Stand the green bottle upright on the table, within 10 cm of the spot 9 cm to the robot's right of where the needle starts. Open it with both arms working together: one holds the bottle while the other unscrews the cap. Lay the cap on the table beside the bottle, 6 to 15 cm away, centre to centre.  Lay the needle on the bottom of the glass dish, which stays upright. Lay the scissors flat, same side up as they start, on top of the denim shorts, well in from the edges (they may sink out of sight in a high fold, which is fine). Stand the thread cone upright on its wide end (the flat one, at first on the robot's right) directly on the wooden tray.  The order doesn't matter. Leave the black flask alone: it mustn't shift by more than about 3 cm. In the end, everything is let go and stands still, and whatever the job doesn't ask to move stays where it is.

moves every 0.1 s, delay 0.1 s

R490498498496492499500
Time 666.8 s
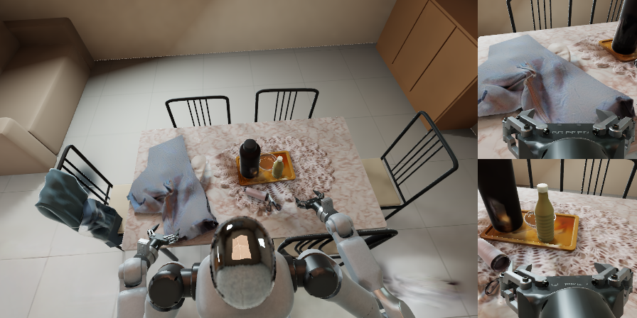C557 R572798390474559577594498533102e618748246 L407795348519559579597500477102e413746201

R479497496492483497500
R471491497490474494500e547440557
R463491494486468494500e550414581
R462493493485465492500
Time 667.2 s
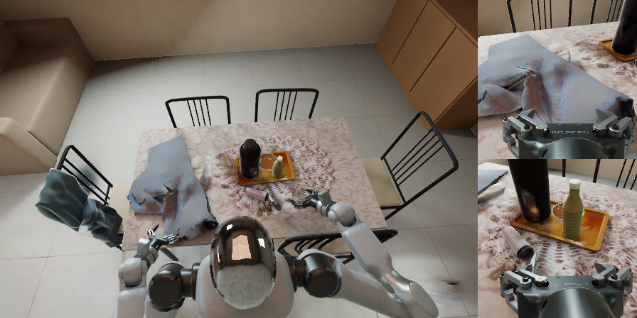C557 R560796387456569558581502559102e628731263 L407795348519559579597500477102e413746201

R464494493485465491500
R468497491484464489500e465365628
R461498490482461489500e442409620
R458497495485462491500
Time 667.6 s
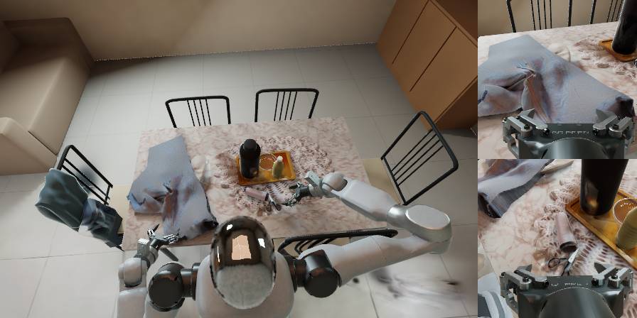C557 R543792382444582514543514589102e628684308 L407795348519559579597500477102e413746201

R461498495485465493500
R461499497485465493500
R461501498486465493500
R461504498486465493500
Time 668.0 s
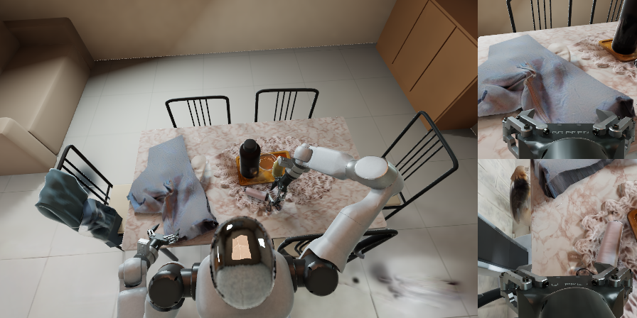C557 R527791377458584466494535593102e598673343 L407795348519559579597500477102e413746201

R461506498485466494500
R459509500498466499488
R458512500511465506488
R459510495514465509480
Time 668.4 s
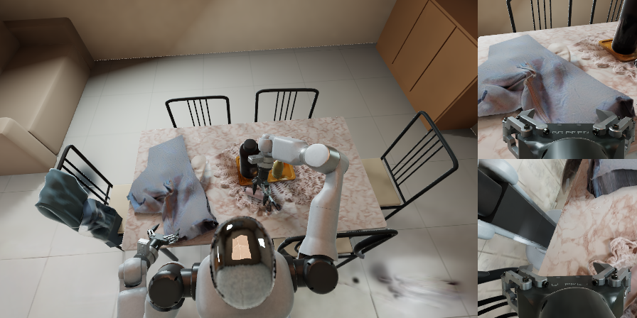C557 R512794375487581444451544575096e567679362 L407795348519559579597500477102e413746201

R460512491513464508486
R462515490513464508480e474503504
R461516489513464509486e480508504
R460519487511465509479
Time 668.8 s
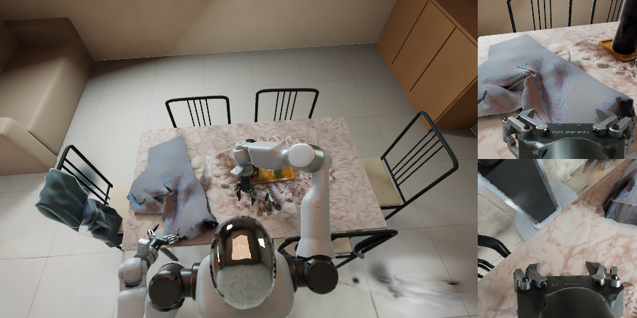C557 R497800374503592460414523546073e554678363 L407795348519559579597500477102e413746201

R461521487512464508485
R463522488512464508479e482514504
R464520487512464508486e493525507
R463521485511466509481
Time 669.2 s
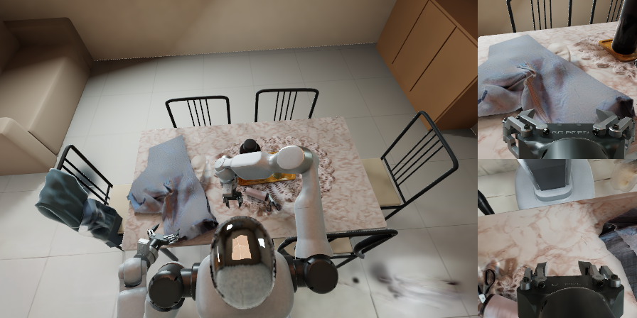C557 R483809372508598482400508498049e546682365 L407795348519559579597500477102e413746201

R466520484510466509487
R475516487507474506487e502529506
R483514488504483504493e504529505
R488518493502492503500
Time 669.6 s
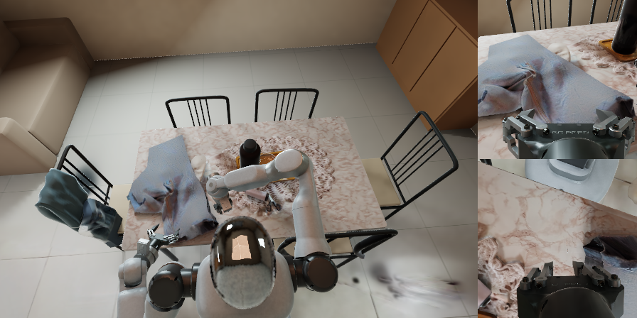C557 R471816369502600499410501457031e545693367 L407795348519559579597500477102e413746201

R492523494
R497515498e500522502
R499506499e502512501
R498500500
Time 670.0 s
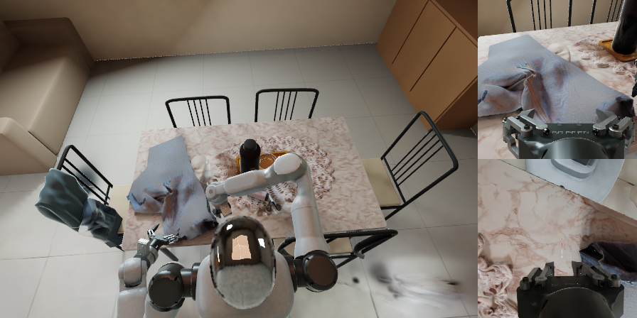C557 R469823367500600500412500453029e545701368 L407795348519559579597500477102e413746201

hold
hold
R503504494500502500490
R508509487500503500490
R510514486499501500490
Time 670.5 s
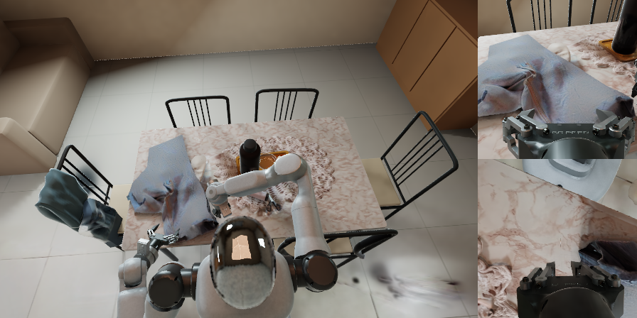C557 R469824366500600501411500455024e546703368 L407795348519559579597500477102e413746201

R508515489499500499495e509520501
R504513495e506520500
R499511495
R499507500
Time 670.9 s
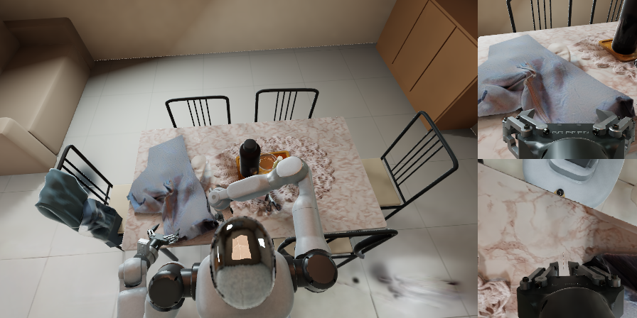C557 R471829363501600500410500456017e548709368 L407795348519559579597500477102e413746201

R500505500
R500505500
R500505500
R500503500
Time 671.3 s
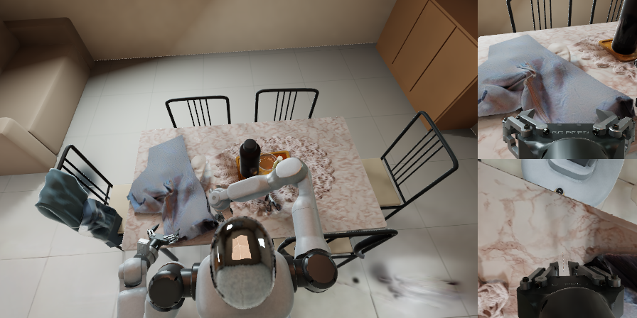C557 R471831363500600500410500456017e548710368 L407795348519559579597500477102e413746201

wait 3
R501502500
R501503500
R501503500
R501503500
R501503500
R501503500
R501503500
R501503500
R501503500
R501503500
R501503500
R501503500
R501503500
R501503500
R501503500
R502503500500500500484
R502503500500500500484
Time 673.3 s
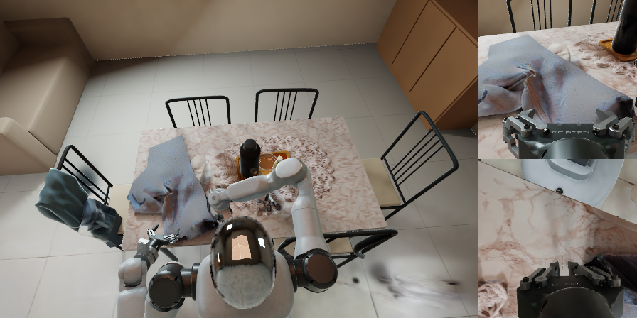C557 R471831363500600500410500456012e547710368 L407795348519559579597500477102e413746201

R503502500500501499492
R503501500
R502501500
R502501500
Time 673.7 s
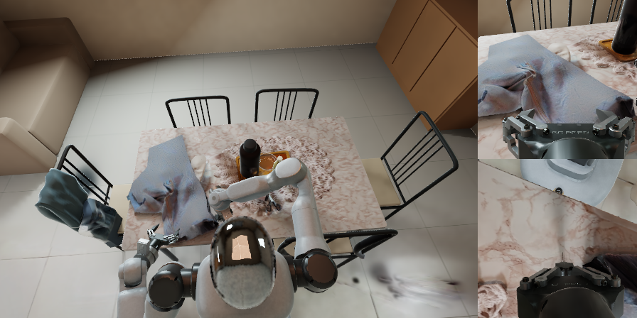C557 R471832363500600500410500456000e547710368 L407795348519559579597500477102e413746201

R502496500
R502491500
R501486500
R498483501
R501476502
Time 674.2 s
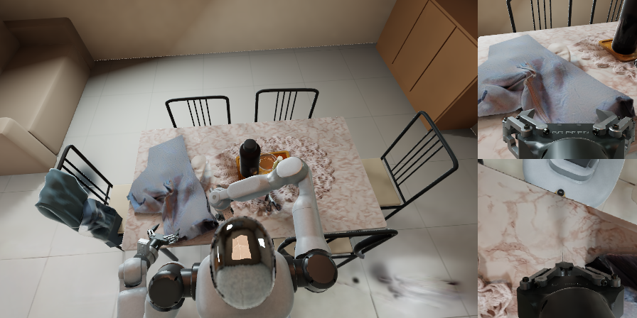C557 R472829363501600500410501456000e549708368 L407795348519559579597500477102e413746201

R503469503
R502472503e515489499
R501477502e513494499
R499488499
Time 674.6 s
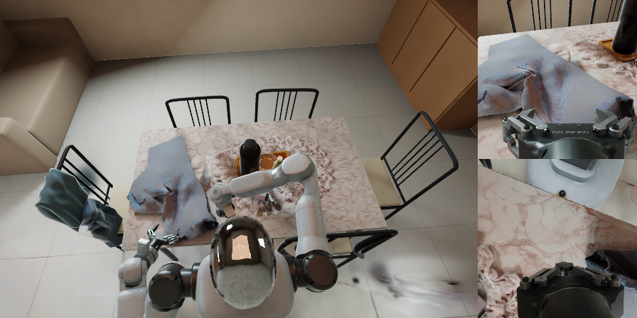C557 R474820364501600500410501457000e552704368 L407795348519559579597500477102e413746201

R498494499
R498497499
R498497499
R498497500
R498497500
R498498500
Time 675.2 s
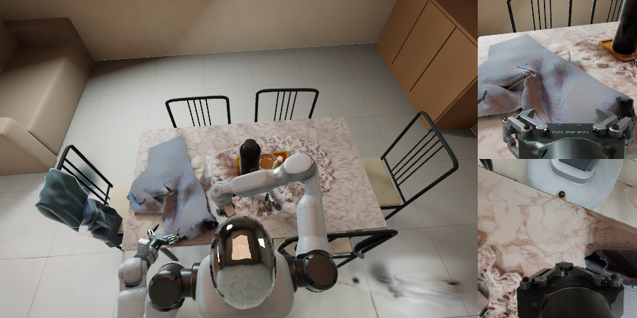C557 R474818364501600500410501456000e554703368 L407795348519559579597500477102e413746201

hold
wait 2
R506495504500504500500
R512490509500509500500
R518484516499515500500
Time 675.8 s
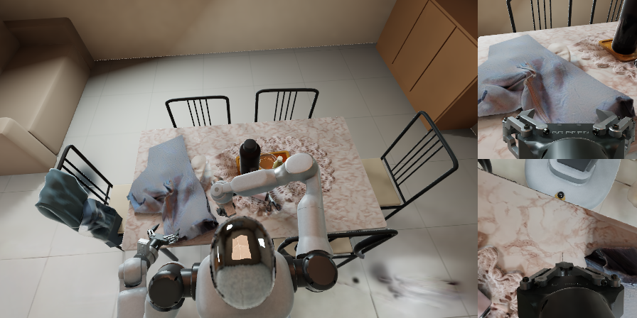C557 R476816365501600499408500460000e556702368 L407795348519559579597500477102e413746201

R521481518499517499500
R522480521500518499500
R521480521499518499500
R522481521499518499500
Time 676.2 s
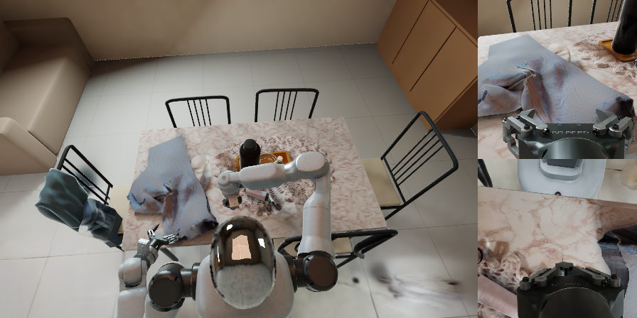C557 R484809371502600497401501484000e564698366 L407795348519559579597500477102e413746201

R522481522500518499500
R523481521499518499500
R522480521499519499500e516479493
R522480522500519499500e513476492
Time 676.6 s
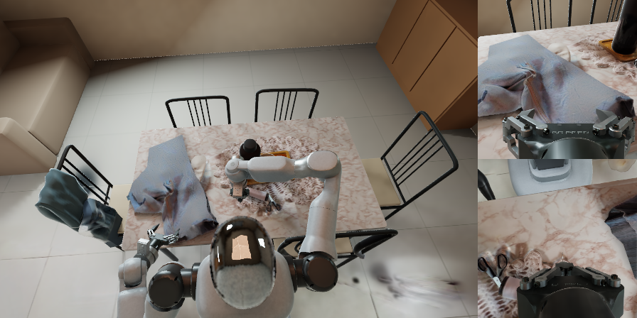C557 R493801378502600494401503510000e572694364 L407795348519559579597500477102e413746201

R524481523500518499500
R524482521499517499500
R523483520500517499500e510481492
R520484519500516499500e506478492
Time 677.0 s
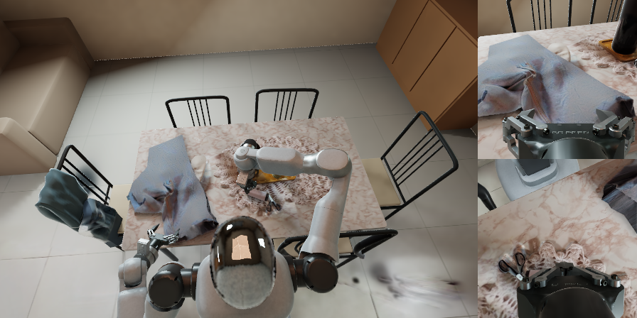C557 R502793386501600492406504535000e578687361 L407795348519559579597500477102e413746201

R521485520500515498500
R519487518499515498500
R517489516499515499500
R516490516500514499500e501484494
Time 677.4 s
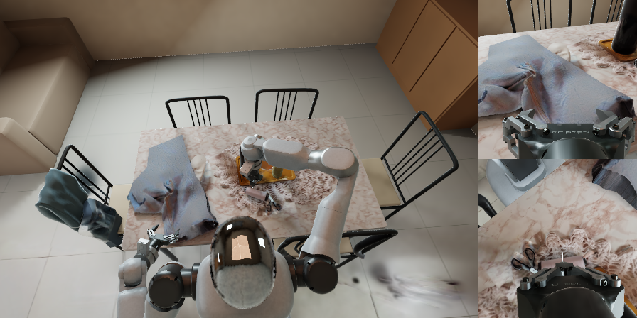C557 R509787392501599490416507554000e580681358 L407795348519559579597500477102e413746201

R516491516500514499500e498481494
R516491517500513498500
R514492516500513499500
R514493515500514499500
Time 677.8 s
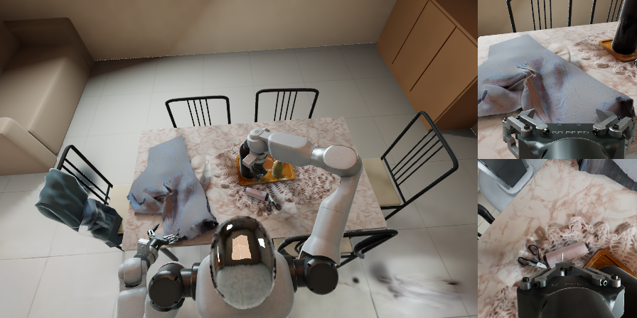C557 R514783398500599489428508569000e581676357 L407795348519559579597500477102e413746201

R514494515499514499500e496488497
R513495515499513499500e493487497
R515495518500513498500
R513496517500514498500
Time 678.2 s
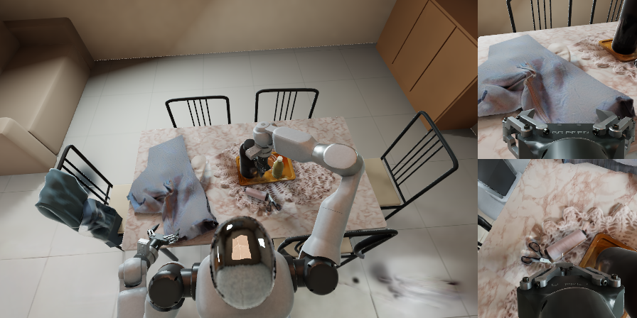C557 R519780403499599487443510581000e580674356 L407795348519559579597500477102e413746201

R513497516499515499500
R512498516499516499500e493495500
R513499518499516499500e492494500
R518501529502517500500
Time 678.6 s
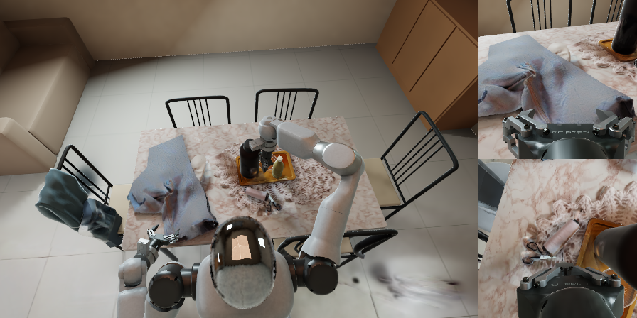C557 R523779409497599486462512592000e579674356 L407795348519559579597500477102e413746201

R520504537503519502500
R520515544503523503500
R516523548504525504500
R510533546504524504500e491527513
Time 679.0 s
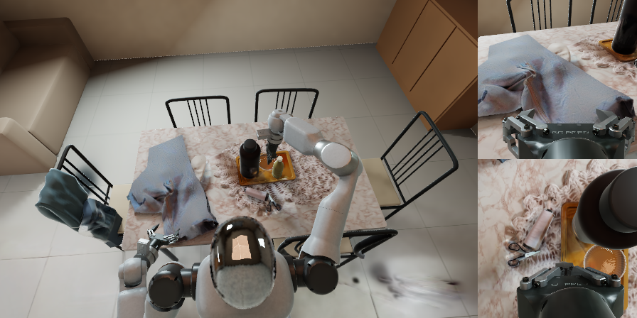C557 R529782424490599492490507599000e579678358 L407795348519559579597500477102e413746201

R505537544504523504500e486530514
R504539540503521502500
R503537536502519502500
R501533533503517503500
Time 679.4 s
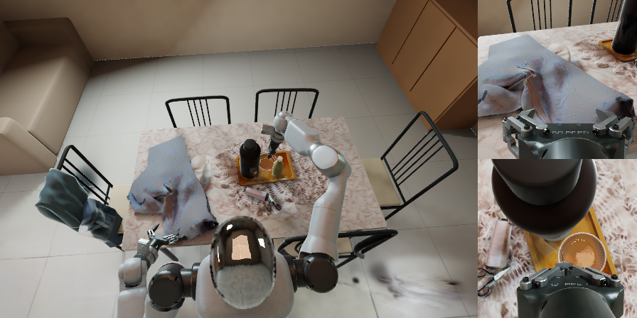C557 R530796441483599501521503598000e575690363 L407795348519559579597500477102e413746201

R501530530503516503500
R502525522502513502500
R500520516501511501500
R500515511501507501500
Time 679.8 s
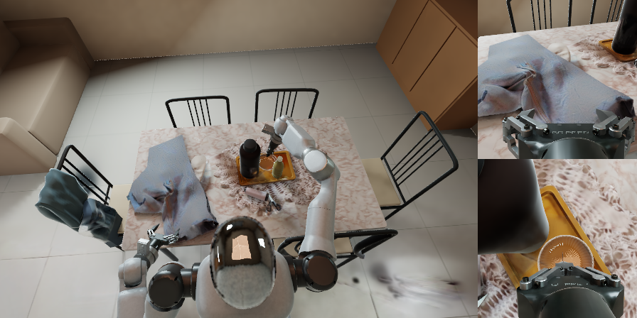C557 R530807452480598508541501591000e570702366 L407795348519559579597500477102e413746201

R500514509501504501500
R501518507e485512503
R500522506e481515503
R505525504
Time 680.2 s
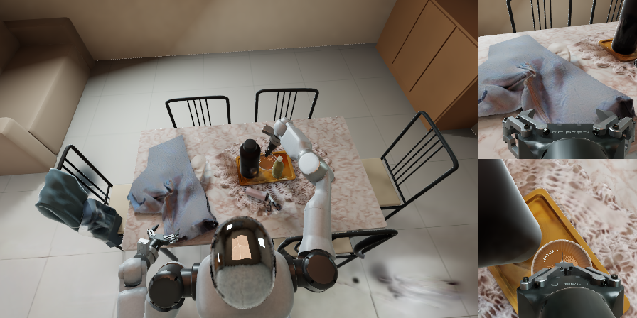C557 R529814455478597510546501589000e566708366 L407795348519559579597500477102e413746201

R504526502
R502521500
R502516499
R501511501
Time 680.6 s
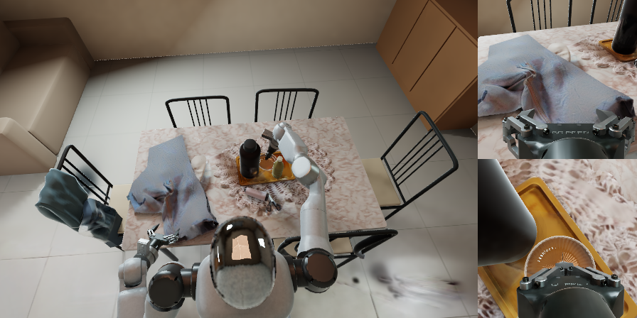C557 R530822456479597510546501589000e561715367 L407795348519559579597500477102e413746201

R501510501
R501507500
R502503500
R502501500
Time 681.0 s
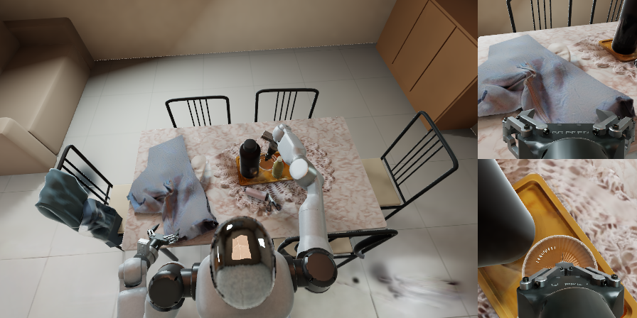C557 R530825456479597510546501589000e560718367 L407795348519559579597500477102e413746201

hold
hold
R501501500500500499518
R501501500500500499518
R500500500500500499514
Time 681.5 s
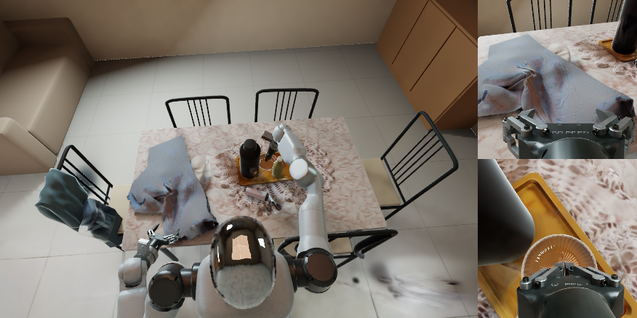C557 R530825456480597510546501589008e560718367 L407795348519559579597500477102e413746201

R501500500500500500505
hold
hold
hold
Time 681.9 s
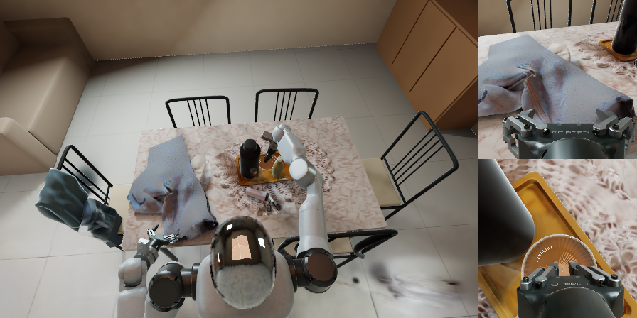C557 R530825456480597510546500589018e560717367 L407795348519559579597500477102e413746201

R500488500
R500477500
R501458500
R501448498500499499500
R505439494500496496500
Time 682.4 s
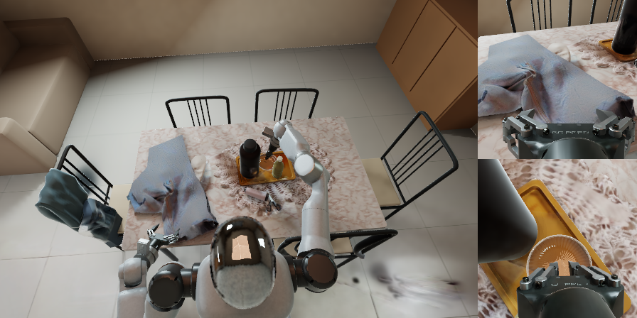C557 R531814455480598510546501589018e564708367 L407795348519559579597500477102e413746201

R509438489500493493500
R514439483500493492500
R516440478500493491500
R521452466497493492525e508444481
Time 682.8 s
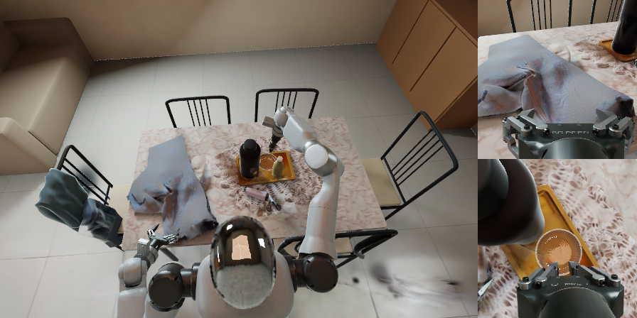C557 R536789450490599508539496592018e570687363 L407795348519559579597500477102e413746201

R524462458494495493524e506449479
R526477462494497493527
R518485472496498495515
R508495484498498497508
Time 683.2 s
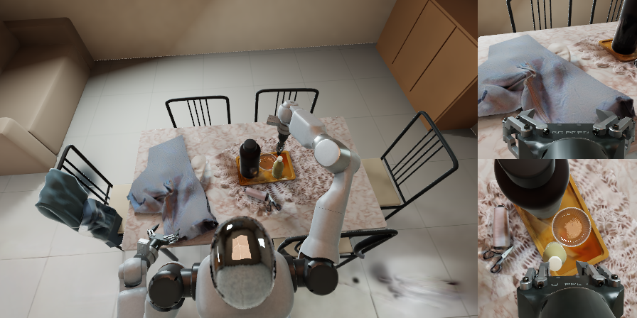C557 R545775436498600502533499594047e573670356 L407795348519559579597500477102e413746201

R502499495
hold
hold
hold
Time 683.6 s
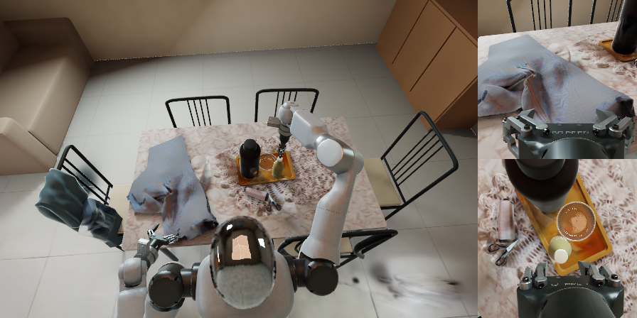C557 R546774434500600500532500595052e574667355 L407795348519559579597500477102e413746201

R500508500
R499515500
R498523499
R497526499
R498522499e490506506
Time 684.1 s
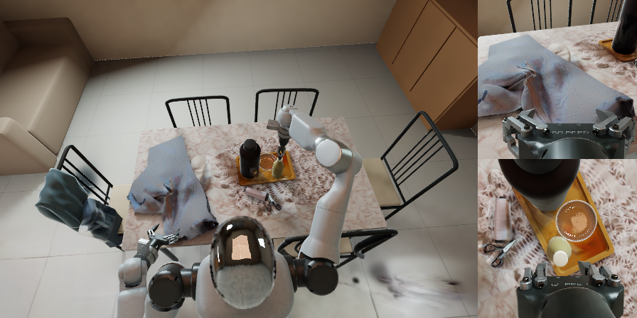C557 R546781434501600501531499595052e574670356 L407795348519559579597500477102e413746201

R499515499e489501504
R503507501
hold
R499500501500500500460
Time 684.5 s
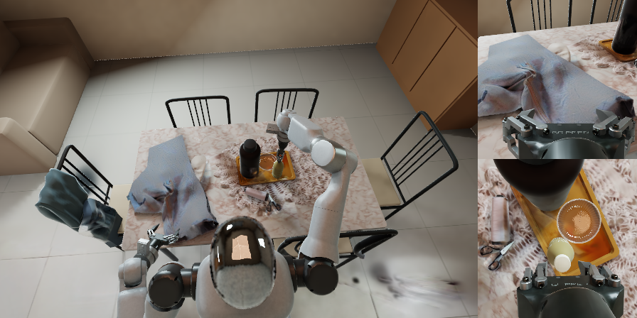C557 R546786434500600500531500595052e572671358 L407795348519559579597500477102e413746201

R499500500500500500460
R499500500500500501460
R500500500499500501474
R500500500499501500474
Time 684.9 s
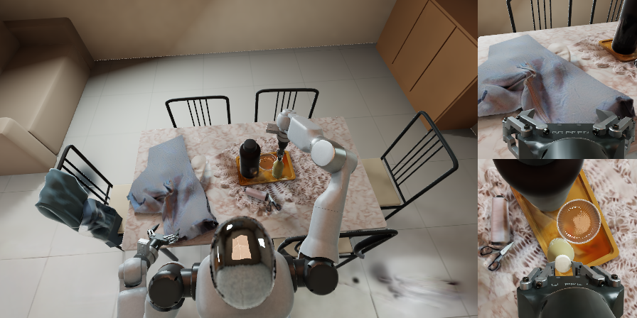C557 R546786434500600500531500595027e571671358 L407795348519559579597500477102e413746201

R500500500500500500474
R499492500
R500483500
R500472502
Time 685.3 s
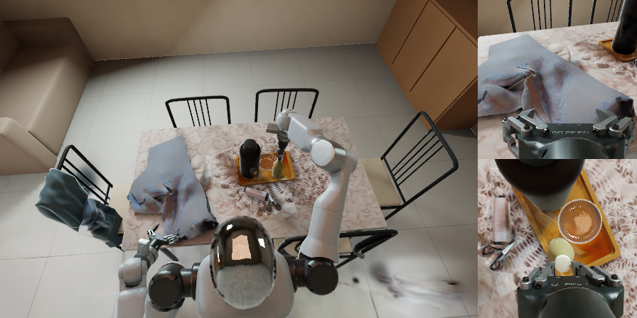C557 R545785433500600499531501595027e571670357 L407795348519559579597500477102e413746201

R500467502
R500469503e491481492
R501474503e489483494
R502485502
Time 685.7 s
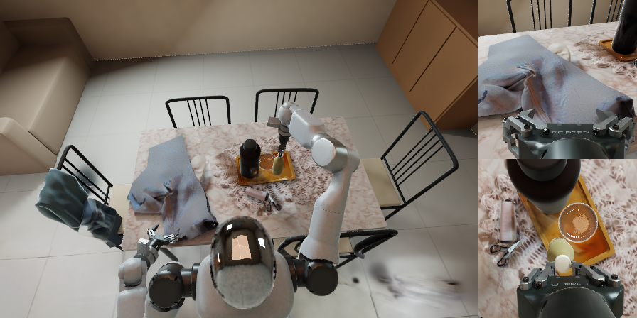C557 R545774433499600499531501595027e570665355 L407795348519559579597500477102e413746201

R501493502
R500497501
R500498501
R500498501
R500498501
R500498501
hold
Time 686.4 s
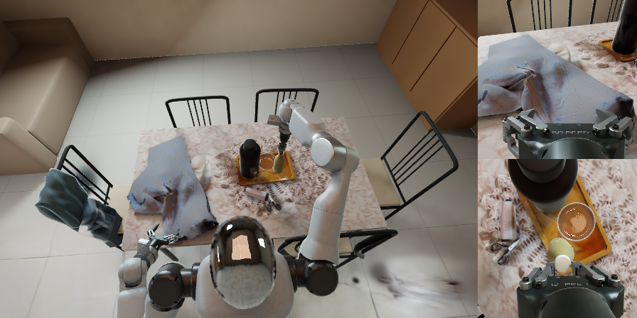C557 R546772434500600500531500595027e569663354 L407795348519559579597500477102e413746201

hold
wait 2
R492499490500497500490 L514502501501503498500
R483498479500494500490 L528504503503506497500
R470497462500490500490 L548509504504509494500
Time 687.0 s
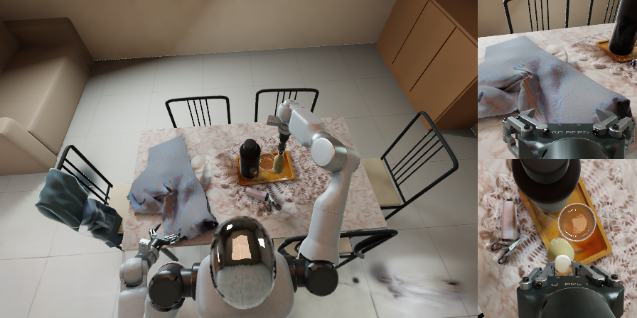C557 R544771432500600500529500596027e569661352 L410796349522557579597499474102e413746201

R462497450499487500490 L561511505505512492500e487497504
R458497442499485500490 L567511505506513491500e484502508
R459499442499484500490e494473479 L566514503505513492500
R461501440499484500490e492475480 L567513505505514493500
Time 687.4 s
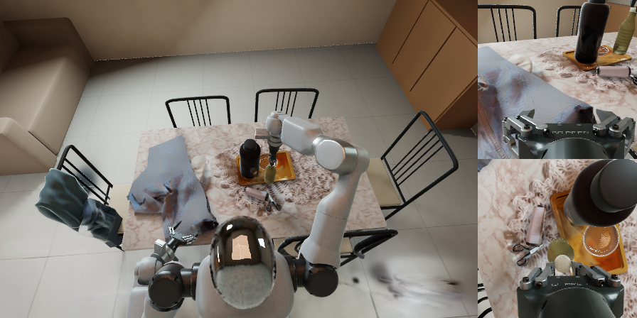C557 R529769413500600501511499599027e569651345 L435800351540548578590492458102e409747203

R464504440499485500490 L567511506506515494500
R466507438499485500490 L567511505506516497500
R467510437499485500490 L567512504506517500500
R469512437499484500490 L566510505507517501500
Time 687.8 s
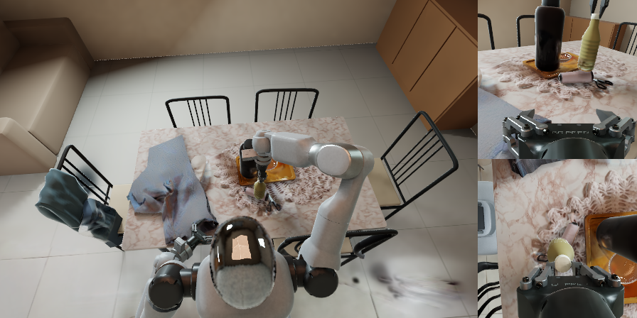C557 R515771390499600501490499600027e567643339 L463804353560538571578492438102e405756212

R471513437499484499490e485489492 L566511505506517501500
R477516449499488499490e483493497 L552509503505514501500
R483518461499490499490 L538507503504510501500
R492525479499495500490 L519505501501505500500
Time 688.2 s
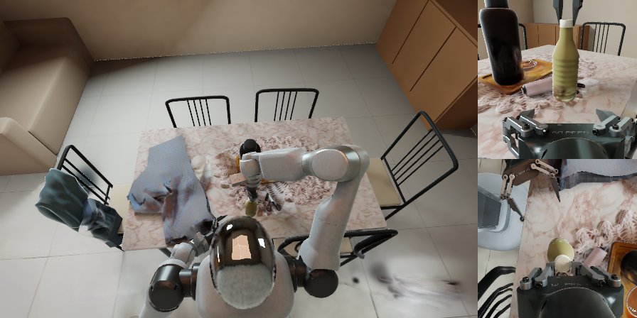C557 R504776369500600501472499596027e562641337 L486808355573534559563500423102e402767225

R497530488 L506501500
R501524494
R501515495
R500510498
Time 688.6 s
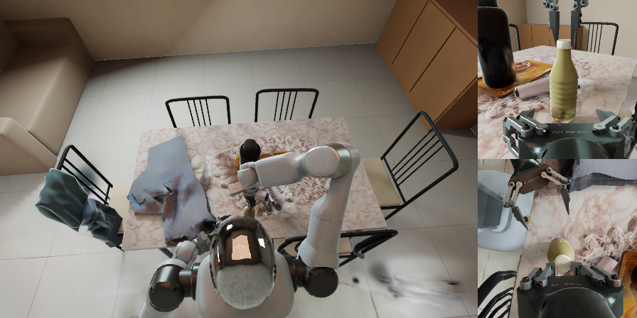C557 R502786365500600500469500595027e559644341 L490808355575534557561500421102e402770227

R500510498
R500506499
R501502499
hold
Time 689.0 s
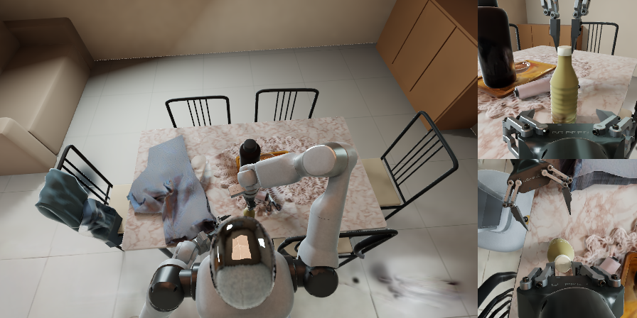C557 R502788365500600500469500595027e559646343 L490808355575534557561500421102e402770228

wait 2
L506501505
L512503510
L519504514501500500494
L523505516501500500494
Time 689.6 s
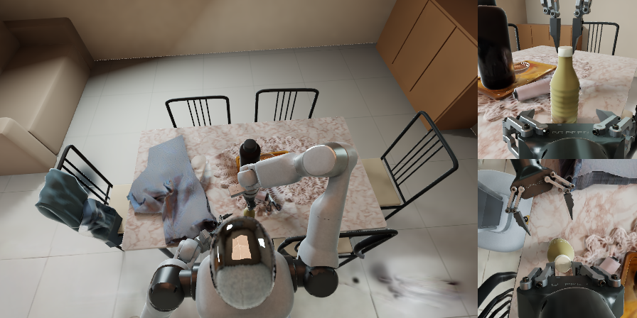C557 R502788365500600500469500595027e559646343 L493809358575534557561500421101e404773231

L524505517500500500492
L524505517500500500495
L520505515500500500495
L517505512
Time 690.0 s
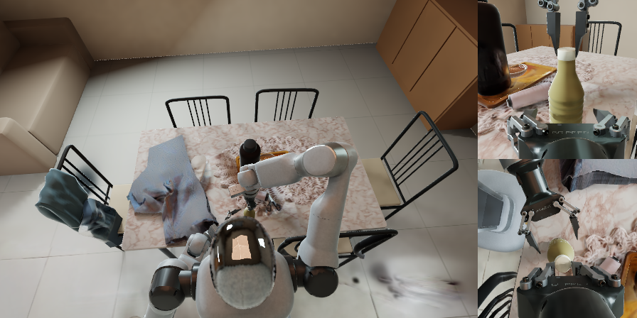C557 R502788365500600500469500595027e559646343 L502811365575533557561500421093e409780238

L508503506
L503501501
L500501500500500500460
L500501500500500500460
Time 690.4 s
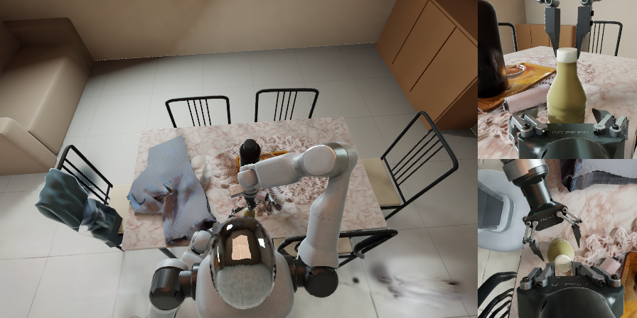C557 R502788365500600500469500595027e559646343 L505812367575533557561500421086e412782241

L500500500500500500460
L500499500500500500460
L500499500500500500460
L500499500500500500460
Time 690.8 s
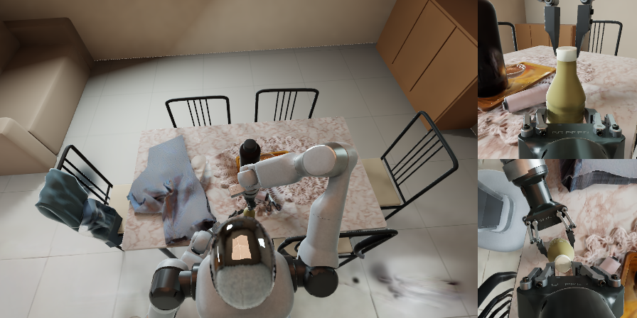C557 R502788365500600500469500595027e559646343 L505812367575534557561500421060e412782241

L500499500500500500460
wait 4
R500500500500493500490
R500500499500486500490
R501500499500475500490
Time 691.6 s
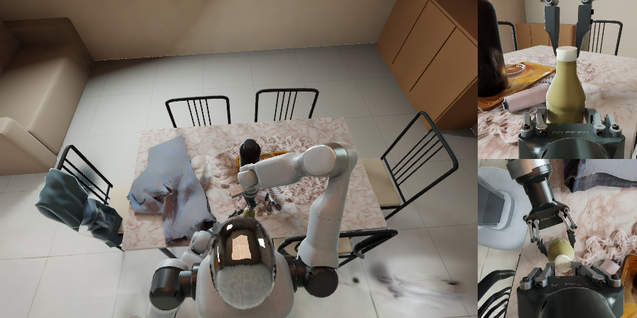C557 R502788365500600500462500593027e559646343 L505812367575534557561500421060e412782241

R502500499500466500490
R502499498500462499490e515509507
R503499498500461499490e522514510
R501500498499461501490
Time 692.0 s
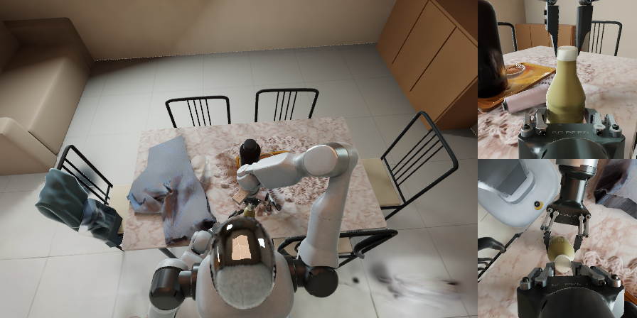C557 R503788365500600500421500561027e560647344 L506812367575534557561500421060e412782241

R502500498500461500490
R502500499500461500490e516511506
R503500499500460500490e522516509
R502500498499461500490
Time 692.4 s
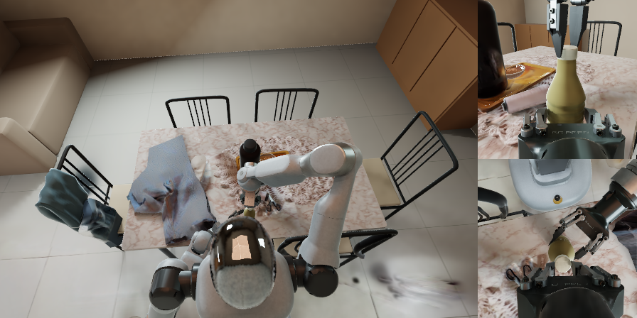C557 R504788365500600501400500505027e565650345 L506812367575534557561500420060e412782241

R502500498499461500490
R502500499499460500490e518516507
R502501499499461500490e521521509
R502502499499461500490
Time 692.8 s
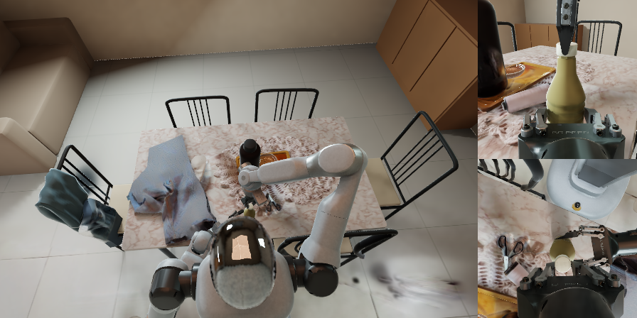C557 R504787365500600501415500447027e571654347 L506812367575534557561500420060e412782241

R502502500499461499490
R502502500500461499490
R507500502501459498490
R507500502500459498490e487486492 L502500499
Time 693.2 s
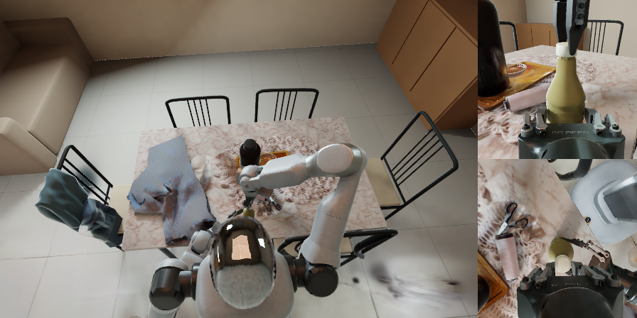C557 R503787366498600500459499409027e569652346 L505812368574534558561500421060e412782241

R506500502500459498490e490491494 L502500499
R505500503500459498490
R504500503500460498490
R502500503501461499490e490492495
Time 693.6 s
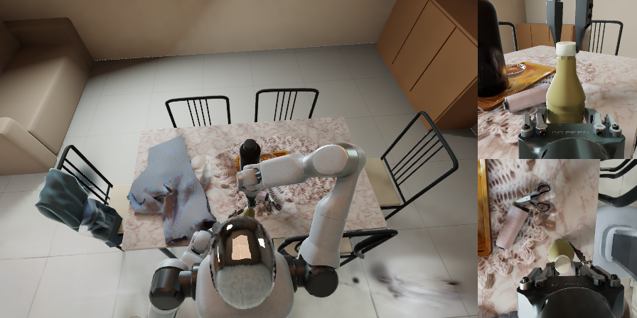C557 R504787366499600499521500402027e565648344 L505812367575534557561500421060e412782241

R502500503501461499490
R501499503500461499490
R500499503500461499490e506504503
R500499503501464500490e512509506
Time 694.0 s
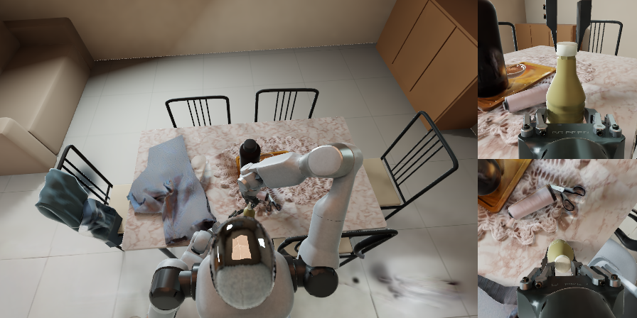C557 R504787366500600499573499432027e562646342 L505812367575534557561500421060e412782241

R498499502500467501490
R498498502500476500490
R499497502501486500490
R499491503501494500490e514506501
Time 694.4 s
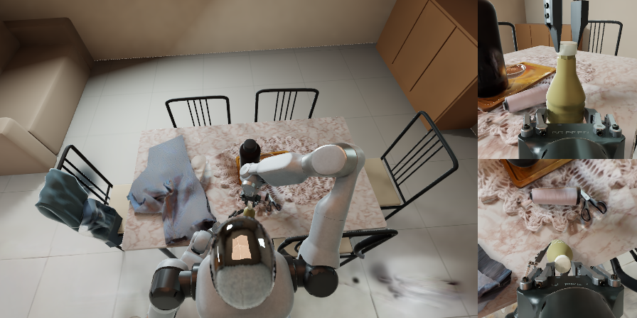C557 R504787367500600499595500468027e565648343 L505812367575534557561500421060e412782241

R499484502e518505499
R498480502
R498477501
R499485502
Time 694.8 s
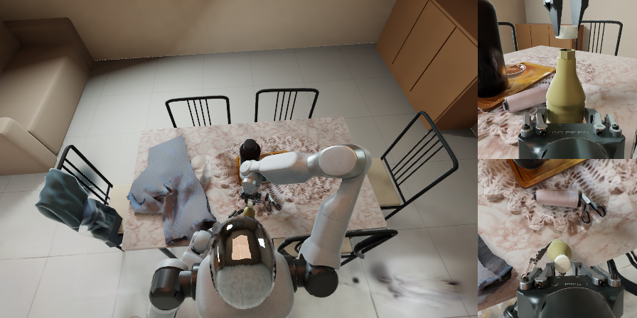C557 R504780367500600500596500471027e570648342 L505812367575534557561500421060e412782241

R499494502
hold
hold
R504496500500508500490 L500500500500500500514
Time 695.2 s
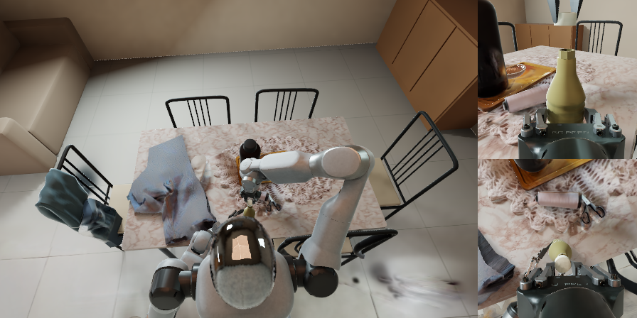C557 R503778367500600500596500471027e571646340 L505812367575534557561500421060e412782241

R508492500500515500490 L500500500500500500512
R516487499500526500490 L500500500500500500530
R521484498500534499490 L500500500500500500524
R524496498500537499490 L500500500500500500525
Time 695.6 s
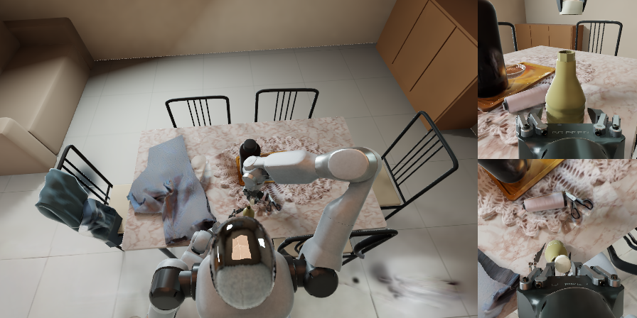C557 R507774367500600500583500444027e575645337 L506812367575534557561500421082e412782241

R524509497500537500490e519505495 L500500500500500500514
R526528494500538500490 L491498493500500500508
R524540494499538499490 L482496486e482486485
R525554490498536499490e502522521 L464494476e472474474
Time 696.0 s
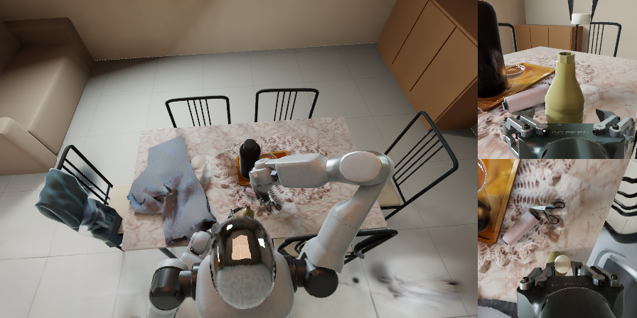C557 R517779367499600501539502408027e582648337 L504811365575533557561499420101e410780238

R524561491499535500490e499527525 L453490470
R528565490498535498490 L446490476500497502500
R526565490498535499490 L445488485500494502500
R519552492498528500490e493528522 L441487493500493501500
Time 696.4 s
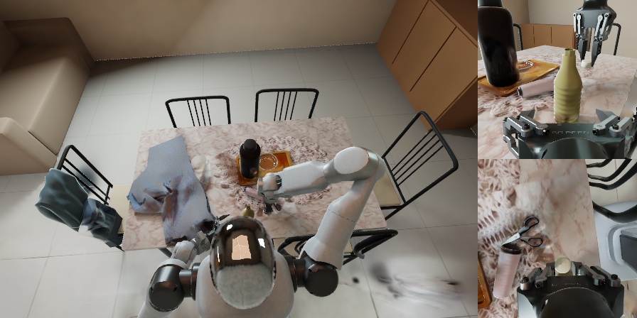C557 R526804365500600502485502401027e584661346 L485807355573534559563500422101e399767226

R513539493498522500490e480510516 L438487498500492501500
R511536500500511498490 L436488502500491502500
R508542498 L437488501499491502500
R504533498e479517516 L436488501499491502500
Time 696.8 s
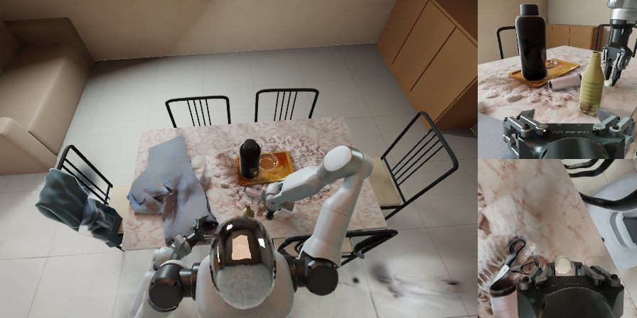C557 R530821363499600500460500408027e581670354 L460802354566534567572499430101e396755216

R503521498e479507511 L436488501500491502500
R503513500 L436489502500491502500
R502511499 L436490502499490501500
R501506501 L447492501499492501500
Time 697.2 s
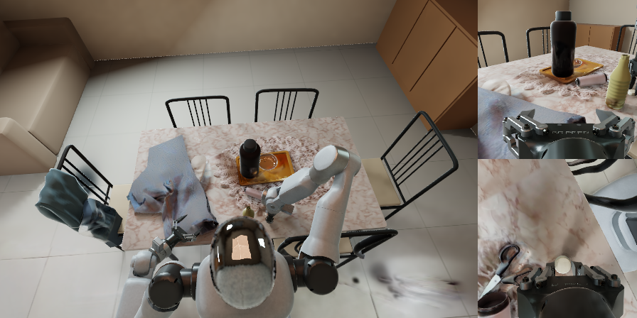C557 R531829362500600500460500408027e576675358 L434796355556535575580500440101e396748210

R501503501 L459495500499494502500
L478498500499497501500
L492500500
hold
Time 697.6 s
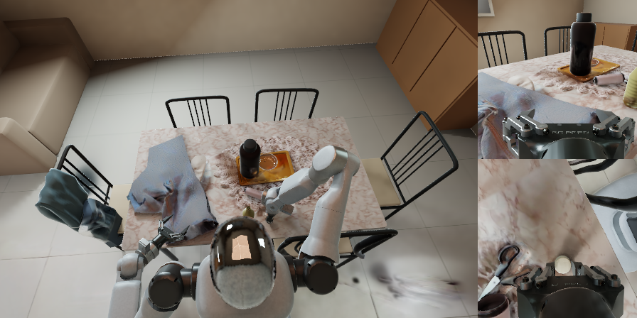C557 R531830363500600500460500408027e575676358 L421794355551536578584500446101e397746209

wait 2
R500500500500500500516
R500500500500500500516
R500500500500500500514
R500500500500500500505
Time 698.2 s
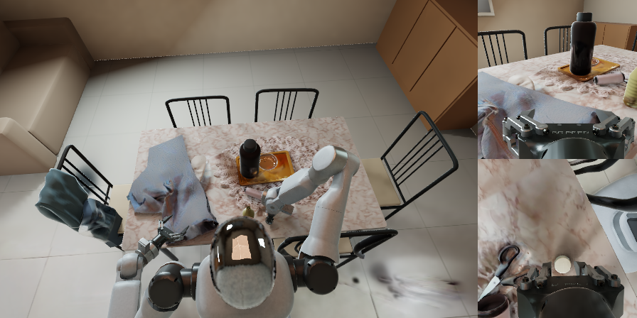C557 R531830363500600500460500408039e575676358 L421794355550537578584500446101e397745209

hold
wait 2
R500489500
R500479500
R498465505
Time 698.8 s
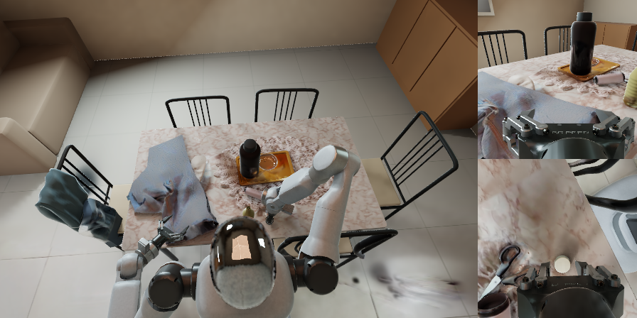C557 R531828363500600500460500408042e575674357 L421794355550537578584500446101e397745209

R495457508500499500500
R493464515501491501500e491465483
R493477517502485503500e487473488
R493479530502476502500
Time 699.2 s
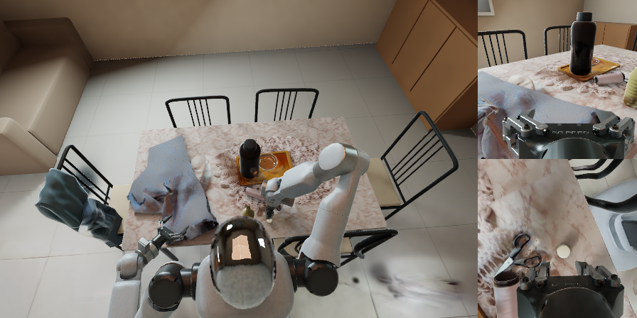C557 R529814366499600499469499405042e574662351 L421794355550537578584500446101e397745209

R488476541502469503500
R479481552502479499511
R476488552501492493511
R466498553501502488527e450521522
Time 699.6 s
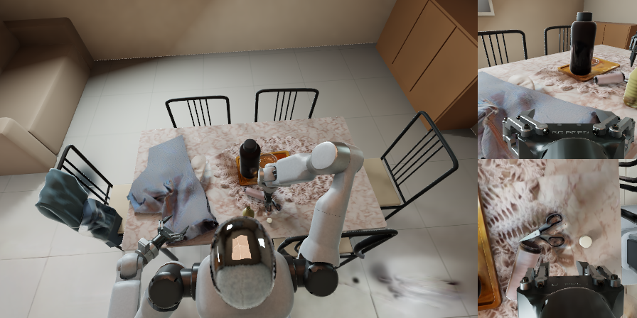C557 R524807381499600499501499400048e565658351 L421794355550537578584500446101e397745209

R463505554501511485521e440534525
R465509541500511489523
R474508532501508491513
R487513518501504496507
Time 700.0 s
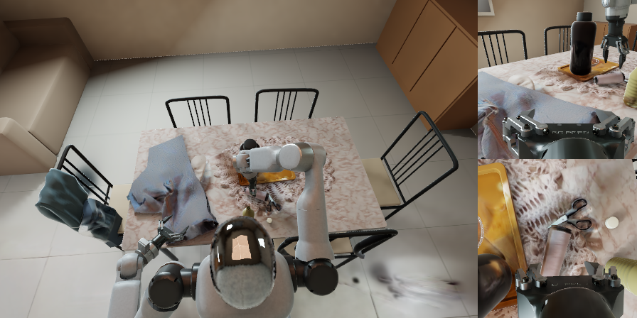C557 R512808399518598498490499401076e546668359 L421794355550537578584500446101e397745209

R490519509
R497512503
R498504501
R498499501
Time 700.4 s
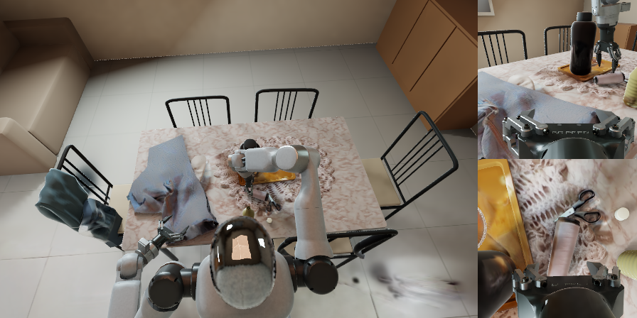C557 R510814402520598498488500401080e545676363 L421794355550537578584500446101e397745209

hold
hold
R502507499
R506515499
R508528497499501500496
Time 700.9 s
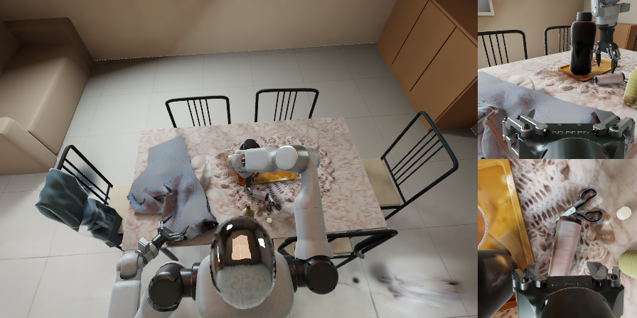C557 R510815402520598498488501401080e545678363 L421794355550537578584500446101e397745209

R508535498
R506530498
R503521498
R501509501
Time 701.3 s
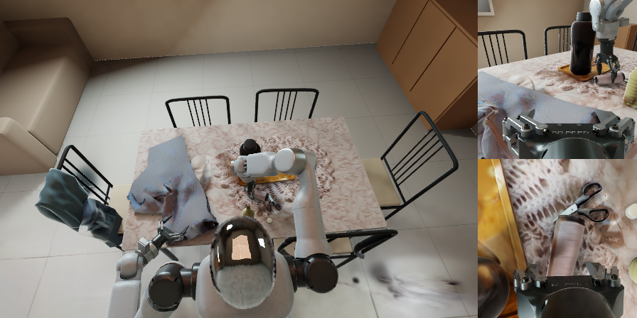C557 R512827402520598497487500401077e545685365 L421794355550537578584500446101e397745209

R500503500
R500500501500500500460
R500500500500500500460
R501500500500500500460
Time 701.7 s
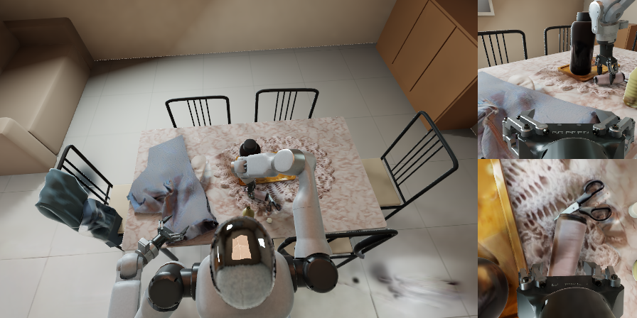C557 R512828402520598497487500401057e545687366 L421794355550537578584500446101e397745209

R501500500500500500460
R501500499500500500460
R501500499500500500460
R500500500500500500460
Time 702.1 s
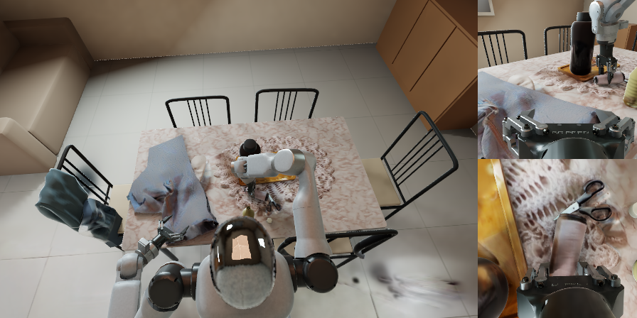C557 R512828402520598498487500401044e545687366 L421794355550537578584500446101e397745209

R500493500
R500485500
R500473501
R499465501
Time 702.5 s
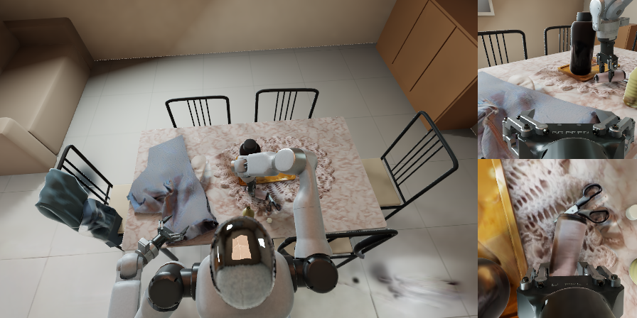C557 R513824402520598497487500401044e545684365 L421794355550537578584500446101e397745209

R498469501
R498477501e497478492
R499489499e495487495
R500496501
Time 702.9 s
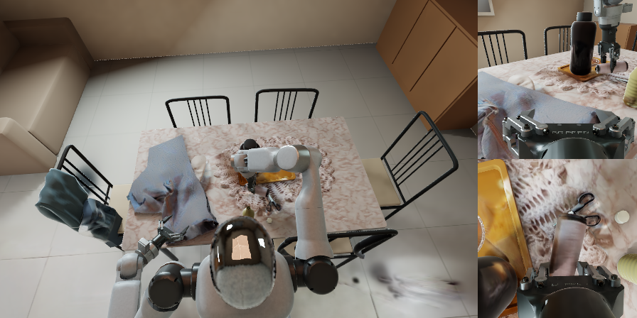C557 R512814402519598497487500401044e546675362 L421794355550537578584500446101e397745209

R500500499
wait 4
R509497505503500507490
R518494510506501514490
R533490514509504521490
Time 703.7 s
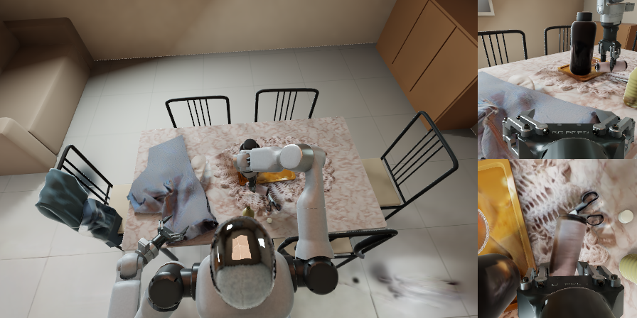C557 R514813404512599501488503401044e552673361 L421794355550537578584500446101e397745209

R537490515511504526490
R543490515511504527490e588498469
R541490515510504527490e579507465
R538490519510505525490
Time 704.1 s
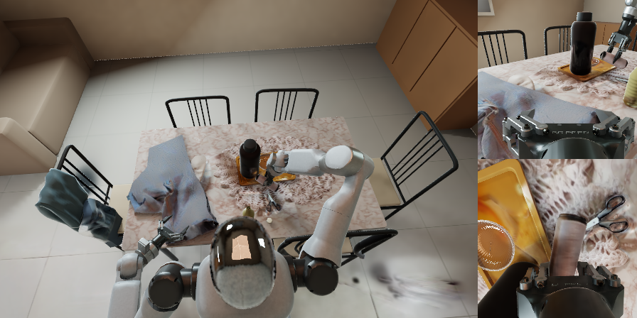C557 R527808412475595518481513403044e586671351 L421794355550537578584500446101e397745209

R536492523511506524490
R529494523514513518490
R527497522515522513490
R515496515515522512490
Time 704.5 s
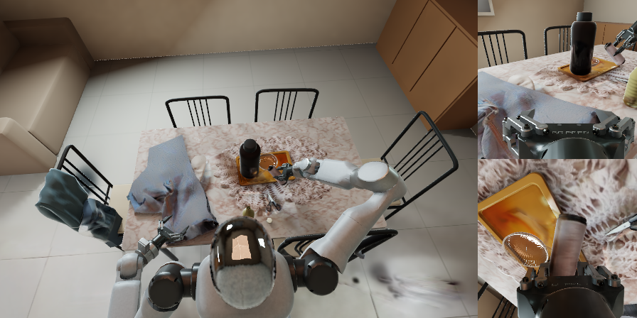C557 R540804423453578541462524411044e609680339 L421794355550537578584500446101e397745209

R514497515515522512490
R512497517514522512490
R513498518514522512490
R512497520515522512490
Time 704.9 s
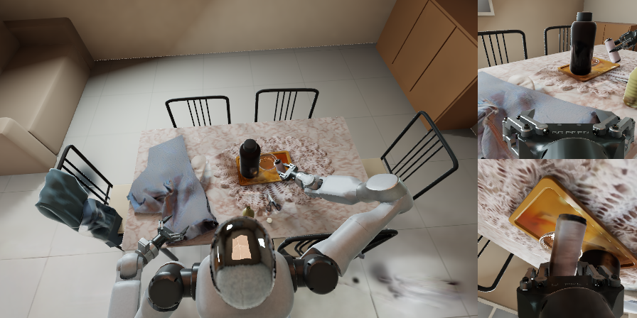C557 R547802432461557573431534436044e616690335 L421794355550537578584500446101e397745209

R513499520515523511490
R511500520515522511490
R509501520515521511490
R508503516513520510490
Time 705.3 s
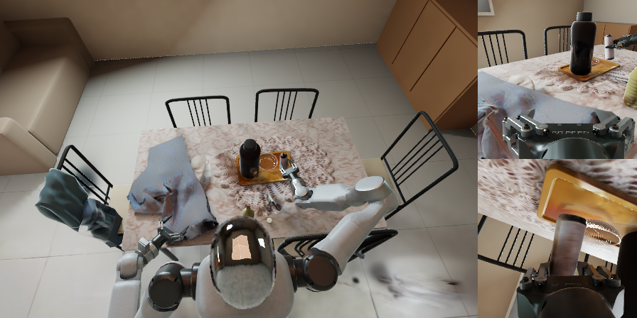C557 R554799441483532593409531472044e613704341 L421794355550537578584500446101e397745209

R505504513512518509490
R504510512508510505490
R504516512503504502490
R507518508
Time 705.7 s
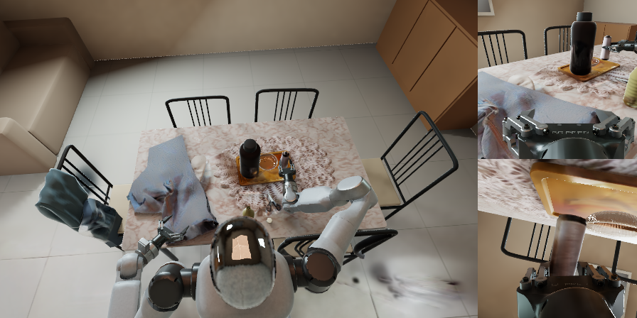C557 R556802447500517598403524496044e604717348 L421794355550537578584500446101e397745209

R502520504
R500513501
R500504501
hold
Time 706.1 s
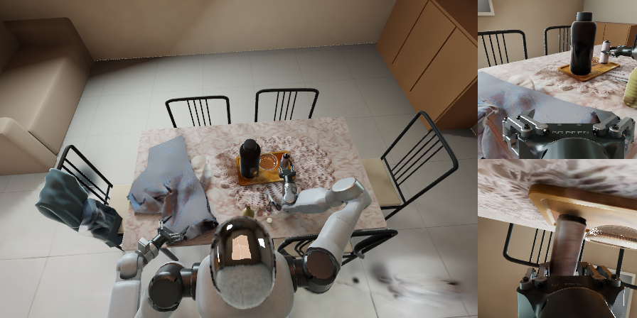C557 R557808448501517599403523497044e602722349 L421794355550537578584500446101e397745209

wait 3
R500502500
R500504500
R500505500
R500505500
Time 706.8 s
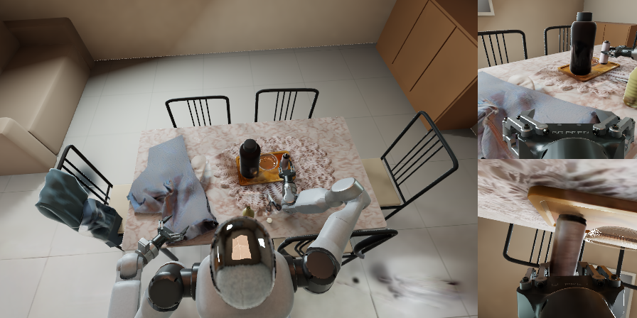C557 R557809448501517599403523497044e601722349 L421794355550537578584500446101e397745209

R500503500
hold
hold
hold
R500501500500500500536
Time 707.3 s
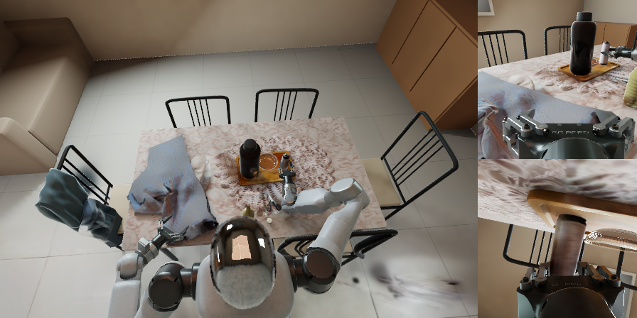C557 R558810448501517599403523497044e601723349 L421794355550537578584500446101e397745209

R500501500500500500536
R499501500500500500531
R499500500500500500513
hold
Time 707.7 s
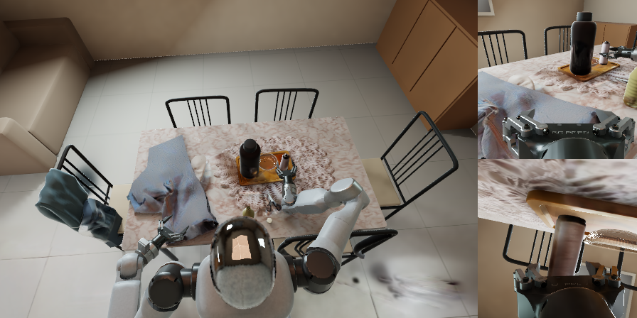C557 R557810448501517599403523497077e601723349 L421794355550537578584500446101e397745209

hold
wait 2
R500494490
R500489480
R500483463
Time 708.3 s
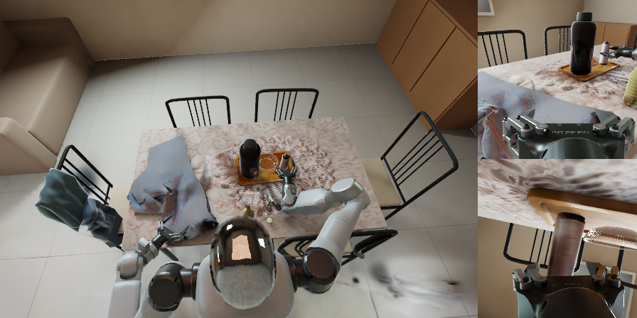C557 R557808446501516599403523498079e602722349 L421794355550537578584500446101e397745209

R499478452
R497486460497500503500
R496494473496502506500
R497496483492507514500e515497486
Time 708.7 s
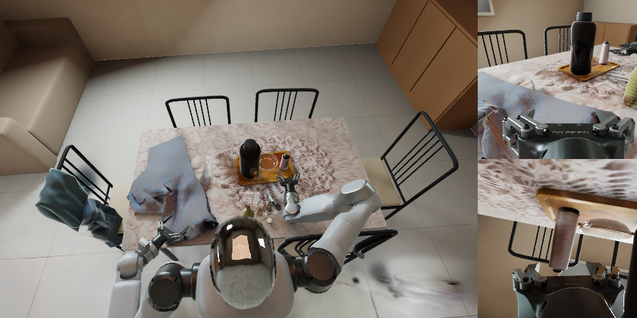C557 R557801431502518598402521498079e609717344 L421794355550537578584500446101e397745209

R496498486488510522500e518495482
R493495487486511528500
R492495486485512530500
R492493487485513530500
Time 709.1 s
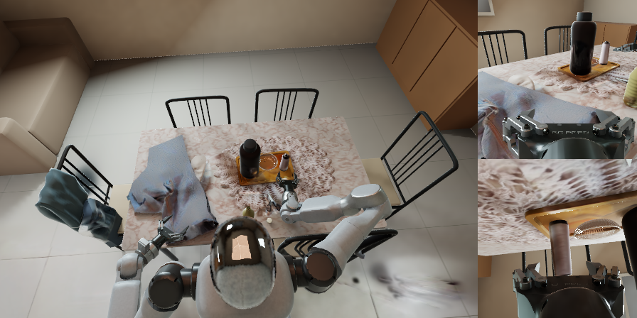C557 R556802424508539592401489513079e616715337 L421794355550537578584500446101e397745209

R491494487485513530500
R492494487485514530500
R492495487485514529500
R493496487485513529500e514490478
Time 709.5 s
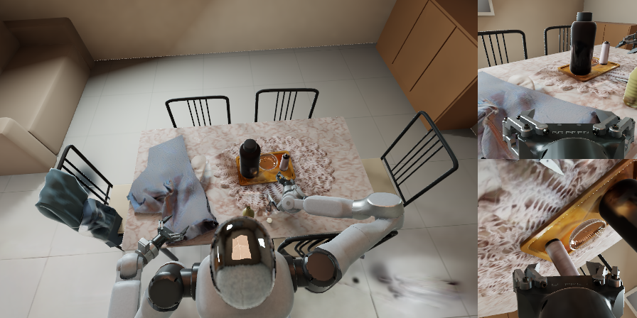C557 R553802417503563578420455539079e623713327 L421794355550537578584500446101e397745209

R494497488485513530500e513487478
R497496490486514529500
R498497490485514528500
R497500489484514528500
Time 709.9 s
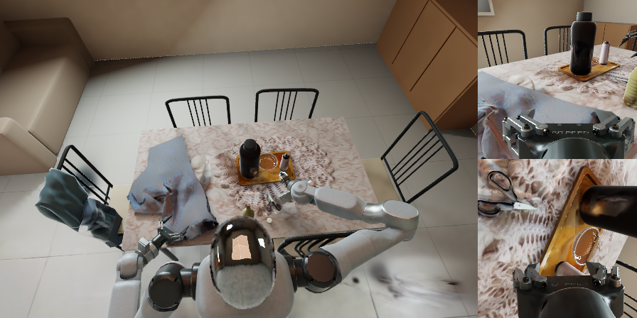C557 R548803410484578561455440566079e629710317 L421794355550537578584500446101e397745209

R498501490485515529500e508492481
R499504488487518527500e507491483
R502506487489521523500
R497508483492526520490
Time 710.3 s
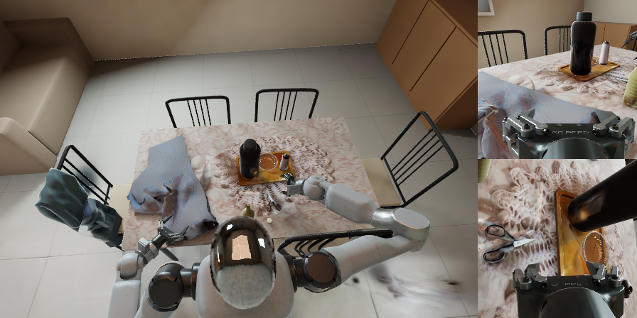C557 R545803405464579550499446584079e632709309 L421794355550537578584500446101e397745209

R494510479493530517490
R489512474493530516486e500501498
R489513475493531516491e499500505
R490515474493530515487
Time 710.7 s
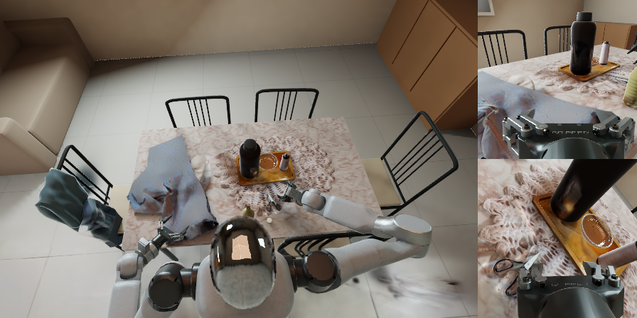C557 R544806398469574559550460577066e633711306 L421794355550537578584500446101e397745209

R488515474494530516491
R488516475494530517487
R488516477493530517491e489507528
R491514482494526514489
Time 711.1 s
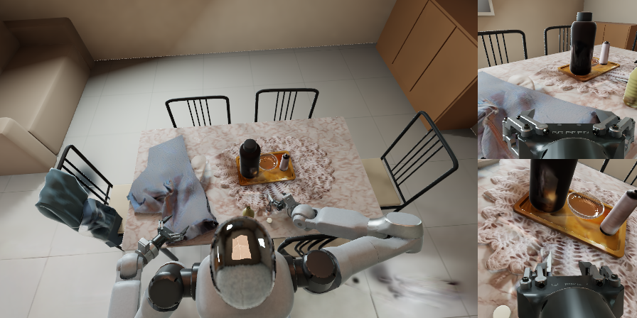C557 R541812390480573565588484545051e631715311 L421794355550537578584500446101e397745209

R492511487495522511493
R493516489496514507494
R492520491498506504500
R497525498499503501500
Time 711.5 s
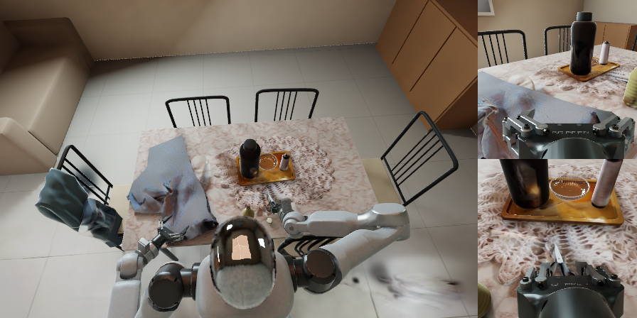C557 R537817385487575565598500520042e626717321 L421794355550537578584500446101e397745209

R499527504e484500526
R501517504e490498517
R503505502
R502501501
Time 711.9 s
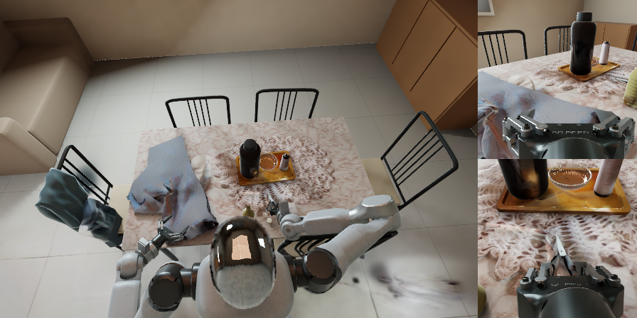C557 R537825386488575565598500518041e622718329 L421794355550537578584500446101e397745209

hold
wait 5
R498501508500499500494
R496502516500499500494
R495502521501499500492e487490520
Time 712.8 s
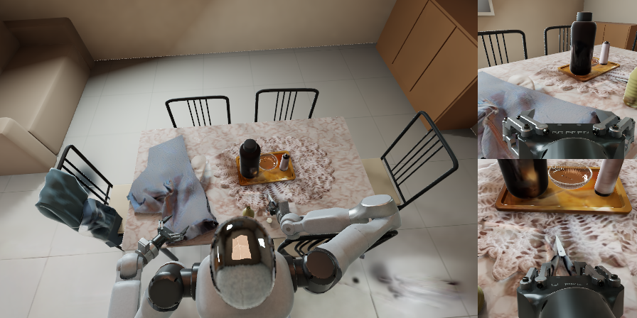C557 R537826387488576564598500519038e621718330 L421794355550537578584500446101e397745209

R495503519501499500495e484487524
R498506513
R500508507
R500508502e488492514
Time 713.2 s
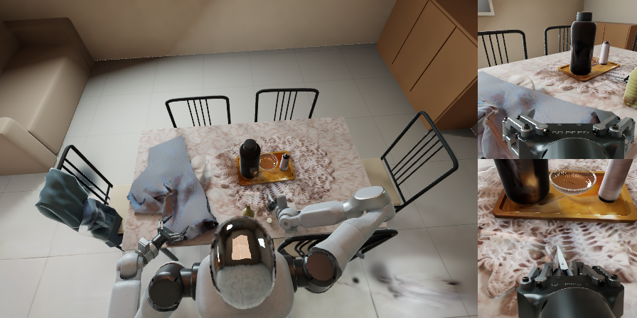C557 R535828394487575565598500520032e616715337 L421794355550537578584500446101e397745209

R500506500e486487517
R499502501
R500502500
R500503500e489491512
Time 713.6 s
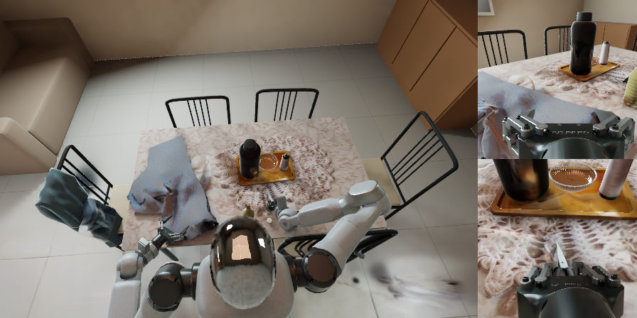C557 R535830394487575565598500520032e612712341 L421794355550537578584500446101e397745209

R500504500e486489515
R500504499
R501504498
R502503497
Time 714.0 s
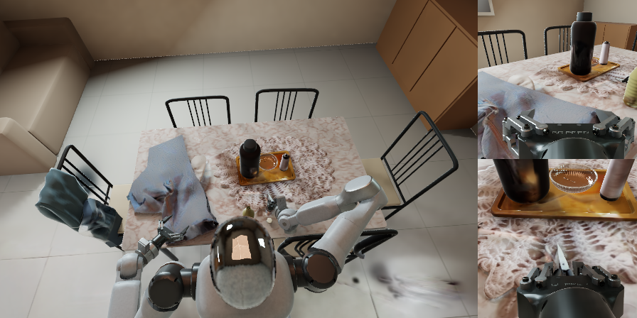C557 R535830395487574566598500520032e609709344 L421794355550537578584500446101e397745209

R502503497
R502503497
R502503497
R502503497
R502503497
R501503497
R501503497
R502503497
R502503497
R501503497
R501503497499500500468
R502503497499500500468
R500503497499500500479
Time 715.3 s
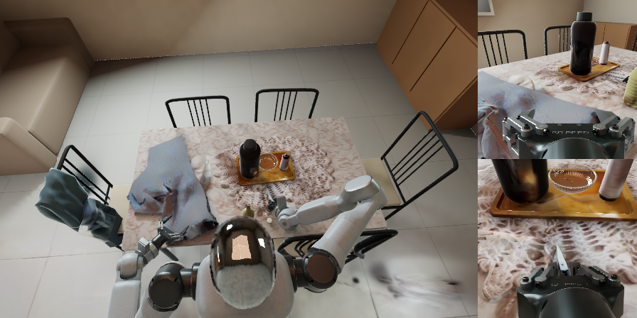C557 R535830395487574566598500519021e609709345 L421794355550537578584500446101e397745209

R500502497499500500484
R500502497499500500484
R500502497499500500484
R500496497
R500490497
R499480499e501481499
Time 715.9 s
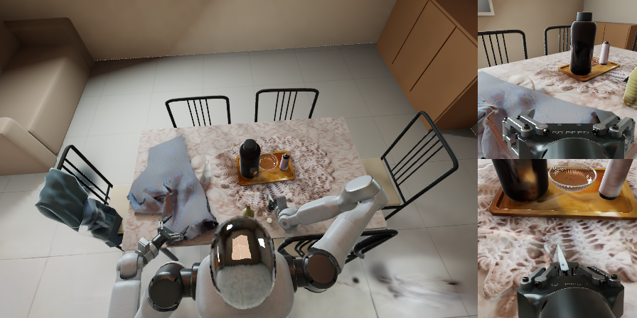C557 R535830394487575564598500519016e610708344 L421794355550537578584500446101e397745209

R498471503e501477498
R496460504
R497454503
R496459504
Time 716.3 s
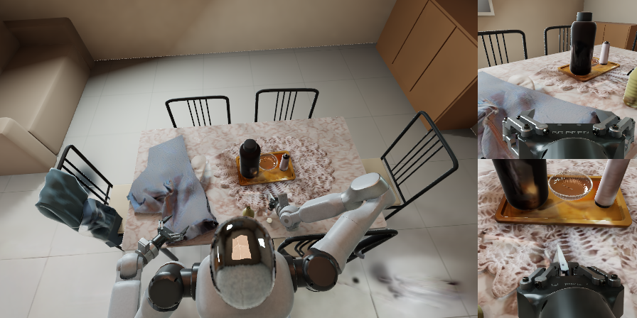C557 R536819393488576564598500519016e612700342 L421794355550537578584500446101e397745209

R496467504
R497481504
R497490504
R498495503
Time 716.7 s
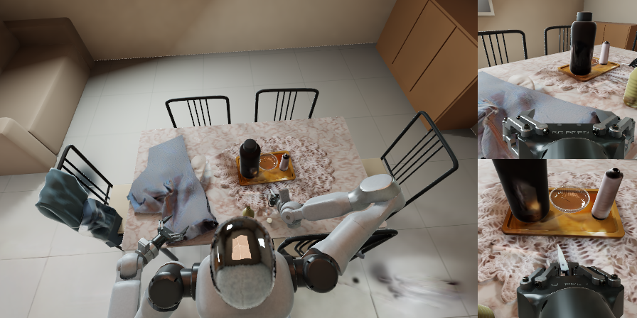C557 R536810393487576564598500519016e615694337 L421794355550537578584500446101e397745209

R498495503
R498495503
R498495503
R498496503
R499498502
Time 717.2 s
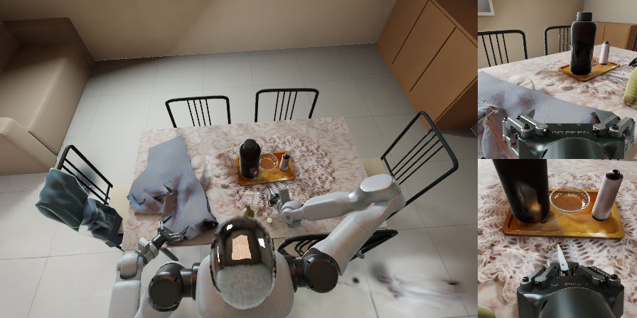C557 R535809393487575564598500519016e615694337 L421794355550537578584500446101e397745209

hold
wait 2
R488498504500495502490
R475496507501491504490
R460493514502485506490
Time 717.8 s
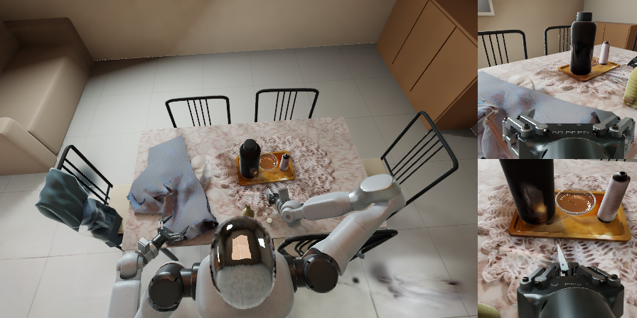C557 R531808394482575564597503524016e614694338 L421794355550537578584500446101e397745209

R447493515501480508490
R444492518501479509490
R442491519502479509490
R442494516502480508490
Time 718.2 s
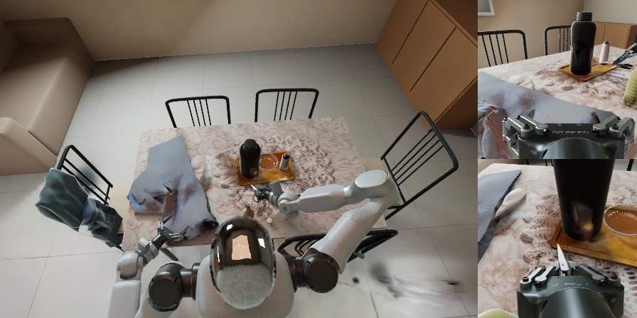C557 R509805399455570556585514551016e610693342 L421794355550537578584500446101e397745209

R441496513501480507490
R441498509502482506490
R440498508503484504490e468514525
R438500503504486501490e462513526
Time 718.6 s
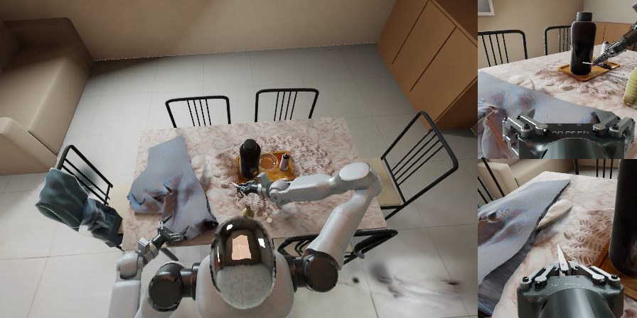C557 R484803403434563541565520573016e599696352 L421794355550537578584500446101e397745209

R437499502505488499490
R437501497505488498490
R437501496505488498490
R437502495505489499490
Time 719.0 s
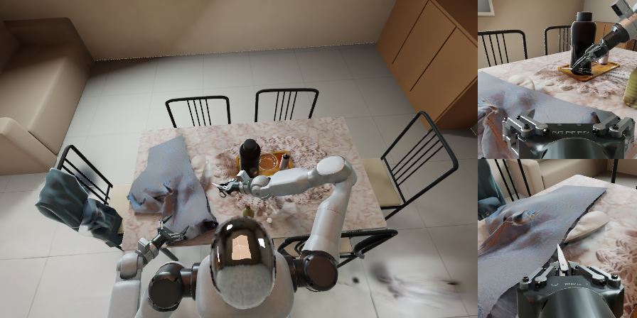C557 R461802403429561534553515583016e584699361 L421794355550537578584500446101e397745209

R436502495505489499490
R437503493505489498490
R436502494505490498490
R436502494505489499490e452519505
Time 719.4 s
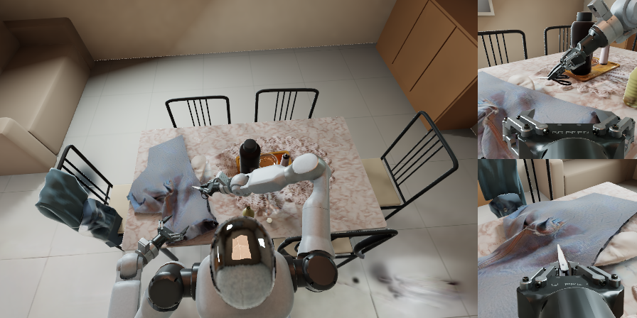C557 R432803400425561526537507593016e561703367 L421794355550537578584500446101e397745209

R437503494505489499490e453523501
R453513498503493499490
R467521499502496500490
R486528501
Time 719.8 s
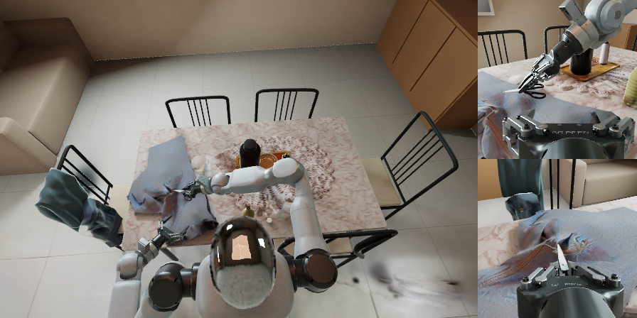C557 R410806397423561519524499597016e545713368 L421794355550537578584500446101e397745209

R495526499
R500521500
R500516500
R499509500
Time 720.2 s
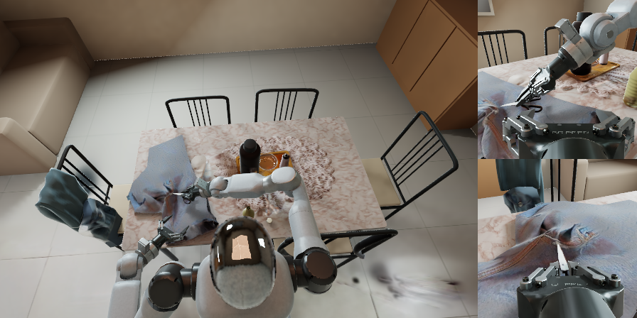C557 R408815397423560519524500597016e544726366 L421794355550537578584500446101e397745209

R499503499
hold
hold
hold
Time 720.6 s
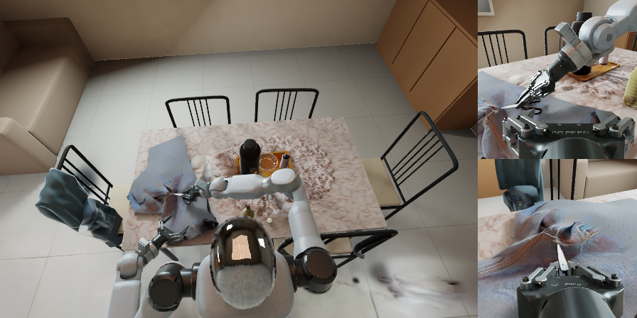C557 R408817397423560519524500597016e544728365 L421794355550537578584500446101e397745209

hold
R500501499500500499523
R500501499500500500523
R499500500500500500519
R500501500500500500506
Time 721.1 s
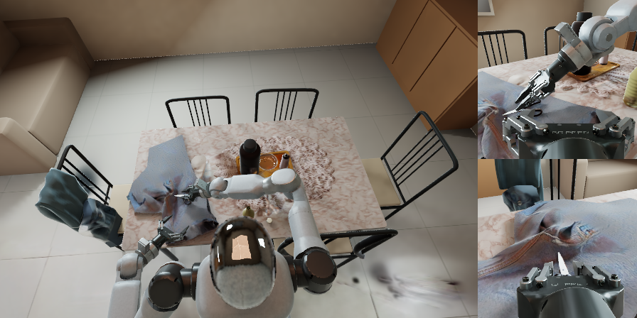C557 R408817397423561519524500597035e544728365 L421794355550537578584500446101e397745209

hold
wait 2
R505490499
R509479498
R515461497500500500510e518464508
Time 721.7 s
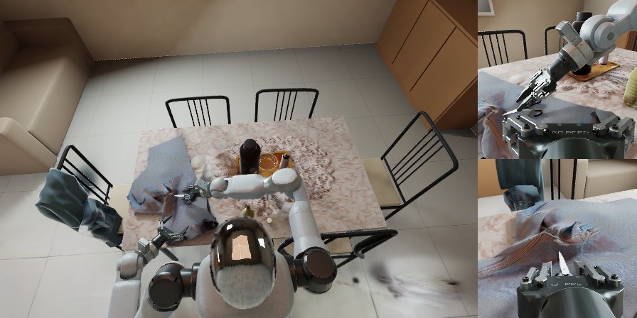C557 R409815397423561519524500597038e546726366 L421794355550537578584500446101e397745209

R518450495500500500510e524455507
R516456496502499500510
R512469495501499500505
R507485495
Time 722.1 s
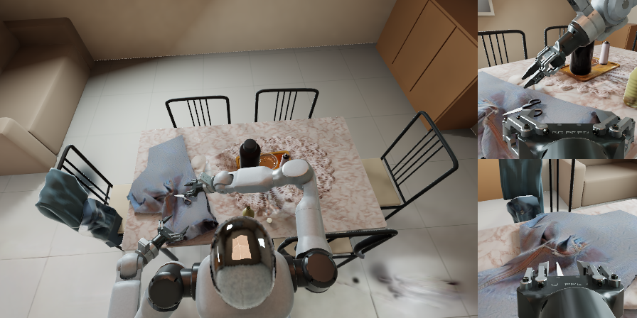C557 R415798396423561520524500597049e554714368 L421794355550537578584500446101e397745209

R502494499
hold
hold
hold
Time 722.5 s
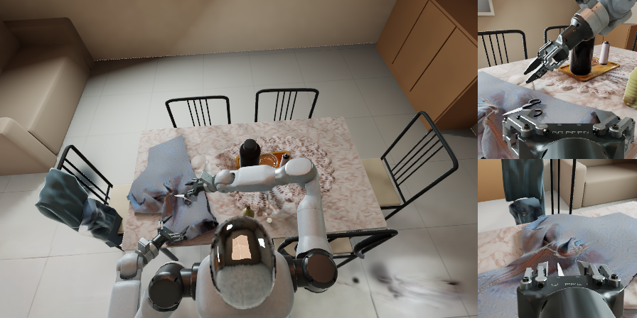C557 R416796395423560519524500597050e556712368 L421794355550537578584500446101e397745209

hold
hold
hold
hold
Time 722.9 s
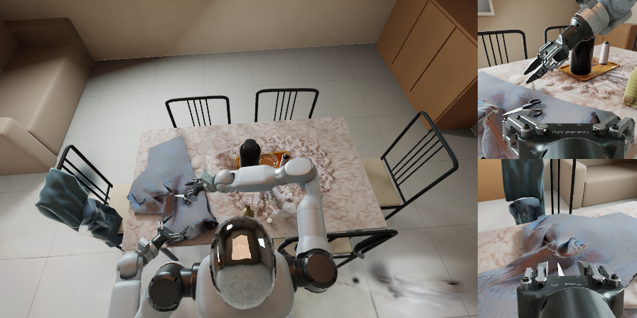C557 R416796395423560519524500597050e556712368 L421794355550537578584500446101e397745209

hold
hold
hold
hold
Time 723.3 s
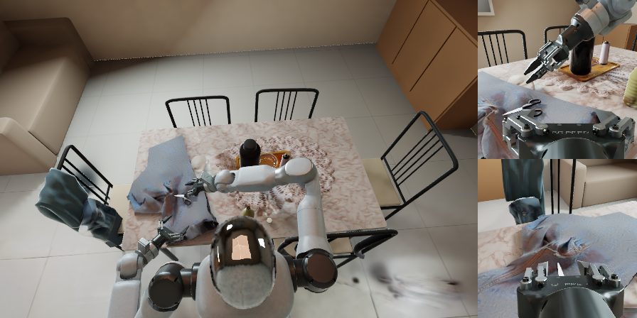C557 R416796395423561519524500597050e556712368 L421794355550537578584500446101e397745209

hold
hold
hold
hold
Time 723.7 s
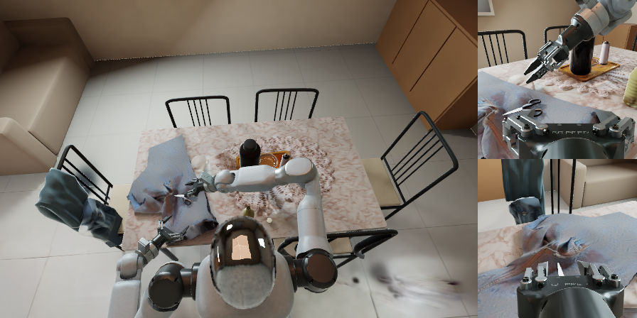C557 R417796395423561519524500597050e556712368 L421794355550537578584500446101e397745209

done
